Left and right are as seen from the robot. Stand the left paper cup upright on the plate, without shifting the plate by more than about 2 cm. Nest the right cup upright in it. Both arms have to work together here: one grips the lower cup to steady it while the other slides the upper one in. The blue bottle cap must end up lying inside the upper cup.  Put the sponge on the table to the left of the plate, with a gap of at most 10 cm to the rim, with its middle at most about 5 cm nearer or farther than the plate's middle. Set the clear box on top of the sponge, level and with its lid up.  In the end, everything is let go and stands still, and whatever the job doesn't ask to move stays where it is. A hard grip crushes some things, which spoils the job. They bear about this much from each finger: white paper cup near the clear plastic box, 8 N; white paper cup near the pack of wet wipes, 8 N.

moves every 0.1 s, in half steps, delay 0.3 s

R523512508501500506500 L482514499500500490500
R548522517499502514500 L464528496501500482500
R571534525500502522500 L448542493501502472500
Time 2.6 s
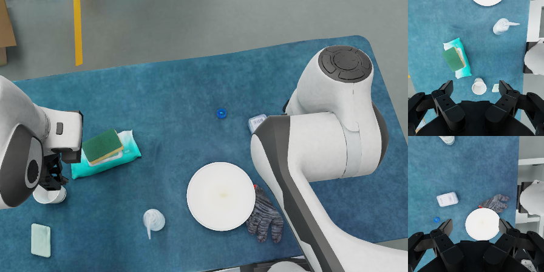C571 R547683306502600496510495401085e560595192 L425681298497600499507499400085e436595180

R588548530497502526500 L441554491503502464500
R592558533497502528500 L441562491501502462500
R564550526496502520500 L462550497501502472500
R558550527496502522500 L464550499501502472500
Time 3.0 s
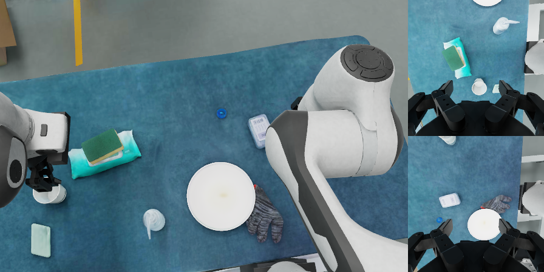C571 R555685309495600498509498400085e561594194 L418684297507600500506500400085e434595181

R557548531496502524500 L463550501501502470500
R568548537497502526500 L455554500500502465500
R557538531496502522500 L462542499501500474500
R565540534496502522500 L457542502501500474500
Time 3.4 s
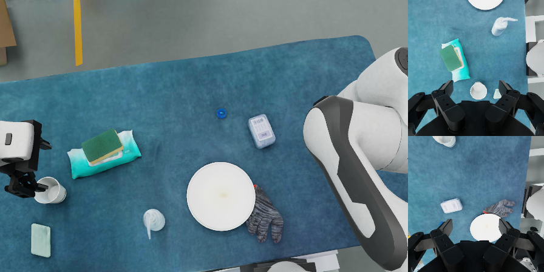C571 R565691312485599497508499400085e563592200 L411690295521598501506499400085e430593185

R567540537496502524500 L454542506501502472500
R578546543497502526500 L446546506502502468500
R563540536496502520500 L456538506499502473500
R568544537496502520500 L455540504497502473500
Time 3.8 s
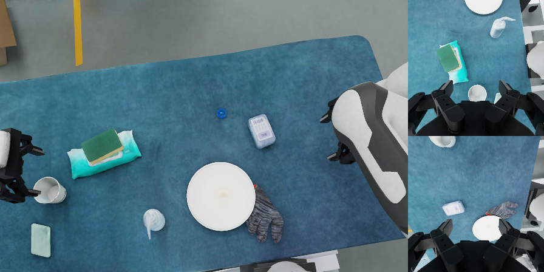C571 R574695315474597498507499400085e565590209 L404696294535594502506500400085e426591191

R568544539496502520500 L456540506497504471500
R576546540496500524500 L450544505498504467500
R561538532494500519500 L460536507499504473500
R567542533494500519500 L454542508497504473500
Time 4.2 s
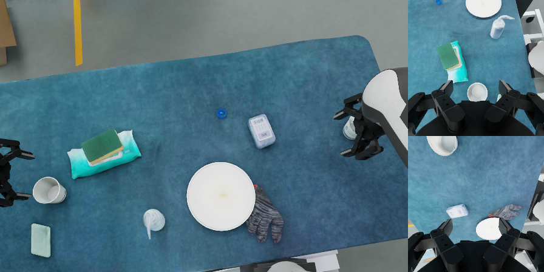C571 R584700319464593499505501400085e567588220 L397702293547588503506500400085e423589201

R568544537496500522500 L452544507497506471500
R576548540495500526500 L446548508500506467500
R564540530496500520500 L454542508498506475500
R574546532494500519500 L448548507496504477500
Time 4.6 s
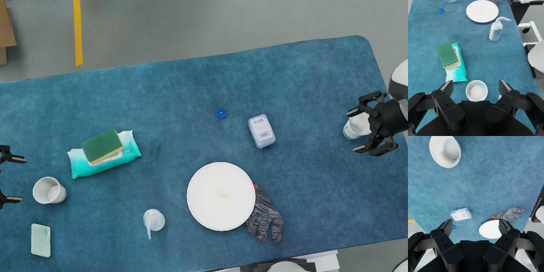C571 R593704323455589500503501400085e568589234 L390706292559580504506500400085e419589215

R575548534496500522500 L446548506497504473500
R583548537497500526500 L438550503500504467500
R570542531496498520500 L445542500500504476500
R575546532496498520500 L451550499499504473500
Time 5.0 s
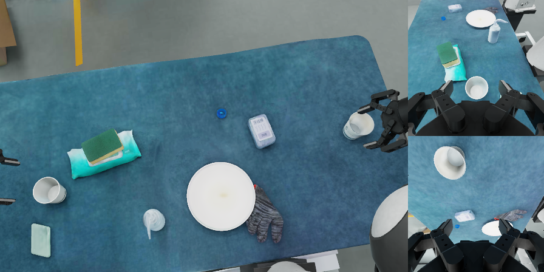C571 R602708327446584500502501400085e570592250 L384712292569572503505500400085e415592234

R575548536498500522500 L463550503501502472500
R580550541499500526500 L468552508502502466500
R565544534500500520500 L474542508503502474500
R569548535500500522500 L486548508501502472500
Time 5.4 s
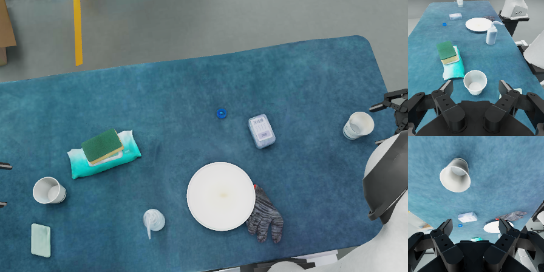C571 R613713330438579499501500400085e574599265 L377717290578562502504499400085e409600251

R568550537500500524500 L503550509503502470500
R574548542501500529500 L512550510504502466500
R563544536502500523500 L510542510503502474500
R543554532501500527500 L515538509504502476500
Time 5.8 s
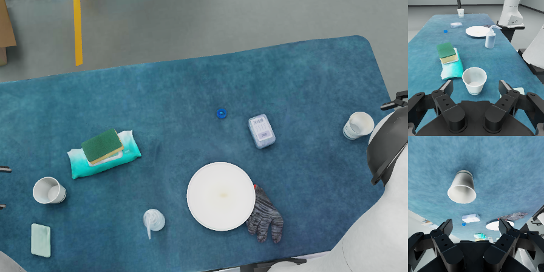C571 R622717333431572500499499400085e582610276 L374723290586551502503498400085e401609261

R519558530503500529500 L517532509504500478500
R502556531502500531500 L521524510504500480500
R501548527504500525500 L517520509505498485500
R494538519502500521500 L508512510504498489500
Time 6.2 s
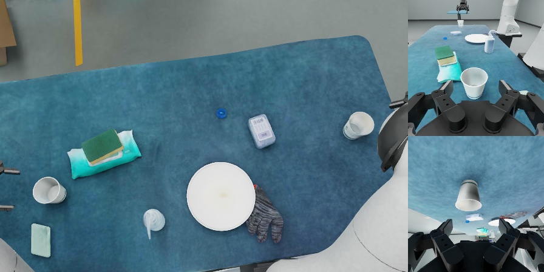C571 R629723337423564501498499400085e592621283 L377729290591541501502498400085e396617266

R491526515503500517500 L503506509505498493500
R488516512504500513500 L499502508505498495500
R486512512504500511500 L499500508505498495500
R486512512504500511500 L499500508505498495500
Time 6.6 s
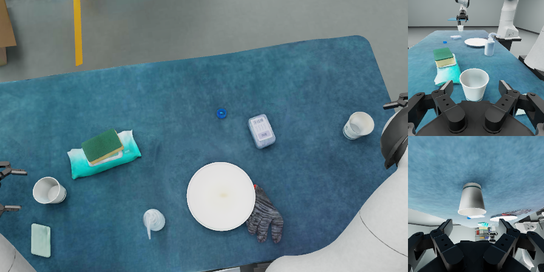C571 R628729339417556501498498400085e597629285 L379732290593536501502498400085e394620268

R484514509504502511500 L501500508503498494500
R484516507504502511500 L501502508
R489516504504502511500 L501502508
R493512503504502509500 L501502508
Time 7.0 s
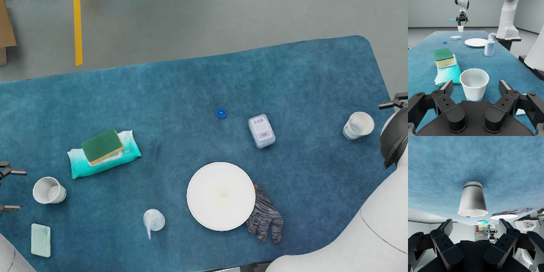C571 R626730340416554501498498400085e598630286 L379732290593536501502498400085e394620268

R495508503504502509500 L501502508
R499506504505502507500 L501504508
R499506504505502507500 L499504506
R499506504505502507500 L499506504
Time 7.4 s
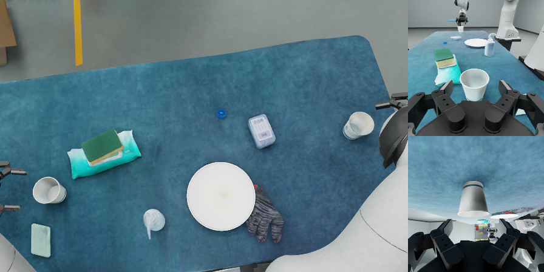C571 R625731340415553501498498400085e598631286 L379731290593536501502498400085e394620268

R499506504505502507500 L500504502
R499506504505502507500
R499506504503502505500
R500506502
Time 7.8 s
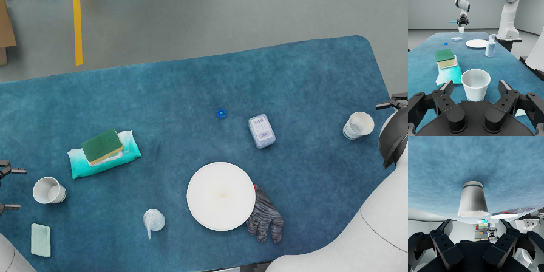C571 R624731340415552501498499400085e598631286 L379732291594534502502498400085e393621269

R502504502
hold
R501500504
R501498504
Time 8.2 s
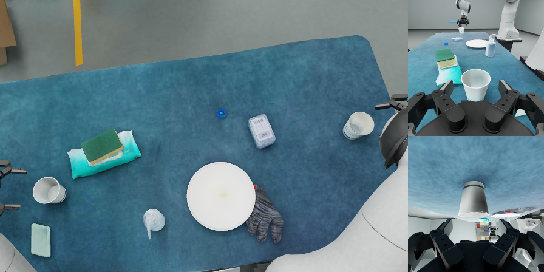C571 R624732340414550503497500400085e599632286 L379732291594534502502499400085e393621269

R501498504
R501498504
R501498504
hold
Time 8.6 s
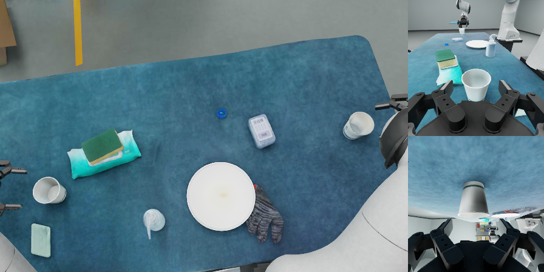C571 R624732340414550503497500400085e599632286 L379732291594534502503499400085e393622269

R479512506 L516516501
R456526508 L533534500
R436540507 L551552499
R424548502 L562566497
R437540499 L552554493
R444534494 L548548493
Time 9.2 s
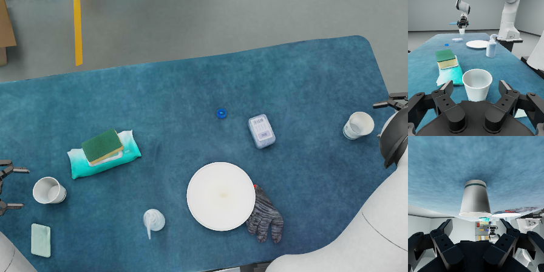C571 R621733342413549503497501400085e598632287 L381734292594533502502500400085e393623270

R455524492 L542538493
R461520493 L538534495501500506500
R465514492 L534528494501500506500
R473506491 L532526494499500506500
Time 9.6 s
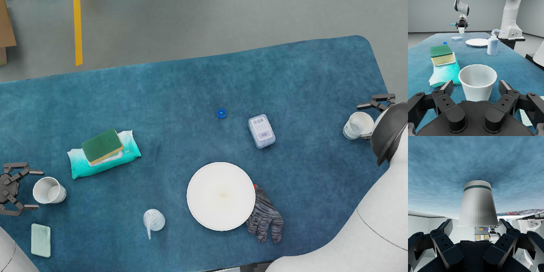C571 R613739343413549501498500400085e595632289 L388742292595531502503500400085e393625272

R481502491 L530522493499500506500
R485496491 L527522495499502506500
R487496492 L525522494499502506500
R487494492 L525522494499502506500
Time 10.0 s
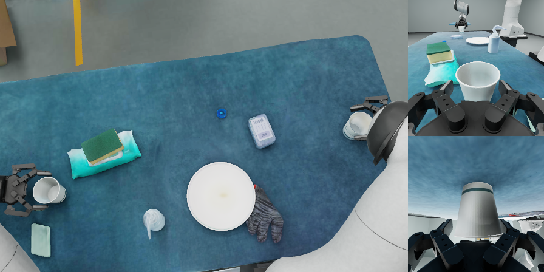C571 R610742342413548501498500400085e594632290 L391745292595532503503500400085e394626273

R487494492 L525522494499500506500
R487494492 L524518492499500506500
R487494492 L518514491499500506500
R487494492 L514510492499502506500
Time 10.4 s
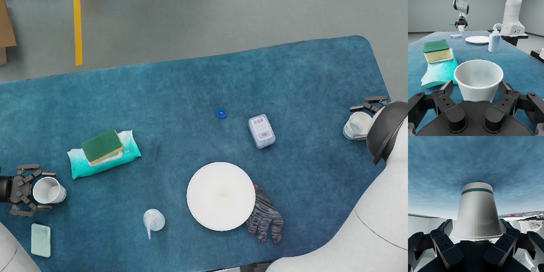C571 R610742342413548501498500400085e594632290 L393747292595532503503500400085e394627274

R487494492 L511508494499502506500
R488494490 L511508494499502506500
R490498490 L511508494499502506500
R494502489 L511508494499502506500
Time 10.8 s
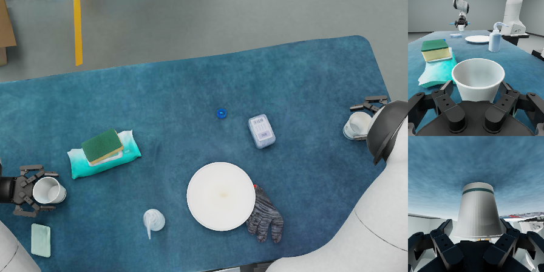C571 R610741343413550502498501400085e594631289 L394748292595532503503500400085e394627274

R496506489 L511504494
R498508489 L509500496
R497508491 L503496496
R499506492 L498494498
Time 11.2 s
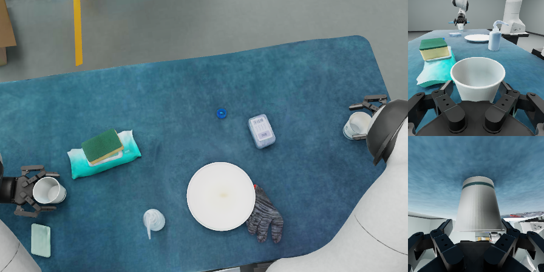C571 R609740343414550503497501400085e593629289 L395750292594533502502500400085e395627274

R499506492 L496492497
R499506492 L496492499
R499506492 L496492499
R499506492 L498492500
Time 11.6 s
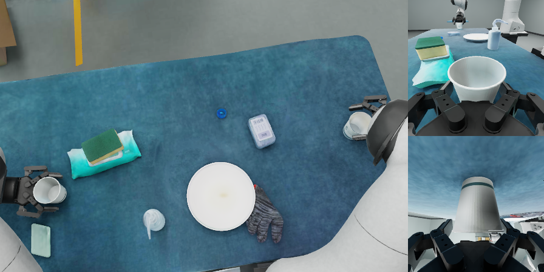C571 R609741342414550503497501400085e593629289 L396750292594533501501499400085e395627275

R499506492 L498492500
R499504494 L498492500
R501502496 L498492500
L498492500
L498492500
L498492500
L500494500
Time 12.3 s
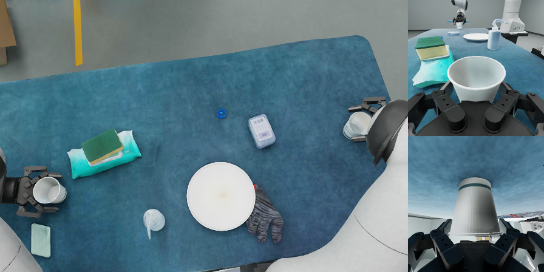C571 R609741342414550503497500400085e593629289 L396750292594533501501499400085e395627275

L500494500
hold
hold
hold
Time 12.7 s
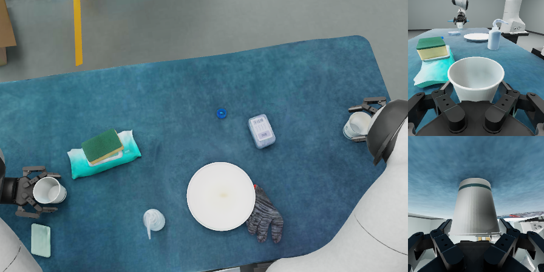C571 R609741341414550503497500400085e593629289 L396749291594534502502500400085e396626274

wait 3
R500500500500500502483 L502500500500500500476
R500500500500500502483 L500500500500500500476
R500500500500500502484 L500500500500500500477
L500500500500500500492
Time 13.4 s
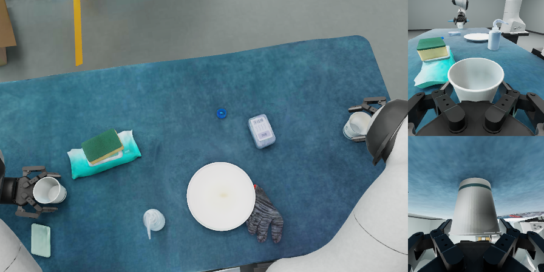C571 R609741342414550503497500400084e592629289 L396749291594534502502500400084e396626274

hold
hold
hold
hold
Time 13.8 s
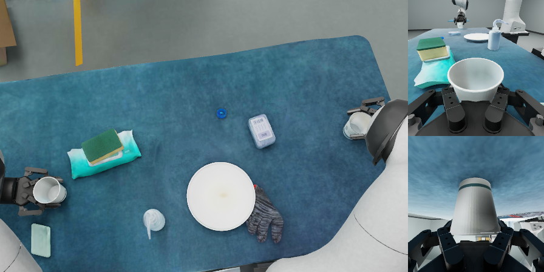C571 R609741341414550503497500400068e592629289 L396749291594534502502500400061e396626274

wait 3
R502486500 L500484500
R502468500 L500466500
R494444497 L512442500
R485420493 L523420498
R476420487 L534422494
R465430477 L538432491
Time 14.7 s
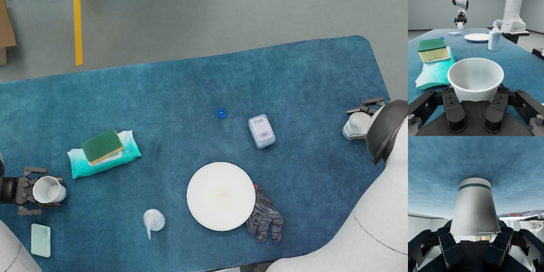C571 R608739341413549502497500400068e592628288 L396747292594534503503501400061e397623273

R468454474495500495500 L529454487494502499500
R472476473493498495500 L517476483492504501500
R482490476493498495500 L505492483492504501500
R489500480491498492500 L497500483492506501500
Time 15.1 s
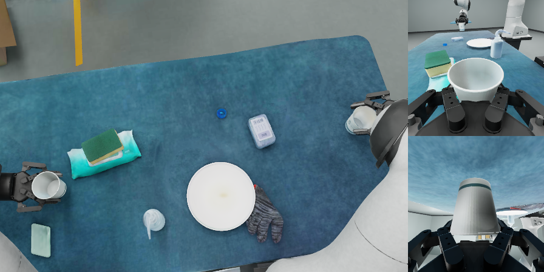C571 R606729342412548505496503400068e590623285 L401737294594534505504503400061e400616269

R493502480491498492500 L495502485492506501500
R495500483493498493500 L492502486492506501500
R495500485493498493500 L492502486492506501500
R497498485493498493500 L492502486492506501500
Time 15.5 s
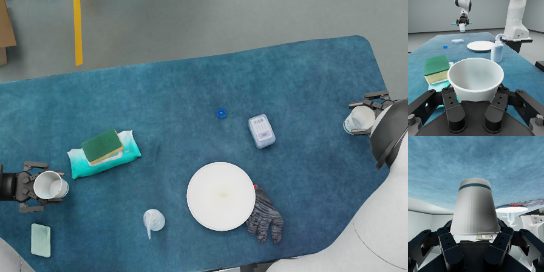C571 R604728341412547505496503400068e589621284 L402736293594534506505503400061e402614267

R497498485493498493500 L492502486492506501500
R497498485493498493500 L492502486494506501500
R497498485493498493500 L494500491494504501500
R497498485493498493500 L492500497
R496498487493498493500 L494500499
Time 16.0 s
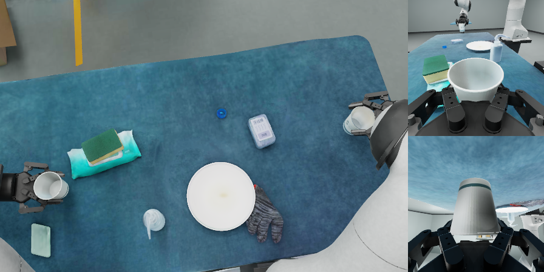C571 R604728341412547505496503400068e589620284 L402736292594534504504501400061e402614267

R496496491495498495500 L494500499
R495496495 L494500499
R499498496 L494500499
L494500499
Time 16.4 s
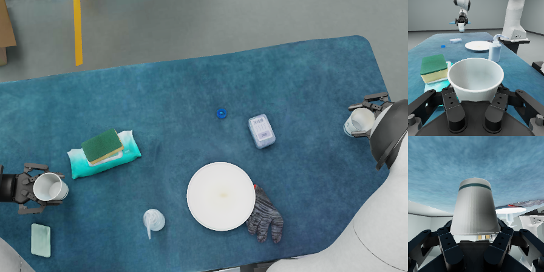C571 R604728339413549503497500400068e589620284 L402736292594534504504500400061e402614267

R501502496 L494500501
L496500501
L496500501
hold
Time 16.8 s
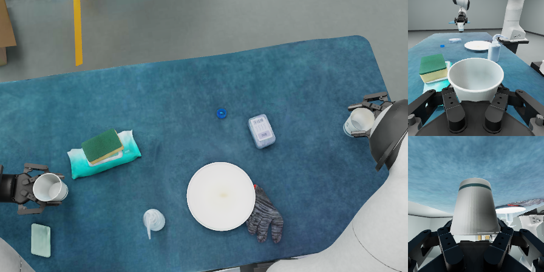C571 R604728339413549503497500400068e588619283 L402736291594534503503500400061e402614267

hold
hold
hold
hold
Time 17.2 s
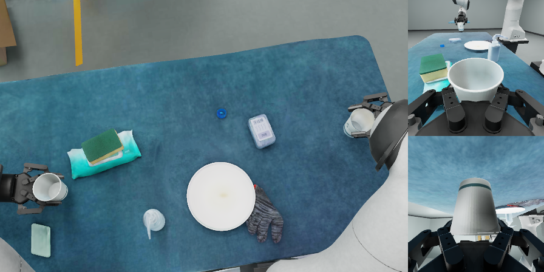C571 R604728339413550502497499400068e588618283 L401736291594535502503499400061e402614267

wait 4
R489498494 L525496507500502500500
R475494489 L550490513500504500500
R460492483500498500500 L580484519500508500500
R449488477 L602478523502508500500
R445486476502496498500 L613474525502506500500
R442484473 L616474523504504503500
R442484471 L614474521504500503500
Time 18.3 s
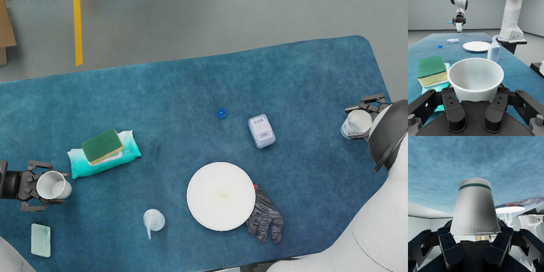C571 R600728337413550501498499400068e586616282 L408735293594534497498498400061e405613267

R441484469504496501500 L613476518504500501500
R441484469 L613478516
R443484469 L613480515504498501500
R442484471504496501500 L614484513504498501500
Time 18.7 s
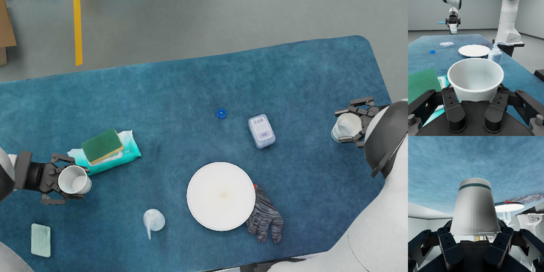C571 R591726333414550500499498400068e581611279 L423733296594534491491498400061e411608266

R442484471504496499500 L614486511504500503500
R442484473504494499500 L612486508502500502500
R442484473506496499500 L613488506502500502500
R442484473506496501500 L611488504502500500500
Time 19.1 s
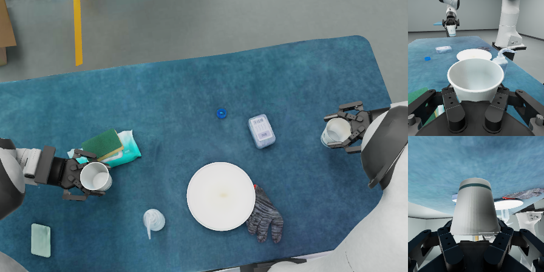C571 R583724329413550498501498400068e578606274 L438731297593533487487499401061e417605263

R442484473504496501500 L611490502
R442482475504496501500 L609490502504498501500
R442482475504496499500 L610490500504500503500
R441482477 L610488500502500502500
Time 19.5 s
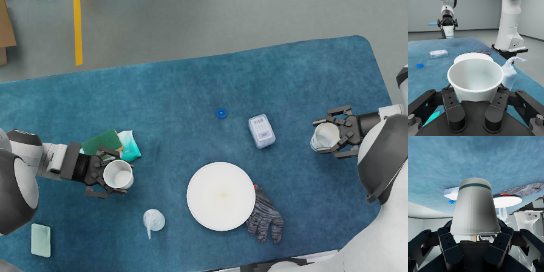C571 R574723324413550497503498400068e574601270 L453730298593533483483499402061e422603262

R441482477504496499500 L610488500502500502500
R441480477 L608488499502500502500
R443480479 L606490499502500502500
R443480479502498500500 L604490499502500500500
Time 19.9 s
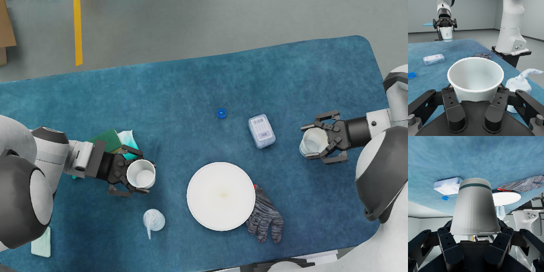C571 R565721320414550495505499400068e571598264 L468730298592534480479499402061e428601261

R442480481 L604492497502500500500
R442480481 L605496493502500500500
R442480483502500500500 L603498492502500502500
R442478485 L604502488502500502500
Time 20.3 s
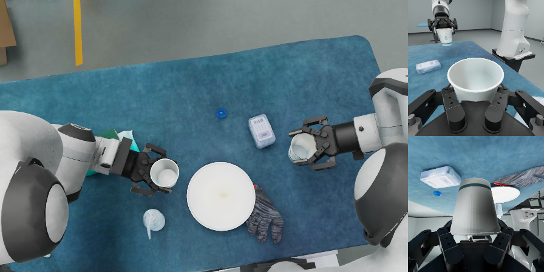C571 R556719315414550493508499400068e569594258 L483729298591533476475499403061e433601260

R441476487 L602506486502502502500
R441476489502502500500 L600508486
R437476490 L598516485500502502500
R432476492 L598526485500502500500
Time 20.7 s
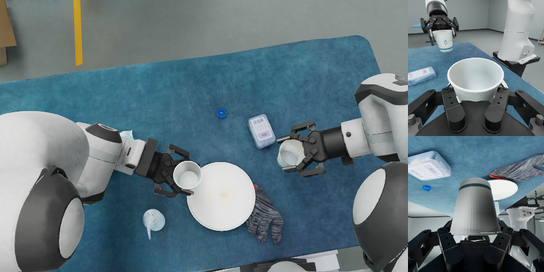C571 R548718310414550490511499401068e566592252 L498730296590534472471500404061e438601260

R436476494504506501500 L590532488500502500500
R428474491504504501500 L570556494
R421472488504504503500 L551578501
R413470484504504503500 L531590506
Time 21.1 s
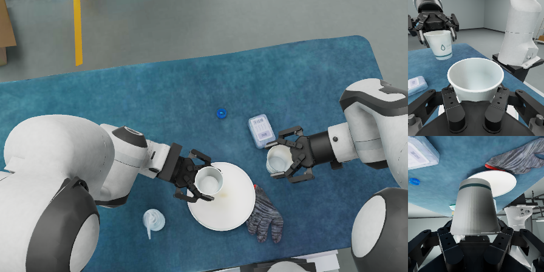C571 R539716306415551487513498401068e564590246 L512731292589534469467500406061e443602261

R408470481504504503500 L519594509500494498500
R408468479504504503500 L514582511500494498500
R408468479504504503500 L512566512502494498500
R408468479504504503500 L512542512504494499500
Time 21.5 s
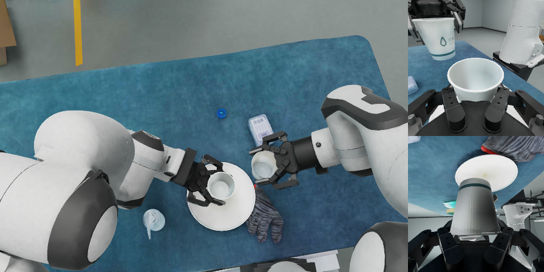C571 R528714301415551485516498401068e562588238 L516740290588535467466498406061e447607266

R414468480504504503500 L512524512505494497500
R435472490504506503500 L512510512505494497500
R444484496504506503500 L510506512504494499500
R451494501504506503500 L510504510504494499500
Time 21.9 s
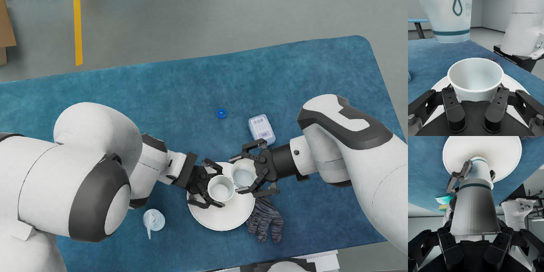C571 R515712295415551483518498402068e560587230 L517747290588535467465497406061e448613272

R460498505504506503500 L511504508504494499500
R466506508504506503500 L509506506504494499500
R473510513504506503500 L509506506504494499500
R479512516503506505500 L509506506504494499500
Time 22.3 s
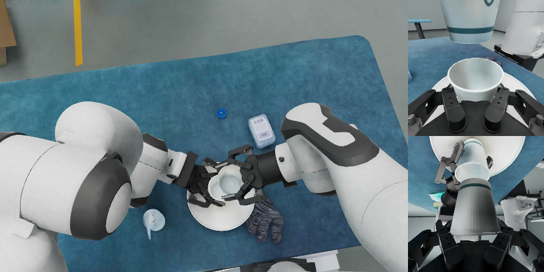C571 R508712291416551483519498402068e560587226 L517747291588535467465498406061e448613273

R482512519503506505500 L509506506504494499500
R486516522505506505500 L509506506504494499500
R488520522505504505500 L508506503502494498500
R488524522503504505500 L506506499
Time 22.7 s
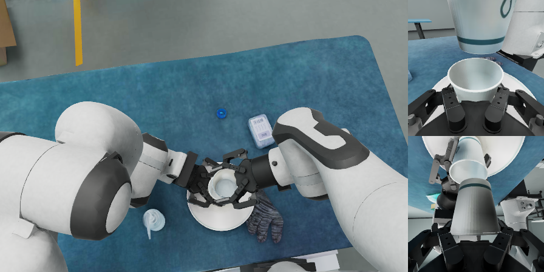C571 R506713290416552483518498402068e559587226 L517747291588534467466498406061e448613273

R487526524503504505500 L503506496
R487522524501504504500 L501504496
R487516524501502504500 L501502496
R487512526503502505500
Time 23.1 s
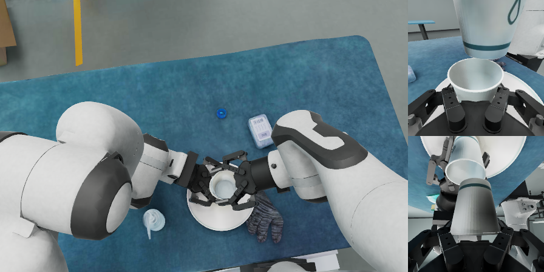C571 R506715289416552485517499402068e559587227 L518748292589534470468500405061e449614273

R487508528503502507500
R486506530503502507500
R486506530503504507500
R486506530503504507500
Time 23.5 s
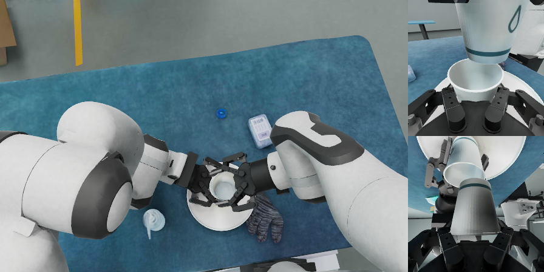C571 R506717289416552484518498402068e559587229 L518748292589534470468500405061e449614273

R486504530503504505500
R489506528503502505500
R489506528503502505500
R489506528503502505500
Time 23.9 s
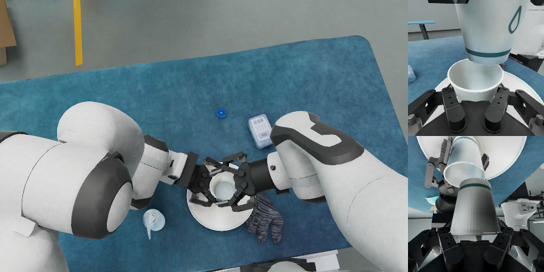C571 R506717289416552484517498402068e559587229 L518748292589534470468500405061e449614273

R489506528503502505500
R489506528503502505500
R489506526
R492506521
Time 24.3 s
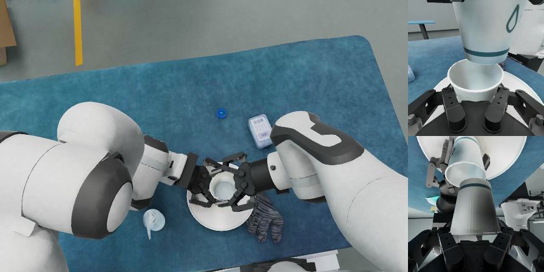C571 R506717289416552485517499402068e559587229 L518748292589534470468500405061e449614273

R496506513
R499504508
R499502506
R499500504
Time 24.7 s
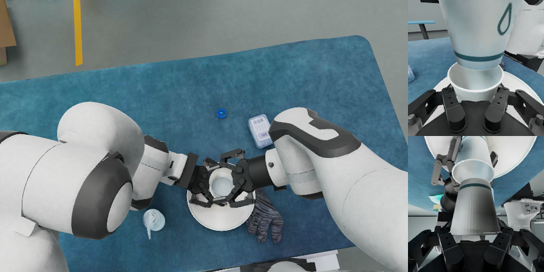C571 R504717292415551486517500401068e558587232 L518748292589534470468500405061e449614273

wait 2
R501514504
R503526505
R503548505
R505562505
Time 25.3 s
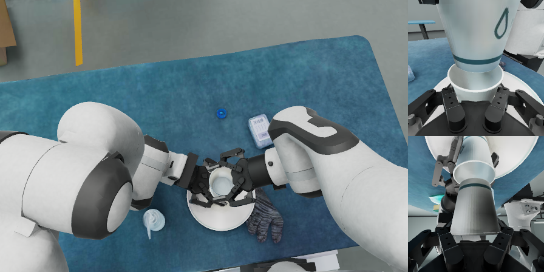C571 R504717292415551486517500401068e558588234 L518748292589534470468500405061e449614273

R503556505
R501554504
R501546506
R499538506
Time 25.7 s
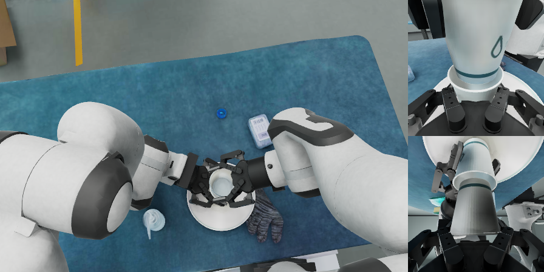C571 R505724292415551486516501401068e557588240 L518748292589534470468500405061e449614273

R499532506
R499522506
R499520506
R499518506
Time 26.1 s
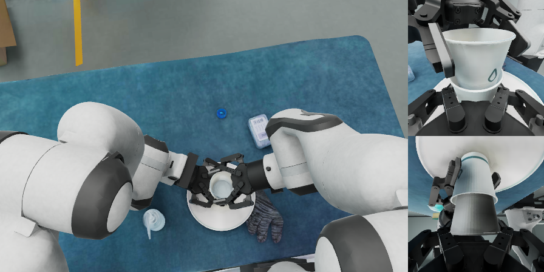C571 R505730292415550486517500401068e555590249 L518748292589534470468500405061e449614273

R499520504
R499522504
R499518504
R497514504
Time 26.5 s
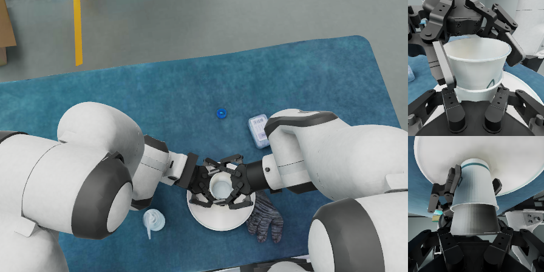C571 R505732292415550486517500401068e554592253 L518748292589534470468500405061e449614273

R498508502
R498504502
hold
hold
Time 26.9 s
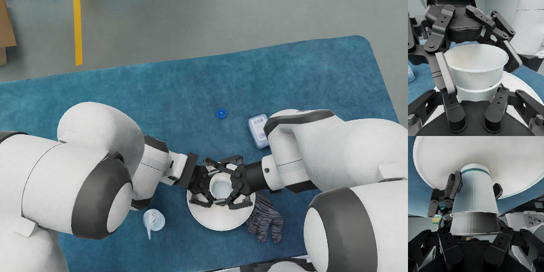C571 R505734292415550486517500401068e554593256 L518748292589534470468500405061e449614273

hold
R498502502500500500517
R498502502500500500517
R500502502500500500516
hold
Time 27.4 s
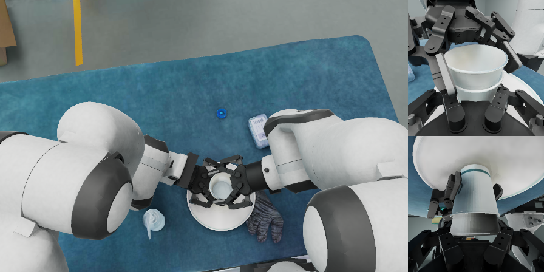C571 R505734292415550486517500401069e554593256 L518748292589534470468500405061e449614273

hold
hold
hold
hold
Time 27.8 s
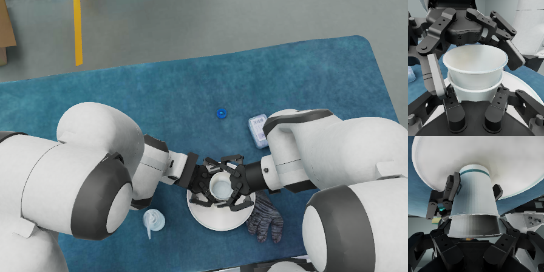C571 R505735293415550486517500401085e554593256 L518748292589534470468500405061e449614273

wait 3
R516480503
R530462503
R547440509 L500502502500500500524
R561418509 L500502502500500500524
R559406531498506498500 L500502502500500500523
R550402550499510494500 L500502502500500500510
R533418541497508491500
R519438550496508487500 L487496506
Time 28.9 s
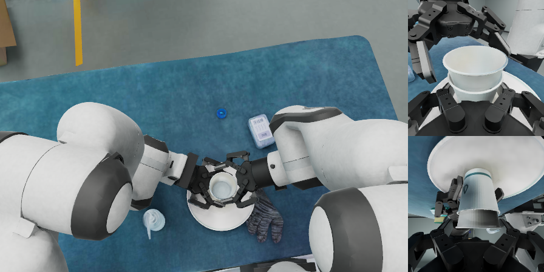C571 R511730296415551486516501401085e556591252 L518748292589534470468500405085e449614273

R514458559497510485500 L474490509
R511472571495510481500 L463484514
R507480550495506483500 L468484508
R502488555495506483500 L462470505
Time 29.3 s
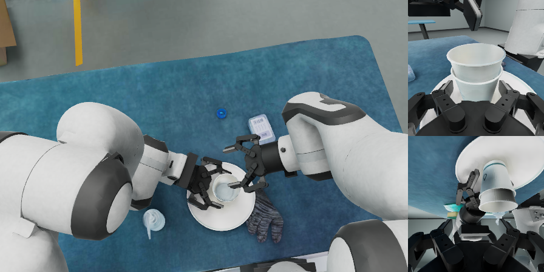C571 R514722306416554493510501400085e558589245 L517748292589535471469500405085e448613273

R503498564495508481500 L457456502
R504506578494510479500 L451446503498506500500
R503508562493508484500 L457452500
R500512567493510484500 L453448502
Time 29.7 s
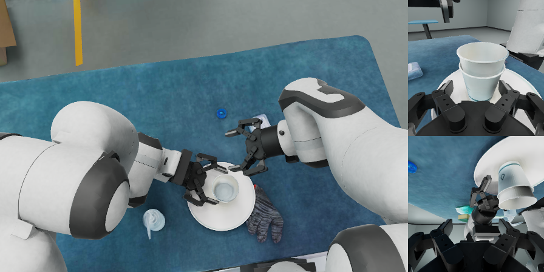C571 R515720317421561497504501400085e557589245 L513746295590535472470501405085e447612272

R503516574493510482500 L451448501
R503516586493514480500 L445444502498506502500
R500510569495510485500 L453456500
R499512573495512485500 L451462501496500509500
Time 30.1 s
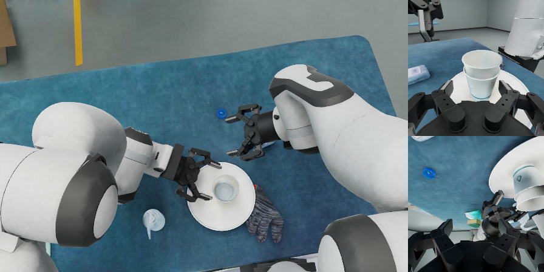C571 R515722327426567501499501400085e555590249 L508740297590534472470501405085e444608268

R502514578495512485500 L449470503495494517500
R504516590495514481500 L442474504495492526500
R504510570495512485500 L451480499498494522500
R503518572495512485460 L447480502498494524500
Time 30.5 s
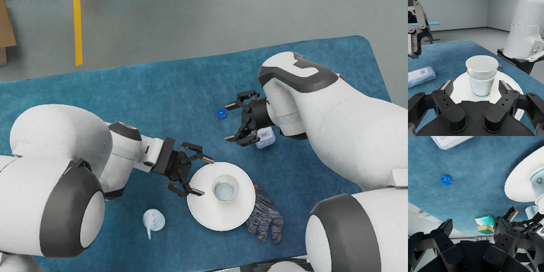C571 R515724338431572504494500400085e553593256 L503735300590536474472499404085e441604264

R505528572495512483460 L440484503497492528500
R507536583496514479460 L431488510496490532500
R507528564495510483460 L444490504497492526500
R505542552494508487469 L437486509497490530500
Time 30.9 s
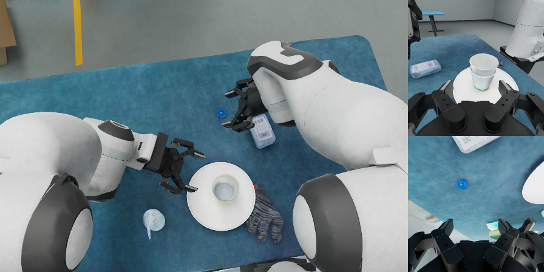C571 R514727349436576509487501401067e551596263 L497732302587545478478495402085e439599257

R506558544496506489479 L429486511496488534500
R508550534496504491494 L435488511496490532500
R508554526497504493500 L426482515497486536500
R504554521 L418480518497484540500
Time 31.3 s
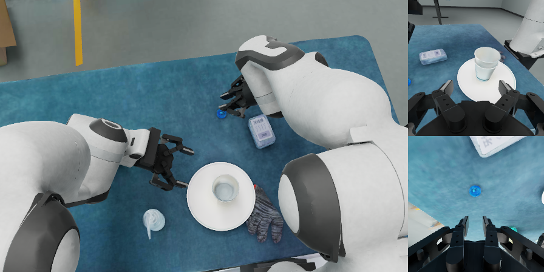C571 R514734357442580510483501401021e548600270 L489731305582556484487491401085e438596250

R505534517 L407480522496480546500
R503512515 L402476527495480548500
R503494517 L401474529497478548500
R505480519 L401474529497478548500
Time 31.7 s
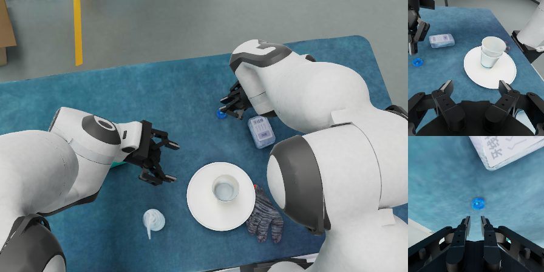C571 R515745358444583509483499402021e547605277 L478729309572569490498487401085e436592243

R505476517506504503500 L401476529497476548500
R505478515 L399478528497476548500
R506478513 L397478530497476548500
R506480511 L395478532497476548500
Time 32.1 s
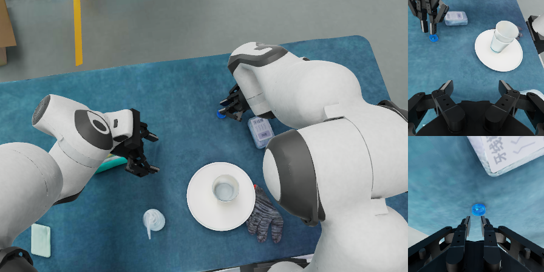C571 R515747359444583508483498402021e546607279 L465725315555584495514485402085e434590235

R506480511 L394478536497476548500
R506480511 L396476538499476549500
R506480511 L399476541500476547500
R506480511 L407478544500478545500
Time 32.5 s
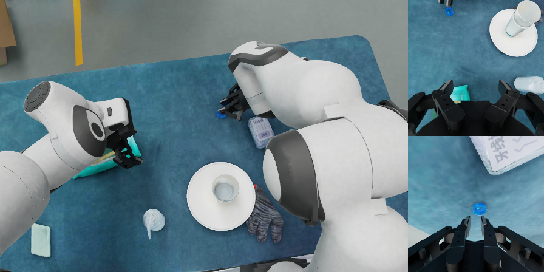C571 R514747359444582509482499402021e546607279 L451723319534594498530488405085e432589230

R506480509 L430484536500484535500
R505482507 L441498534501486531500
R504484503 L450512529499488526500
R500486498 L452520528500490524500
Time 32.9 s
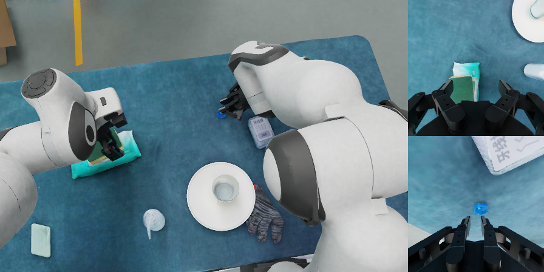C571 R515746360444582510482499402021e546607279 L438720323513599500543494410085e432588228

R499486496 L462530528501494518500
R499486496 L471534525499498514500
R501486496 L477536524500502510500
R501486496 L482534523501502508500
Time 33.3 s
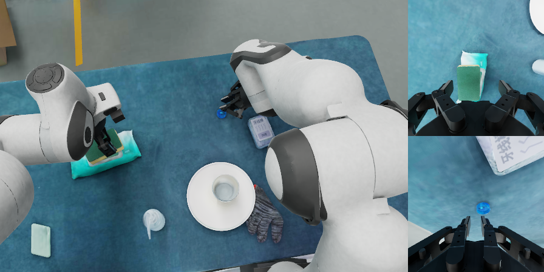C571 R515746361444582510481500402021e547607279 L433720324504600500549498413085e432589229

R501486496 L482530523501502508500
R501488496 L482528523501502506500
R501490496 L482526523501502506500
R501494492 L484520523501504506500
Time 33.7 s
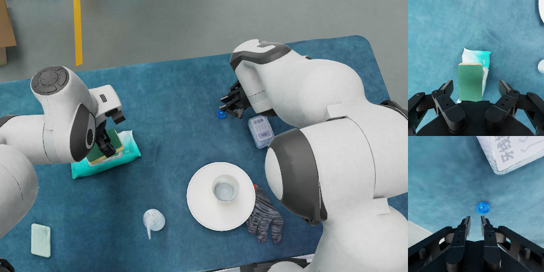C571 R515746361444582511481500402021e547606279 L432724325503600499550498413085e432589233

R501496492 L486516522501504506500
R500498490 L486510522501504506500
R500498490 L486508522501504506500
R500498490 L486508522501504506500
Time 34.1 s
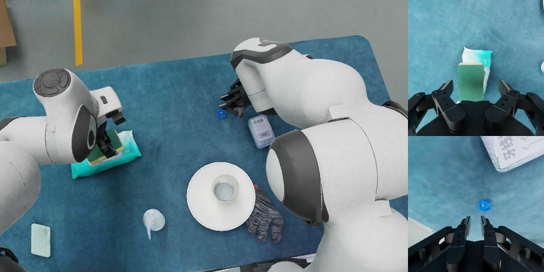C571 R515744361444582511481501402021e547606278 L432727325502600499550498413085e432590235

R502498490 L486508522501504506500
R502498490 L486508520501504506500
R502498490 L486508520501504506500
R502498490 L486508520501504506500
R499498492 L486508520501504506500
R499498496 L486508520501504506500
L489508518
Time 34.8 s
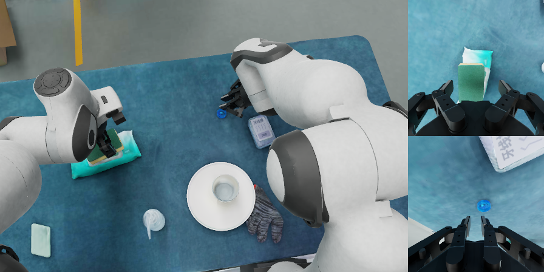C571 R515744361444582511481500402021e547606278 L432727325502600499550498413085e432590235

L492508513
L497506508
hold
hold
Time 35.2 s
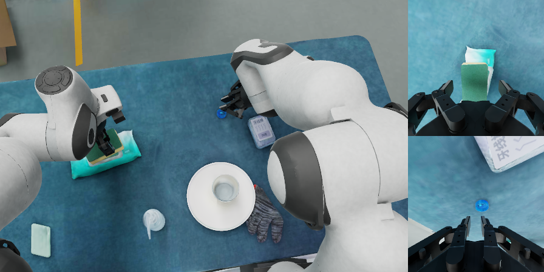C571 R515744360444582511481500402021e547605277 L430727327500600499548499413085e432590237

L500496498
L498496498
L498496498
L498496498
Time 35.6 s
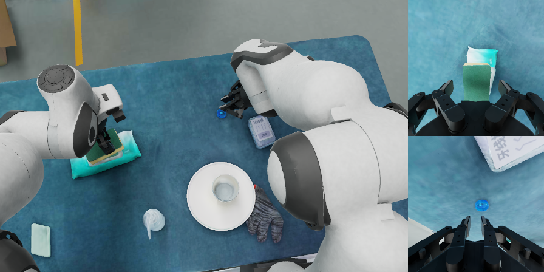C571 R515744360444582511481500402021e547605277 L430728328500600499548499413085e432591239

L498496498
L500496498
L500496498
L500496498
L500496498
R497508504 L499508496
R497514506 L499518496
R495524505 L499536496
R497532506 L499550494
R497534508 L499550492
R499536508 L499550492
R500536512 L499544494
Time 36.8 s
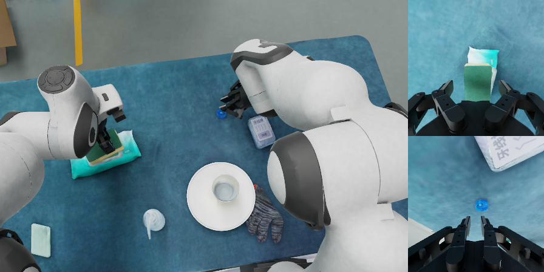C571 R515744360443582511481500402021e547606278 L430730328500600500549500413085e432591240

R501534516 L501538494
R501532518 L501532494
R501528518 L501524494
R501526518 L501524494
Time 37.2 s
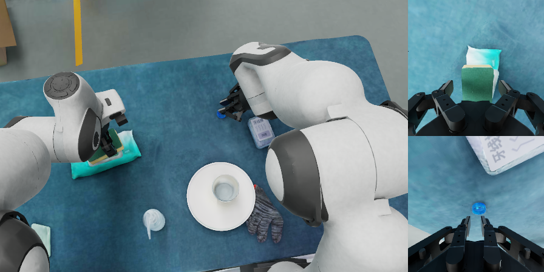C571 R514747358443582510481498402021e547607279 L430736328499600500549500413085e432593244

R501526518 L501524494
R501526518 L501526496
R501526518 L501526494
R501524518 L501520494
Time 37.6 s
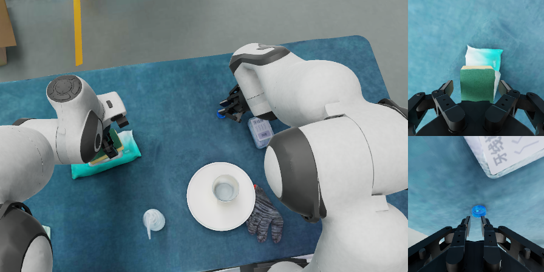C571 R514749358443582510481498402021e547608280 L430738328499600500549500413085e432594247

R501522518 L501516494
R501520518 L503510496
R501518518 L503508496
R501516514 L503508496
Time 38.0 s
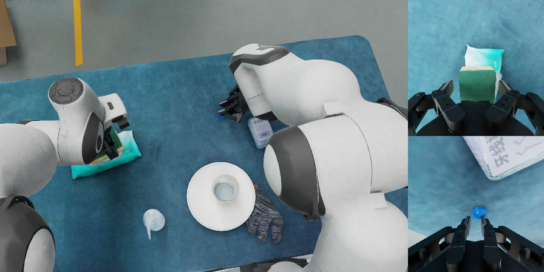C571 R514750358443582510481498402021e547608281 L430741328499600500549500413085e432594248

R502512511 L503508496
R501506506 L501508496
L501508496
L501506496
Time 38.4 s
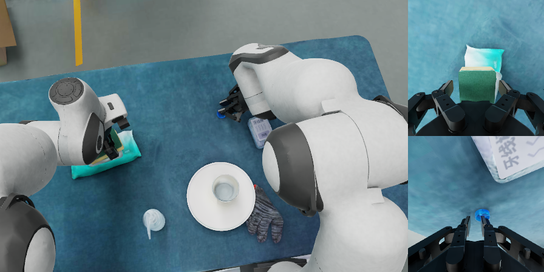C571 R515752360444582511481500402021e547610282 L430741328499600500548500413085e432595249

L501504496
L501504496
L500502498
L500502498
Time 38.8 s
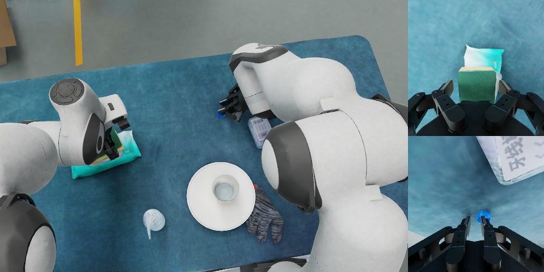C571 R515752361444582511481500402021e547610283 L430741327499600499548500413085e432595249

L501502496
L501502496
L501502496
L501502496
L501502496
L501502496
L502502498
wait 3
R500500498500500500479 L502502500500498498460
R500500498500500500479 L502502500500498498460
R500500498500500500480 L500502498500500498460
R501500496498498498495 L500500498500500500467
R501500496498498498495 L500500498500500500481
R501500496498498498495 L500500498500500500483
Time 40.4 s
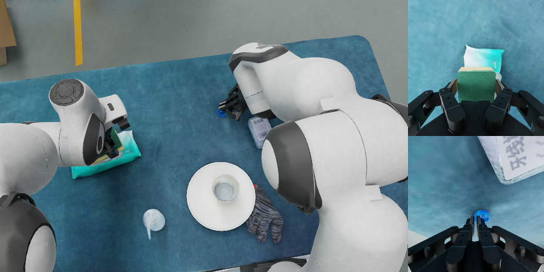C571 R515752361443582511481500402005e547610283 L430741327500600500549500413054e432595249

L500500498500500500483
L500500498500500500483
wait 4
R501478496 L500472498
R501456496498496498495 L500446498500504500490
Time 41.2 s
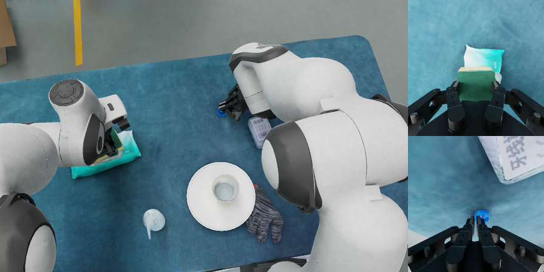C571 R515752361444582511482500402005e547610283 L430742327500600500549500413052e432595249

R501428496501488496495 L524438482500506500490
R501402496501480496495 L545432465500510500490
R502394490501476496495 L559438454500510500490
R503400474501474496495 L572456440498510500490
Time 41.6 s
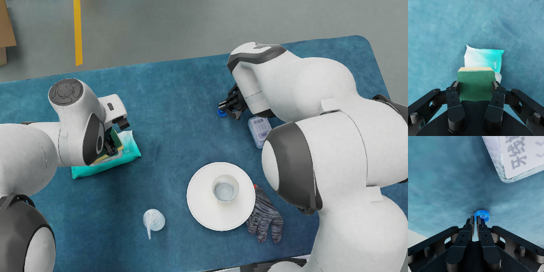C571 R515749361445583509485501401005e547608281 L430739328500600500549500413052e432594247

R504412458501474496495 L578472431498508502490
R504424444499472496495 L580484429498508502490
R503446448499480496495 L561488444
R504458434499480496495 L560490448500506502490
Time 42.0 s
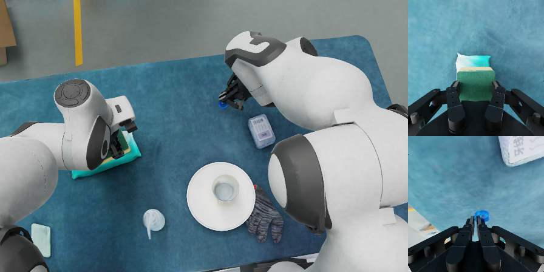C571 R514736362447585503500504400005e548603274 L439734322500600500544500410052e434591239

R503466419499478496495 L562490450
R504468401497474493495 L571490446504506501490
R503472415499478496495 L559488456
R504470411501476496495 L562488452504504501490
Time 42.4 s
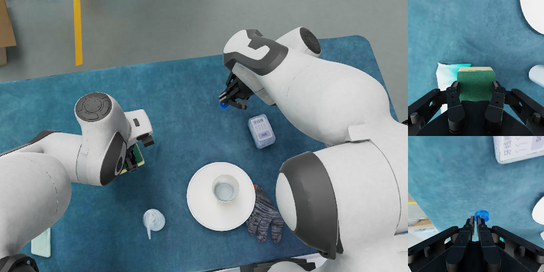C571 R514729356451587498512504401005e549598268 L449735314500600498541498409052e436590235

R505468407501474496495 L564488451504504501490
R505468395501470496495 L573488444502504500490
R506472414500476498495 L561486456
R504470409502474498495 L559496456502504498490
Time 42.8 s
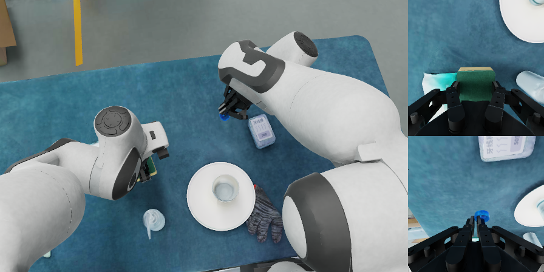C571 R513727345455589492524503403005e549595261 L459736307500600498537499407052e438589232

R503468403502470498495 L558504460504504499490
R503468393503468496495 L561514456504504499490
R501466384503466496495 L549526464
R500464380503466494495 L535536476
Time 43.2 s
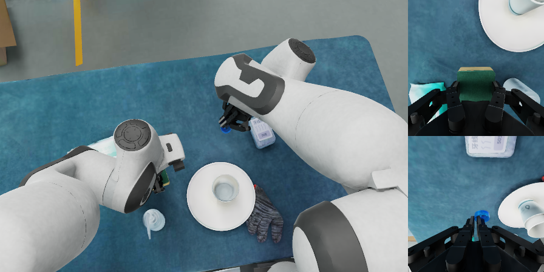C571 R514724334459590487537503407005e551592252 L468737300500600499534499406052e439589230

R500464380503464494495 L521546487
R501464380503464494495 L513538496
R503464383503464494495 L510528500
R505466385503466496495 L508514503
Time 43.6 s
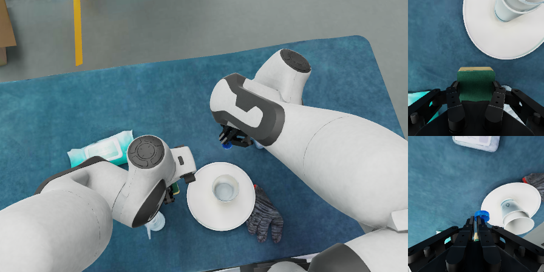C571 R513721320466592481552502415005e553589241 L473741295501600500534500406052e441589231

R506474414502476498495 L507504507
R506480420504476499495 L508498512
R507486426502476498495 L508496512
R505490428503476496495 L506496511
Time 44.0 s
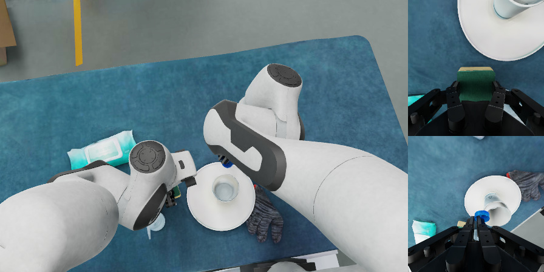C571 R512717306473594477565500424005e556587229 L473745294501600499534499406052e442591235

R504492434500478498495 L506496511
R503492448500484498495 L506496511
R505500462500488500495 L506496511
R507508473500494502495 L506496511
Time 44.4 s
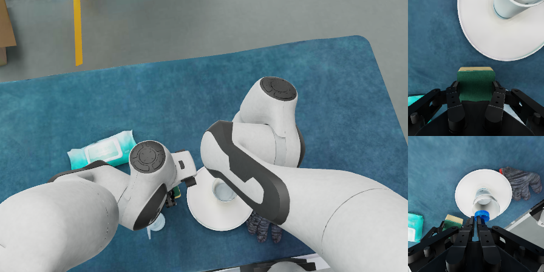C571 R513716298478595476573500431005e558587222 L474745294501600499534499406052e442591236

R506514477 L506496509
R506518479 L505498507
R503520482 L504500503
R501520484
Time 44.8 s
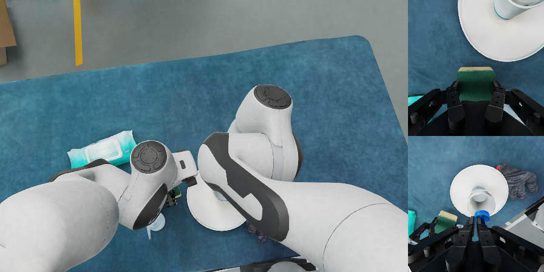C571 R513717294480595475575499434005e558588219 L474744295501600500534500406052e442591236

R501518486
R498514487
R498510489
R496508491
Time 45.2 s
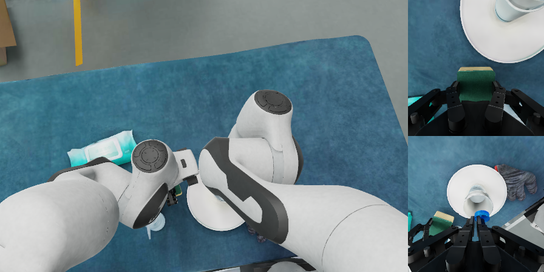C571 R514719293481595476575499434005e558588219 L474744295501600501534500406052e442591236

R495508493
R495506493
R495508493
R495508493
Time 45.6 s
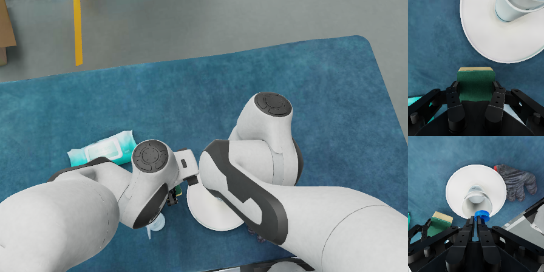C571 R514720293481595476575499434005e558588219 L475744295500600501534500406052e442591236

R495508493
R496508491
R496508491
R495506493
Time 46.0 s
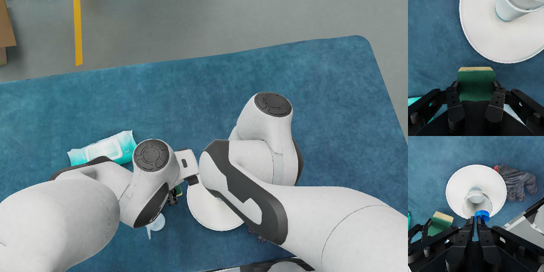C571 R514720293481595476575499434005e558588219 L475744295500600500534500406052e442591236

R493504495
R493504495
R493504495
R493504495
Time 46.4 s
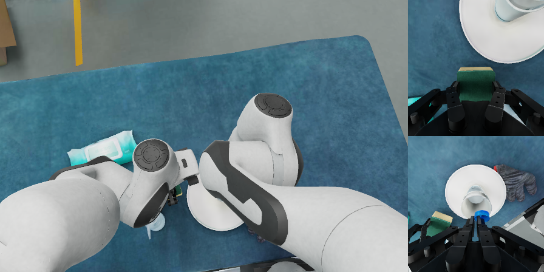C571 R514720292481595476576499435005e558588219 L475744295500600500534500406052e442591236

R493504495
R493504495
R494504497
R496502497
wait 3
R496512501 L498506500
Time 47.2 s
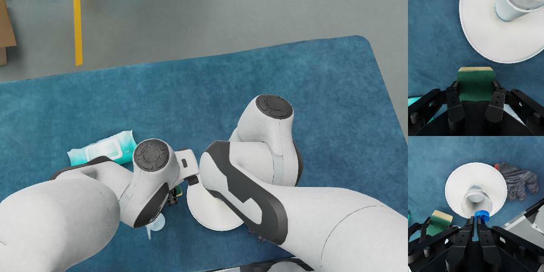C571 R514720292479595475576500435005e558588219 L475744295500600500534500406052e442591236

R496524501 L498514500
R496540501 L498526500
R496550501 L500534500
R496546501 L502532502
R496542501 L504532503
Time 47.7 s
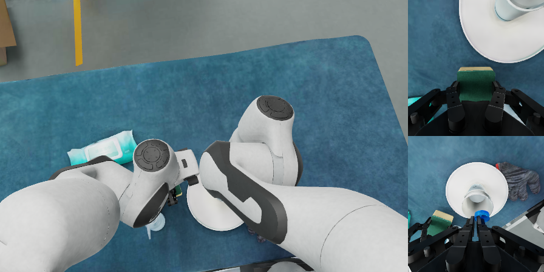C571 R513722292478595476576501434005e558588221 L474745295499600500533500406052e443591237

R495536503 L505528505
R495532503 L507524505
R495528505 L507520505
R495520503 L507516505
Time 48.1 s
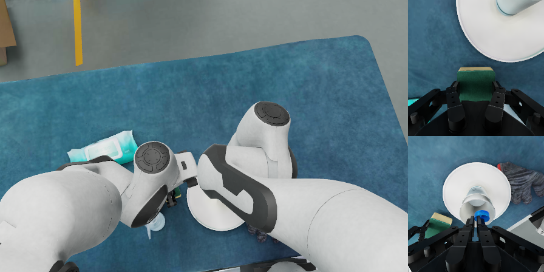C571 R513728292479595476576500434005e556587226 L473749295499600499533499406052e443592241

R497520504 L507514505
R495520505 L507514505
R495520505 L507516505
R495518505 L505514505
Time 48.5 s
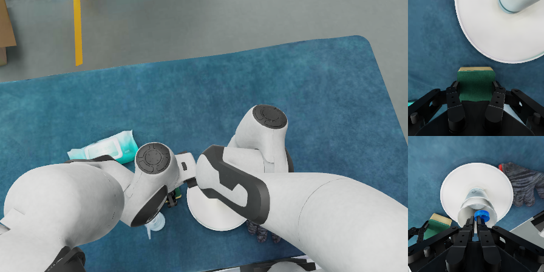C571 R513731292479595476576500434005e554587230 L474751295499600499533499406052e444594244

R495514503 L505512505
R495510505 L506508503
R495506505 L506506503
R495504505 L506504503
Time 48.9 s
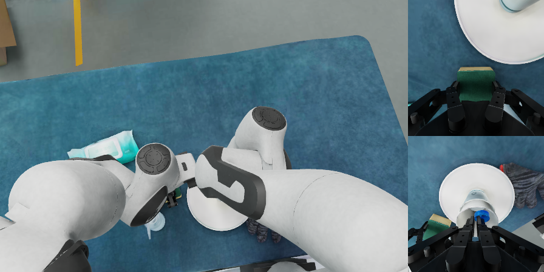C571 R513733292479595476576500434005e553587232 L474752295499600499533499406052e445594246

R495502505 L506504503
R495502505 L506504503
R495502505 L506504503
R495502505 L504504501
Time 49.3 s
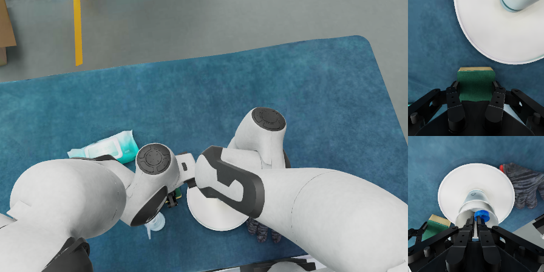C571 R513734291479595476576500435005e553588233 L474753295499600499533499406052e445594246

R495502505
R495502505
R495502505
R495502507
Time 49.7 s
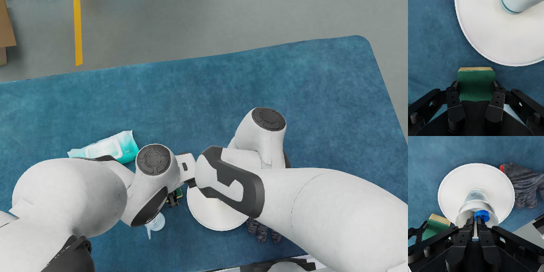C571 R513734291479595476576500435005e553588233 L474753295500600500534500406052e445595247

R497500508
R499500506
hold
hold
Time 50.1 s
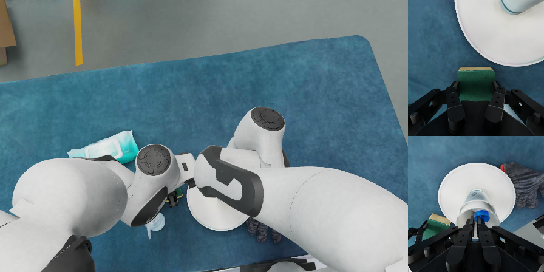C571 R512734292479595475576500435005e553588234 L474753295500600500534500406052e445595247

hold
hold
R500498500500500500514 L500500500500500500526
R502498500500500500505 L500500500500500500526
R502500500500500500505 L500500500500500500526
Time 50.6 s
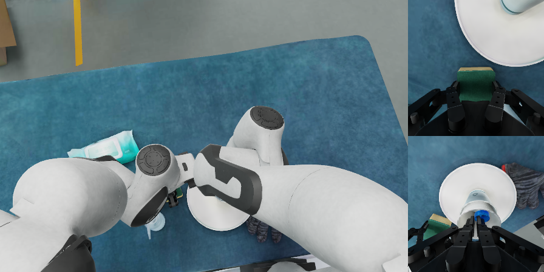C571 R512734292479595475576500435005e552588234 L474753295500600500534500406052e445595247

R502500500500500500494 L500500500500500500518
L500500502500500500506
hold
hold
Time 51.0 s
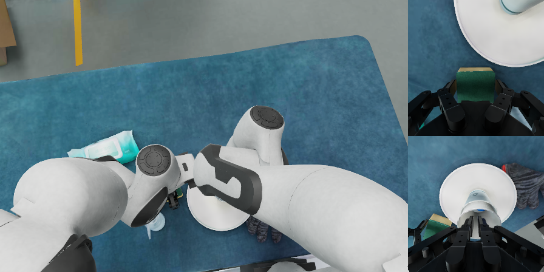C571 R512734292479595475576500435010e552588234 L475753295500600500534500406078e445595247

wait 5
R500474498 L498472500
R500448498 L498448500
R500418498502496500500 L496406499
R504392499504494499500 L492368499
R517386507509480496500 L462352509
R530390514516470493500 L432352516
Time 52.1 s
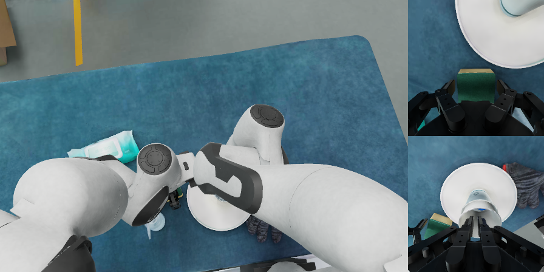C571 R511732293478594474577500436010e554588232 L476751296500600499534499406078e444593242

R545426531518466493500 L410380516
R555462545516464493500 L397412510
R562492552514466492500 L400442500
R565510559512466492500 L405458485
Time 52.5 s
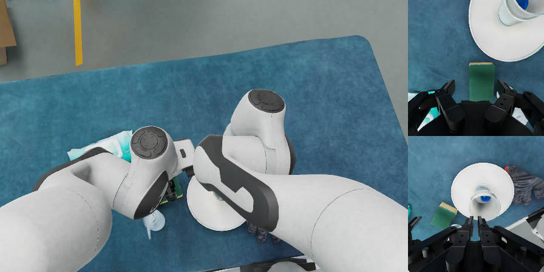C571 R511718296481595477584504446010e557587224 L470732301499600500534501406078e439589227

R563518564510464490500 L409460477
R558524570510464490500 L413458474
R556526573510464490540 L410452471
R553526577510464490540 L408448471
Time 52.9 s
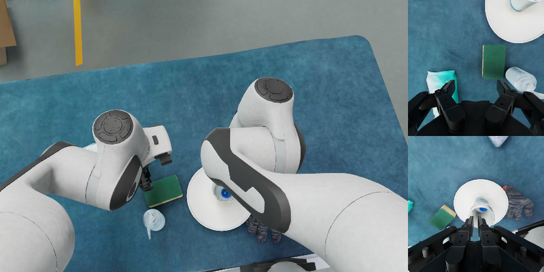C571 R518717304485597481592507462010e558587224 L456724304499600500534500406078e435587216

R553524575510466490540 L408448469
R553522575512466492540 L408450467
R553520575512466492540 L409450463
R554518573512466492536 L411452462
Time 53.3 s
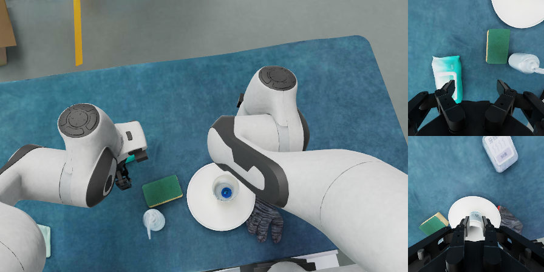C571 R524721314489598484598507479036e556588232 L443719303500600499535499406078e432588209

R553518575512464490524 L413454454
R553518577512464490512 L416454448
R550518574512464492500 L423456445
R551520578514462492500 L433462445
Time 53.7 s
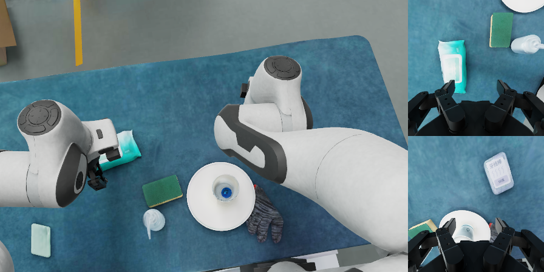C571 R531724324493599489600507496084e554588241 L430712302500600499535499407078e431589200

R554522581514460492500 L445466447
R548518570512466492500 L462476452
R542526560510472492500 L481484460502506500500
R534530549508476491500 L494492468500506500500
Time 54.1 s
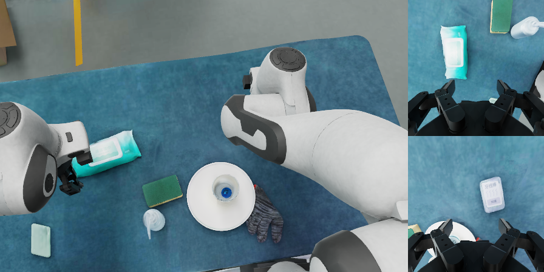C571 R537727334495600495599505515084e553590248 L418707297500600499536499407078e431590193

R527532542507478493500 L501496474500506500500
R521526532505482493500 L502498476
R516524523505488495500 L502500476
R513518519503494494500 L502500476
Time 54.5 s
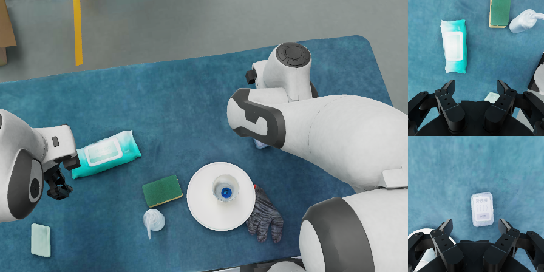C571 R542732342497600498596503528084e552593256 L415705295500600500536500407078e431592189

R510514514503496496500 L502498476
R508512512 L502498478
R506512511 L502498478
R506512511 L502498478
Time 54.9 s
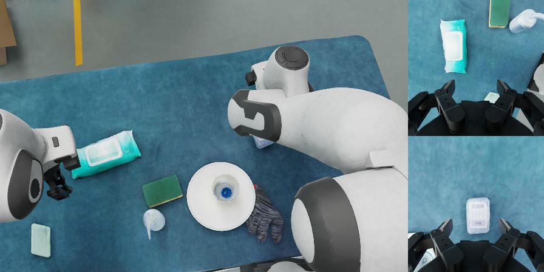C571 R543737344499600499595502531084e551595260 L415705295500600499536500407078e431592188

R504512511 L502498478
R502506511 L502498478
R503500509 L502496480
R501494508 L501496484
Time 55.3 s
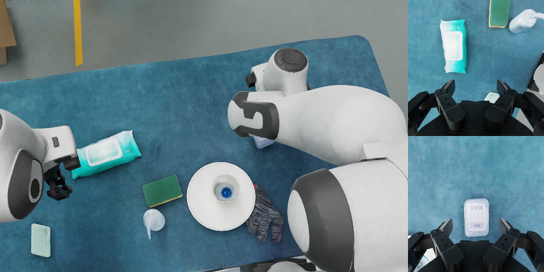C571 R544740344499600499595501532084e550596263 L415705295500600499535499406078e431592188

R501492508 L502496490
R499490508 L501496494
R499490508
R499490508
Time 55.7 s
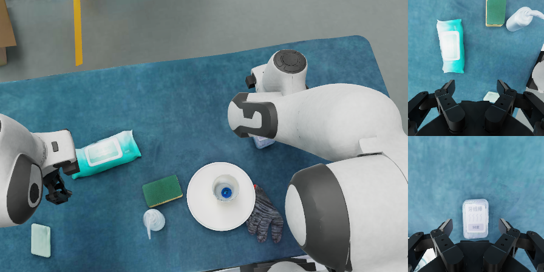C571 R544741344499600499595501532084e550596264 L415705293500600500534500406078e432593186

R499492508
R499492508
R499492506
R499492504
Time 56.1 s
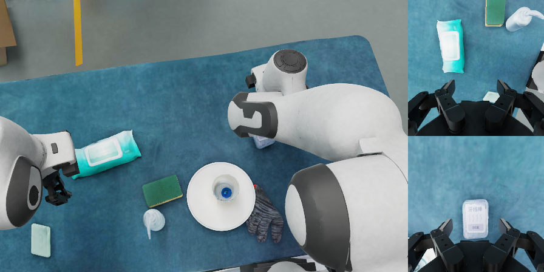C571 R544741345499600499595501532084e550596264 L415705293500600500533500406078e432593185

R499494504
R499494504
R497494504
R497494504
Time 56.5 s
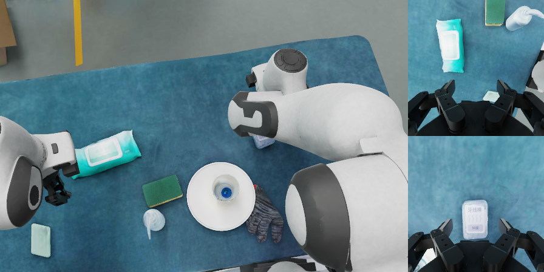C571 R544741345499600499595501532084e550596264 L415705292499600500533500406078e432593185

R497494504
R497494504
R497494504
R498494502
R500494500
R502496498
R502496498
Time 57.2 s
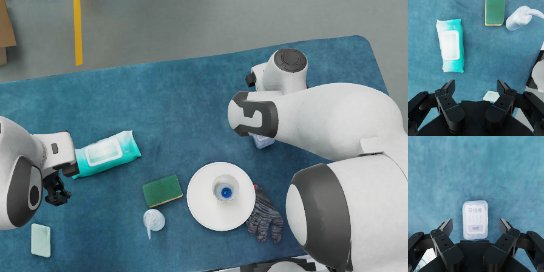C571 R544740345499600500595501532084e550596264 L415705292499600500533500406078e432593185

R502496498
R500496498
R500496498
R500496498
R498506498
R498518500
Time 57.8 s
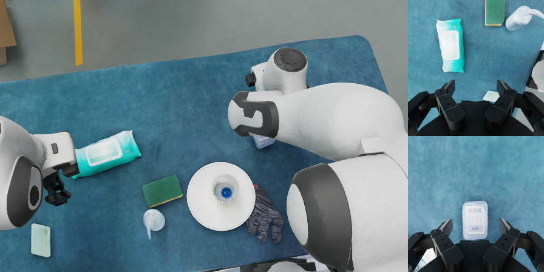C571 R544740345499600500595501533084e551596264 L415705292499600500533500406078e432593185

R496534499
R498548498500504498500
R499546496
R499544496
R498538498
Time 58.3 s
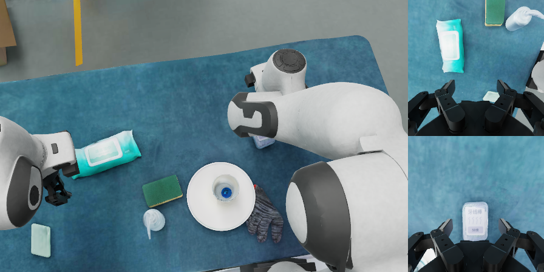C571 R544742346500600501594500533084e550597266 L415705292500600500533500406078e432593185

R498532500
R498528502
R497520504
R497520504
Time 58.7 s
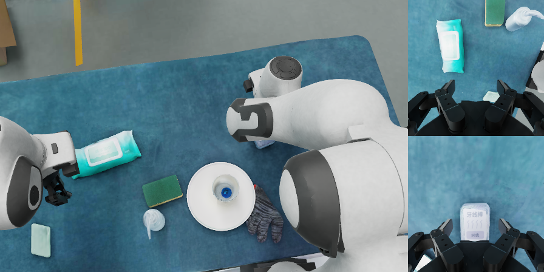C571 R544748345500600500594500533084e549600270 L415705292500600500533500406078e432593185

R497520504
R497524504
R497522504
R495516503
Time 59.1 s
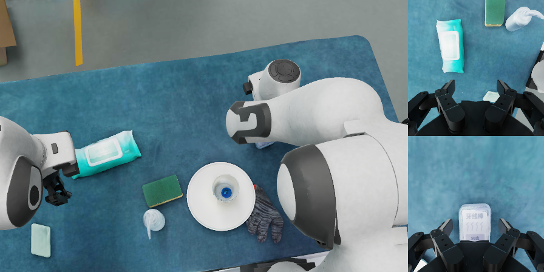C571 R544751345500600500594499534084e549601272 L415705292500600500533500406078e432593185

R495512503
R495506505
R497504504
R497504504
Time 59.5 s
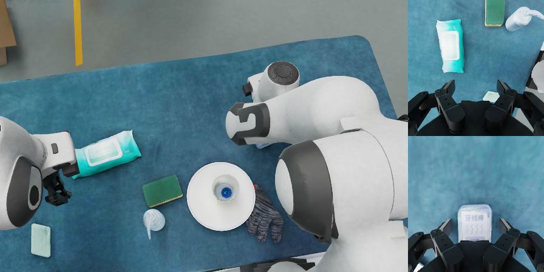C571 R544753345501600500594499534084e549602273 L415705292500600500533500406078e432593185

R497504504
R498504502
R498506502
R498506502
R498506502
R496506501
R496506501
R496504501
R497504504
R497504504
R497504504
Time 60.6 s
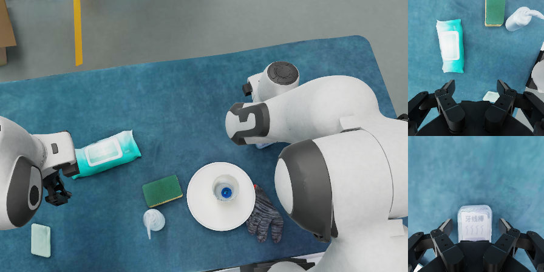C571 R544753345501600500594499533084e549602273 L415705292500600500533500406078e432593185

R498504502
R498504502
R498504502
R498502502
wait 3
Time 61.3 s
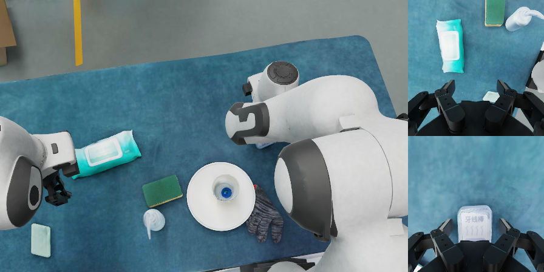C571 R544753345501600500595499532084e549602274 L415705292500600500533500406078e432593185

hold
hold
R498502500500502502460
R498502500500502502460
R498502500500500502460
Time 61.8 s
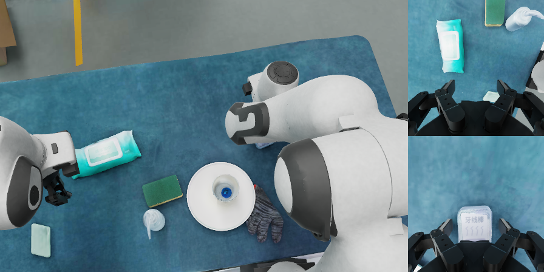C571 R544753345501600500595499532084e549602274 L415705292500600500533500406078e432593185

R500500500500500500475
R498502500500500500482
R498502500500500500482
R498502500500500500482
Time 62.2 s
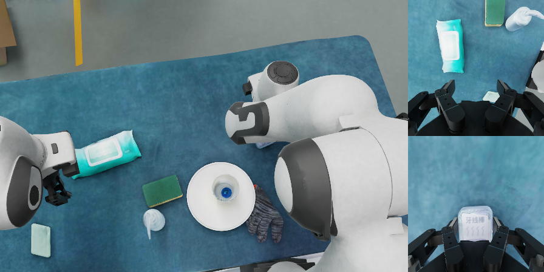C571 R544753345500600500595500531060e549602274 L415705292500600500533500406078e432593185

R498502500
R498500500
R498500500
R498500500
R498476500500504500490
R498452500500510500490
R492420497500524500490
R488392490498538500490
R462394477498544500490
R439406467498546500490
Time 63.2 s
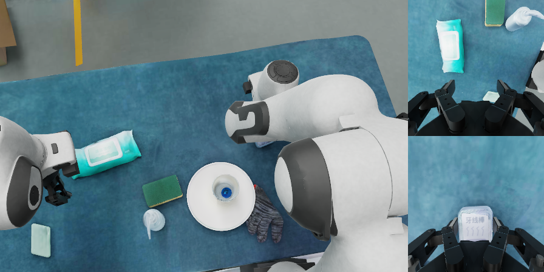C571 R543752347500600501596500526060e549601272 L415705292500600500533500406078e432593185

R444434461500534500490
R440458450498532498490
R439472442498534498490
R449476444496532497490
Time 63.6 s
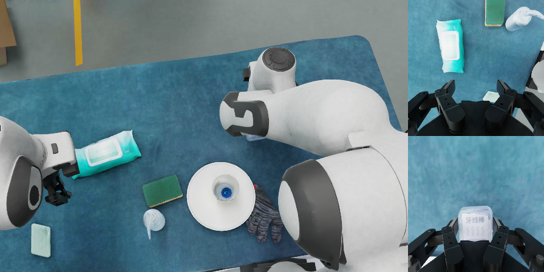C571 R535740347499600501600501503060e548597265 L415705292500600500533500406078e432593185

R446472437498532498490
R443466433498536498490
R451464434498532498490
R448462428498532498490
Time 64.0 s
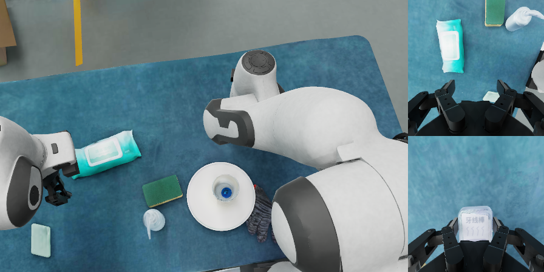C571 R524739343499600500599501485060e545596262 L415705292500600500533500406078e432593185

R447462423499534496490
R456464427499530496490
R453464424501530496490
R451466424501532496490
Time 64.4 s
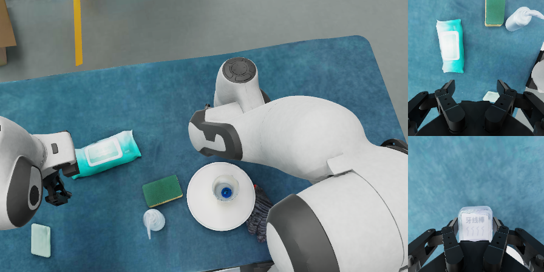C571 R514738337498600500594501466060e543595259 L415705292500600500533500406078e432593185

R460466430501530496490
R456466427501532496490
R454466427501534496490
R464468432501530496490
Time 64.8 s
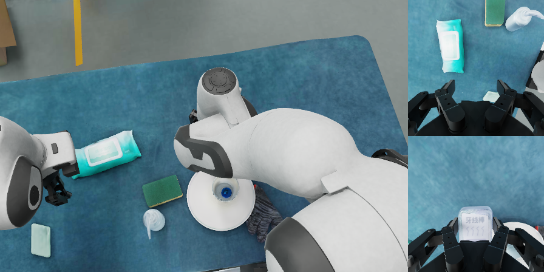C571 R503736329498600500586501449060e542593254 L415705292500600500533500406078e432593185

R460468430501530494490
R458468427501534494490
R465468435501530494490
R464468428501532496490
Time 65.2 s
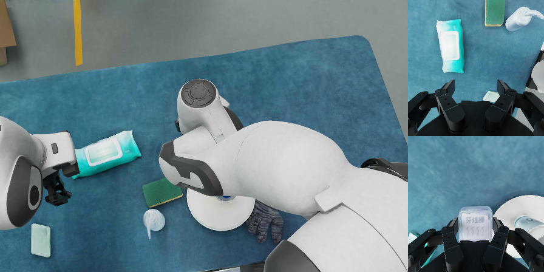C571 R493734321498600500575501434060e541592251 L415705292500600500533500406078e432593185

R465466424501534494490
R476468431501530494490
R475470424501532494490
R480470421503534494490
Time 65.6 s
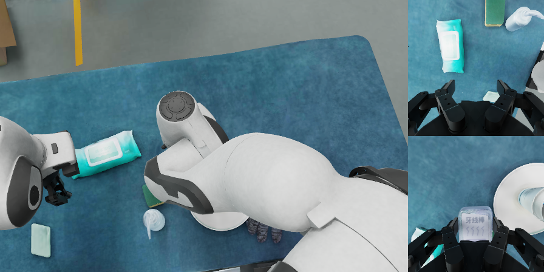C571 R483733313498600499561500421060e539592248 L415705292500600500533500406078e432593185

R489472427503530494490
R494486432503526494490
R503498442503522494490
R509506453503518494490
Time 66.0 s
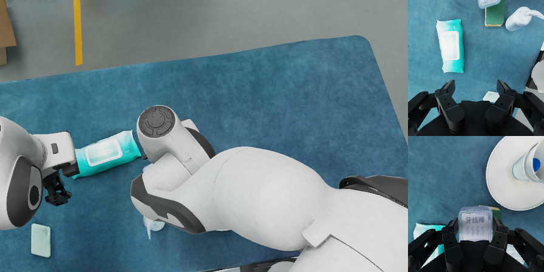C571 R474731304498600498545499411060e539591245 L415705292500600500533500406078e432593185

R514504466505512497490
R516510479505506497490
R517514487505500497490
R518518491505498497490
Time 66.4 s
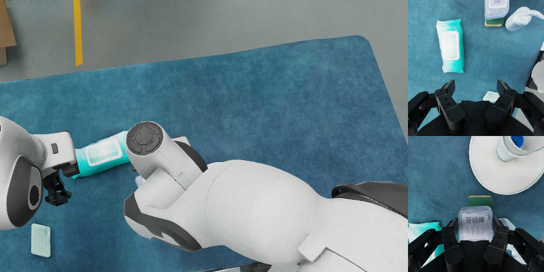C571 R471732297499600498534498406060e538591244 L415705292500600500533500406078e432593185

R516520493505496497490
R514522492505496497490
R514524492505496497490
R514522492505496497490
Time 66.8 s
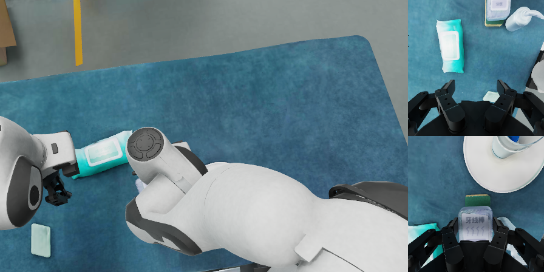C571 R472734296499600498533499405060e537591244 L415705292500600500533500406078e432593185

R514518492505496497490
R514510492503496496490
R514504492503496496490
R513500494503496496490
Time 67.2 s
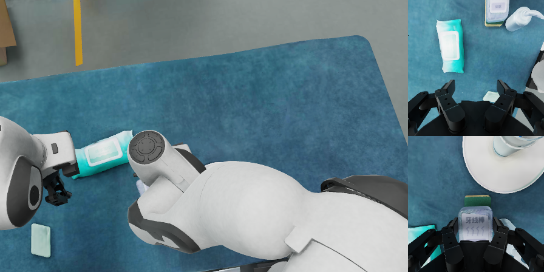C571 R472737296499600499533499405060e536592246 L415705292500600500533500406078e432593185

R513498494505496497490
R513498494505496497490
R513498494505496497490
R513498494505496497490
R513500494505496497490
R511498494
R511498494
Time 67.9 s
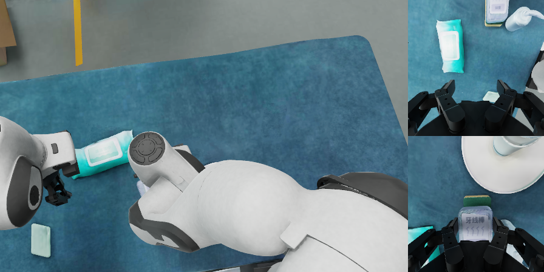C571 R472738296499600499533499406060e535593247 L415705292500600500533500406078e432593185

R511498496
R513498496
R513498496
R513498496
R513498496
R513498496
R511496498
R509494497
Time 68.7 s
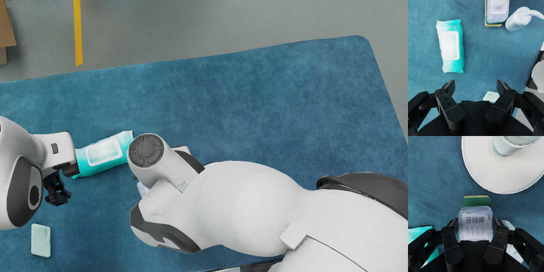C571 R472738295499600499534500406060e535593246 L415705292500600500533500406078e432593185

R506492501
R506492501
R506492501
R506492501
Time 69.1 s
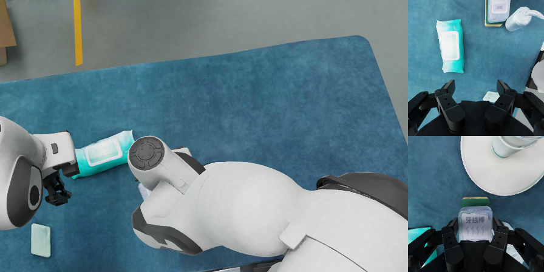C571 R473739295500600500534500406060e535593246 L415705292500600500533500406078e432593185

R506492503
R504492503
R504490503
R504500503
R505508505
R505518505
R505528507
R503534507
R501540506
R499536504
R497532504
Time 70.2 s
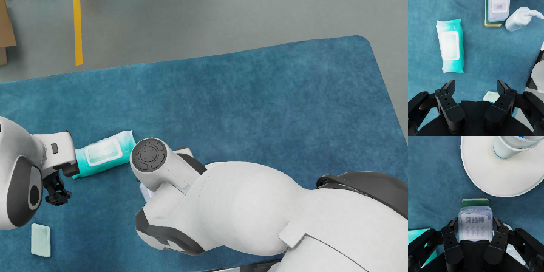C571 R474741295500600501534501406060e534593247 L415705292500600500533500406078e432593185

R495524505
R495518507
R495512507498500500520
R494510509498500500520
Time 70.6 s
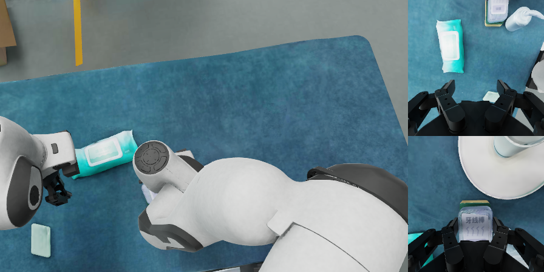C571 R474744294500600501534501406060e533594250 L415705292500600500533500406078e432593185

R494508509498500500520
R494508509498500500511
R494508509
R494508509
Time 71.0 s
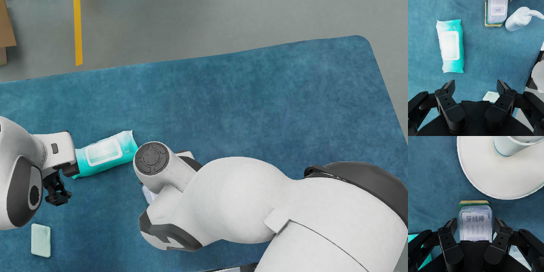C571 R474745294500600501534501406080e532595250 L415705292500600500533500406078e432593185

R494508509
R494508509
R495508507
R497506506
R497504504
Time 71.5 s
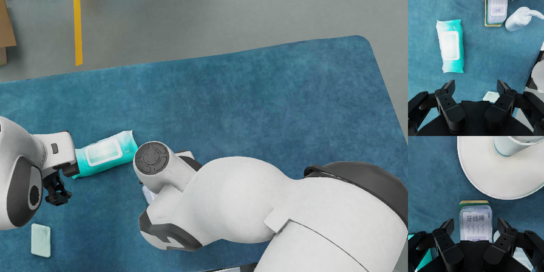C571 R474745295500600501534501406080e532595250 L415705292500600500533500406078e432593185

R500476500
R500448500
R504406501
R510368500
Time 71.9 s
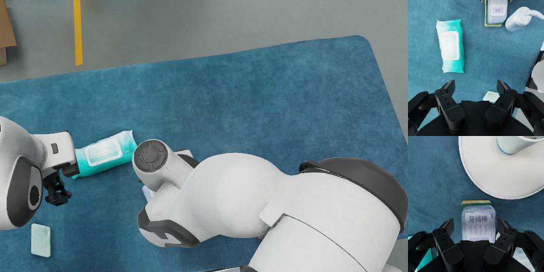C571 R473746296500600500534500406080e531595251 L415705292500600500533500406078e432593185

R528344511
R549336519
R575352536
R593372547
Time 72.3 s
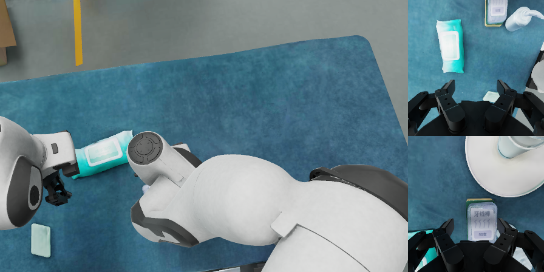C571 R472736298501600499534499406080e536592246 L415705292500600500533500406078e432593185

R600392555
R600402555
R584418542
R566430530
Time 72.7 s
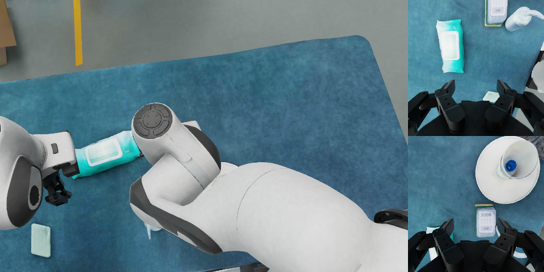C571 R482716307501600501534501406080e548588235 L415705292500600500533500406078e432593185

R541452509
R522468492
R511480482
R508484479
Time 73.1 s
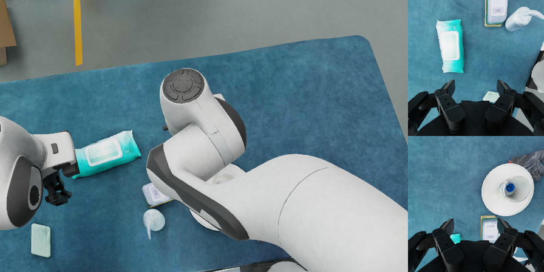C571 R493707316501600501533500406080e553587232 L415705292500600500533500406078e432593185

R508484479
R508484479
R508484479
R508484479
R506484481
R505486483
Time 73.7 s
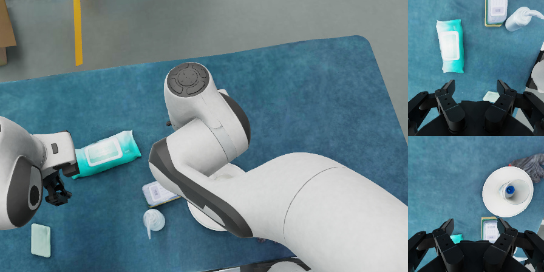C571 R494707317501600500534500406080e554587231 L415705292500600500533500406078e432593185

R504492487
R504500491
R505506493
R505508495
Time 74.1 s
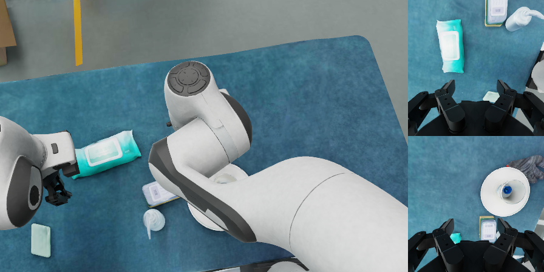C571 R494704315500600500535500406080e555587229 L415705292500600500533500406078e432593185

R503508496
R503508496
R503506496
R503506496
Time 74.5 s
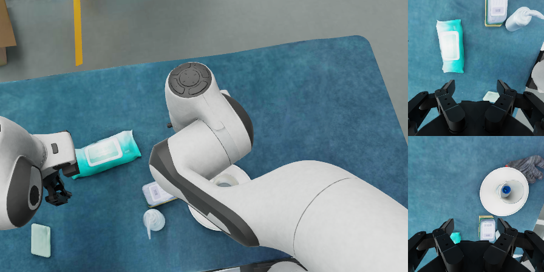C571 R494704314500600500535500406080e556587228 L415705292500600500533500406078e432593185

R503506496
R503506496
R503506496
R502506498
R502504500
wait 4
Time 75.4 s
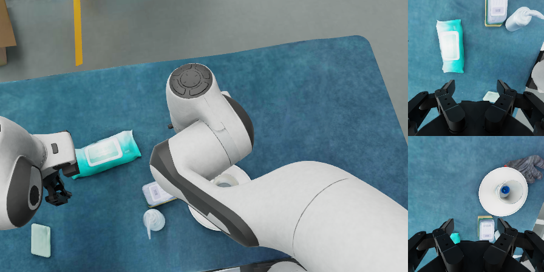C571 R495705314500600499534499406080e556587228 L415705292500600500533500406078e432593185

hold
hold
hold
hold
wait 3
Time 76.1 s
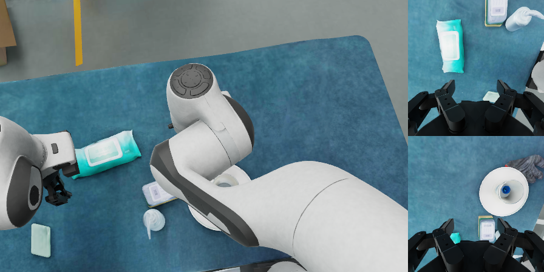C571 R494705314500600500534500406080e556587228 L415705292500600500533500406078e432593185

hold
hold
hold
hold
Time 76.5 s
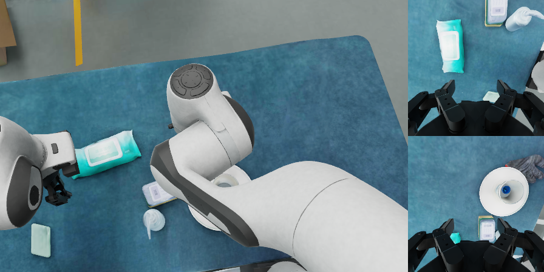C571 R494705314500600500534500406080e556587228 L415705292500600500533500406078e432593185

done
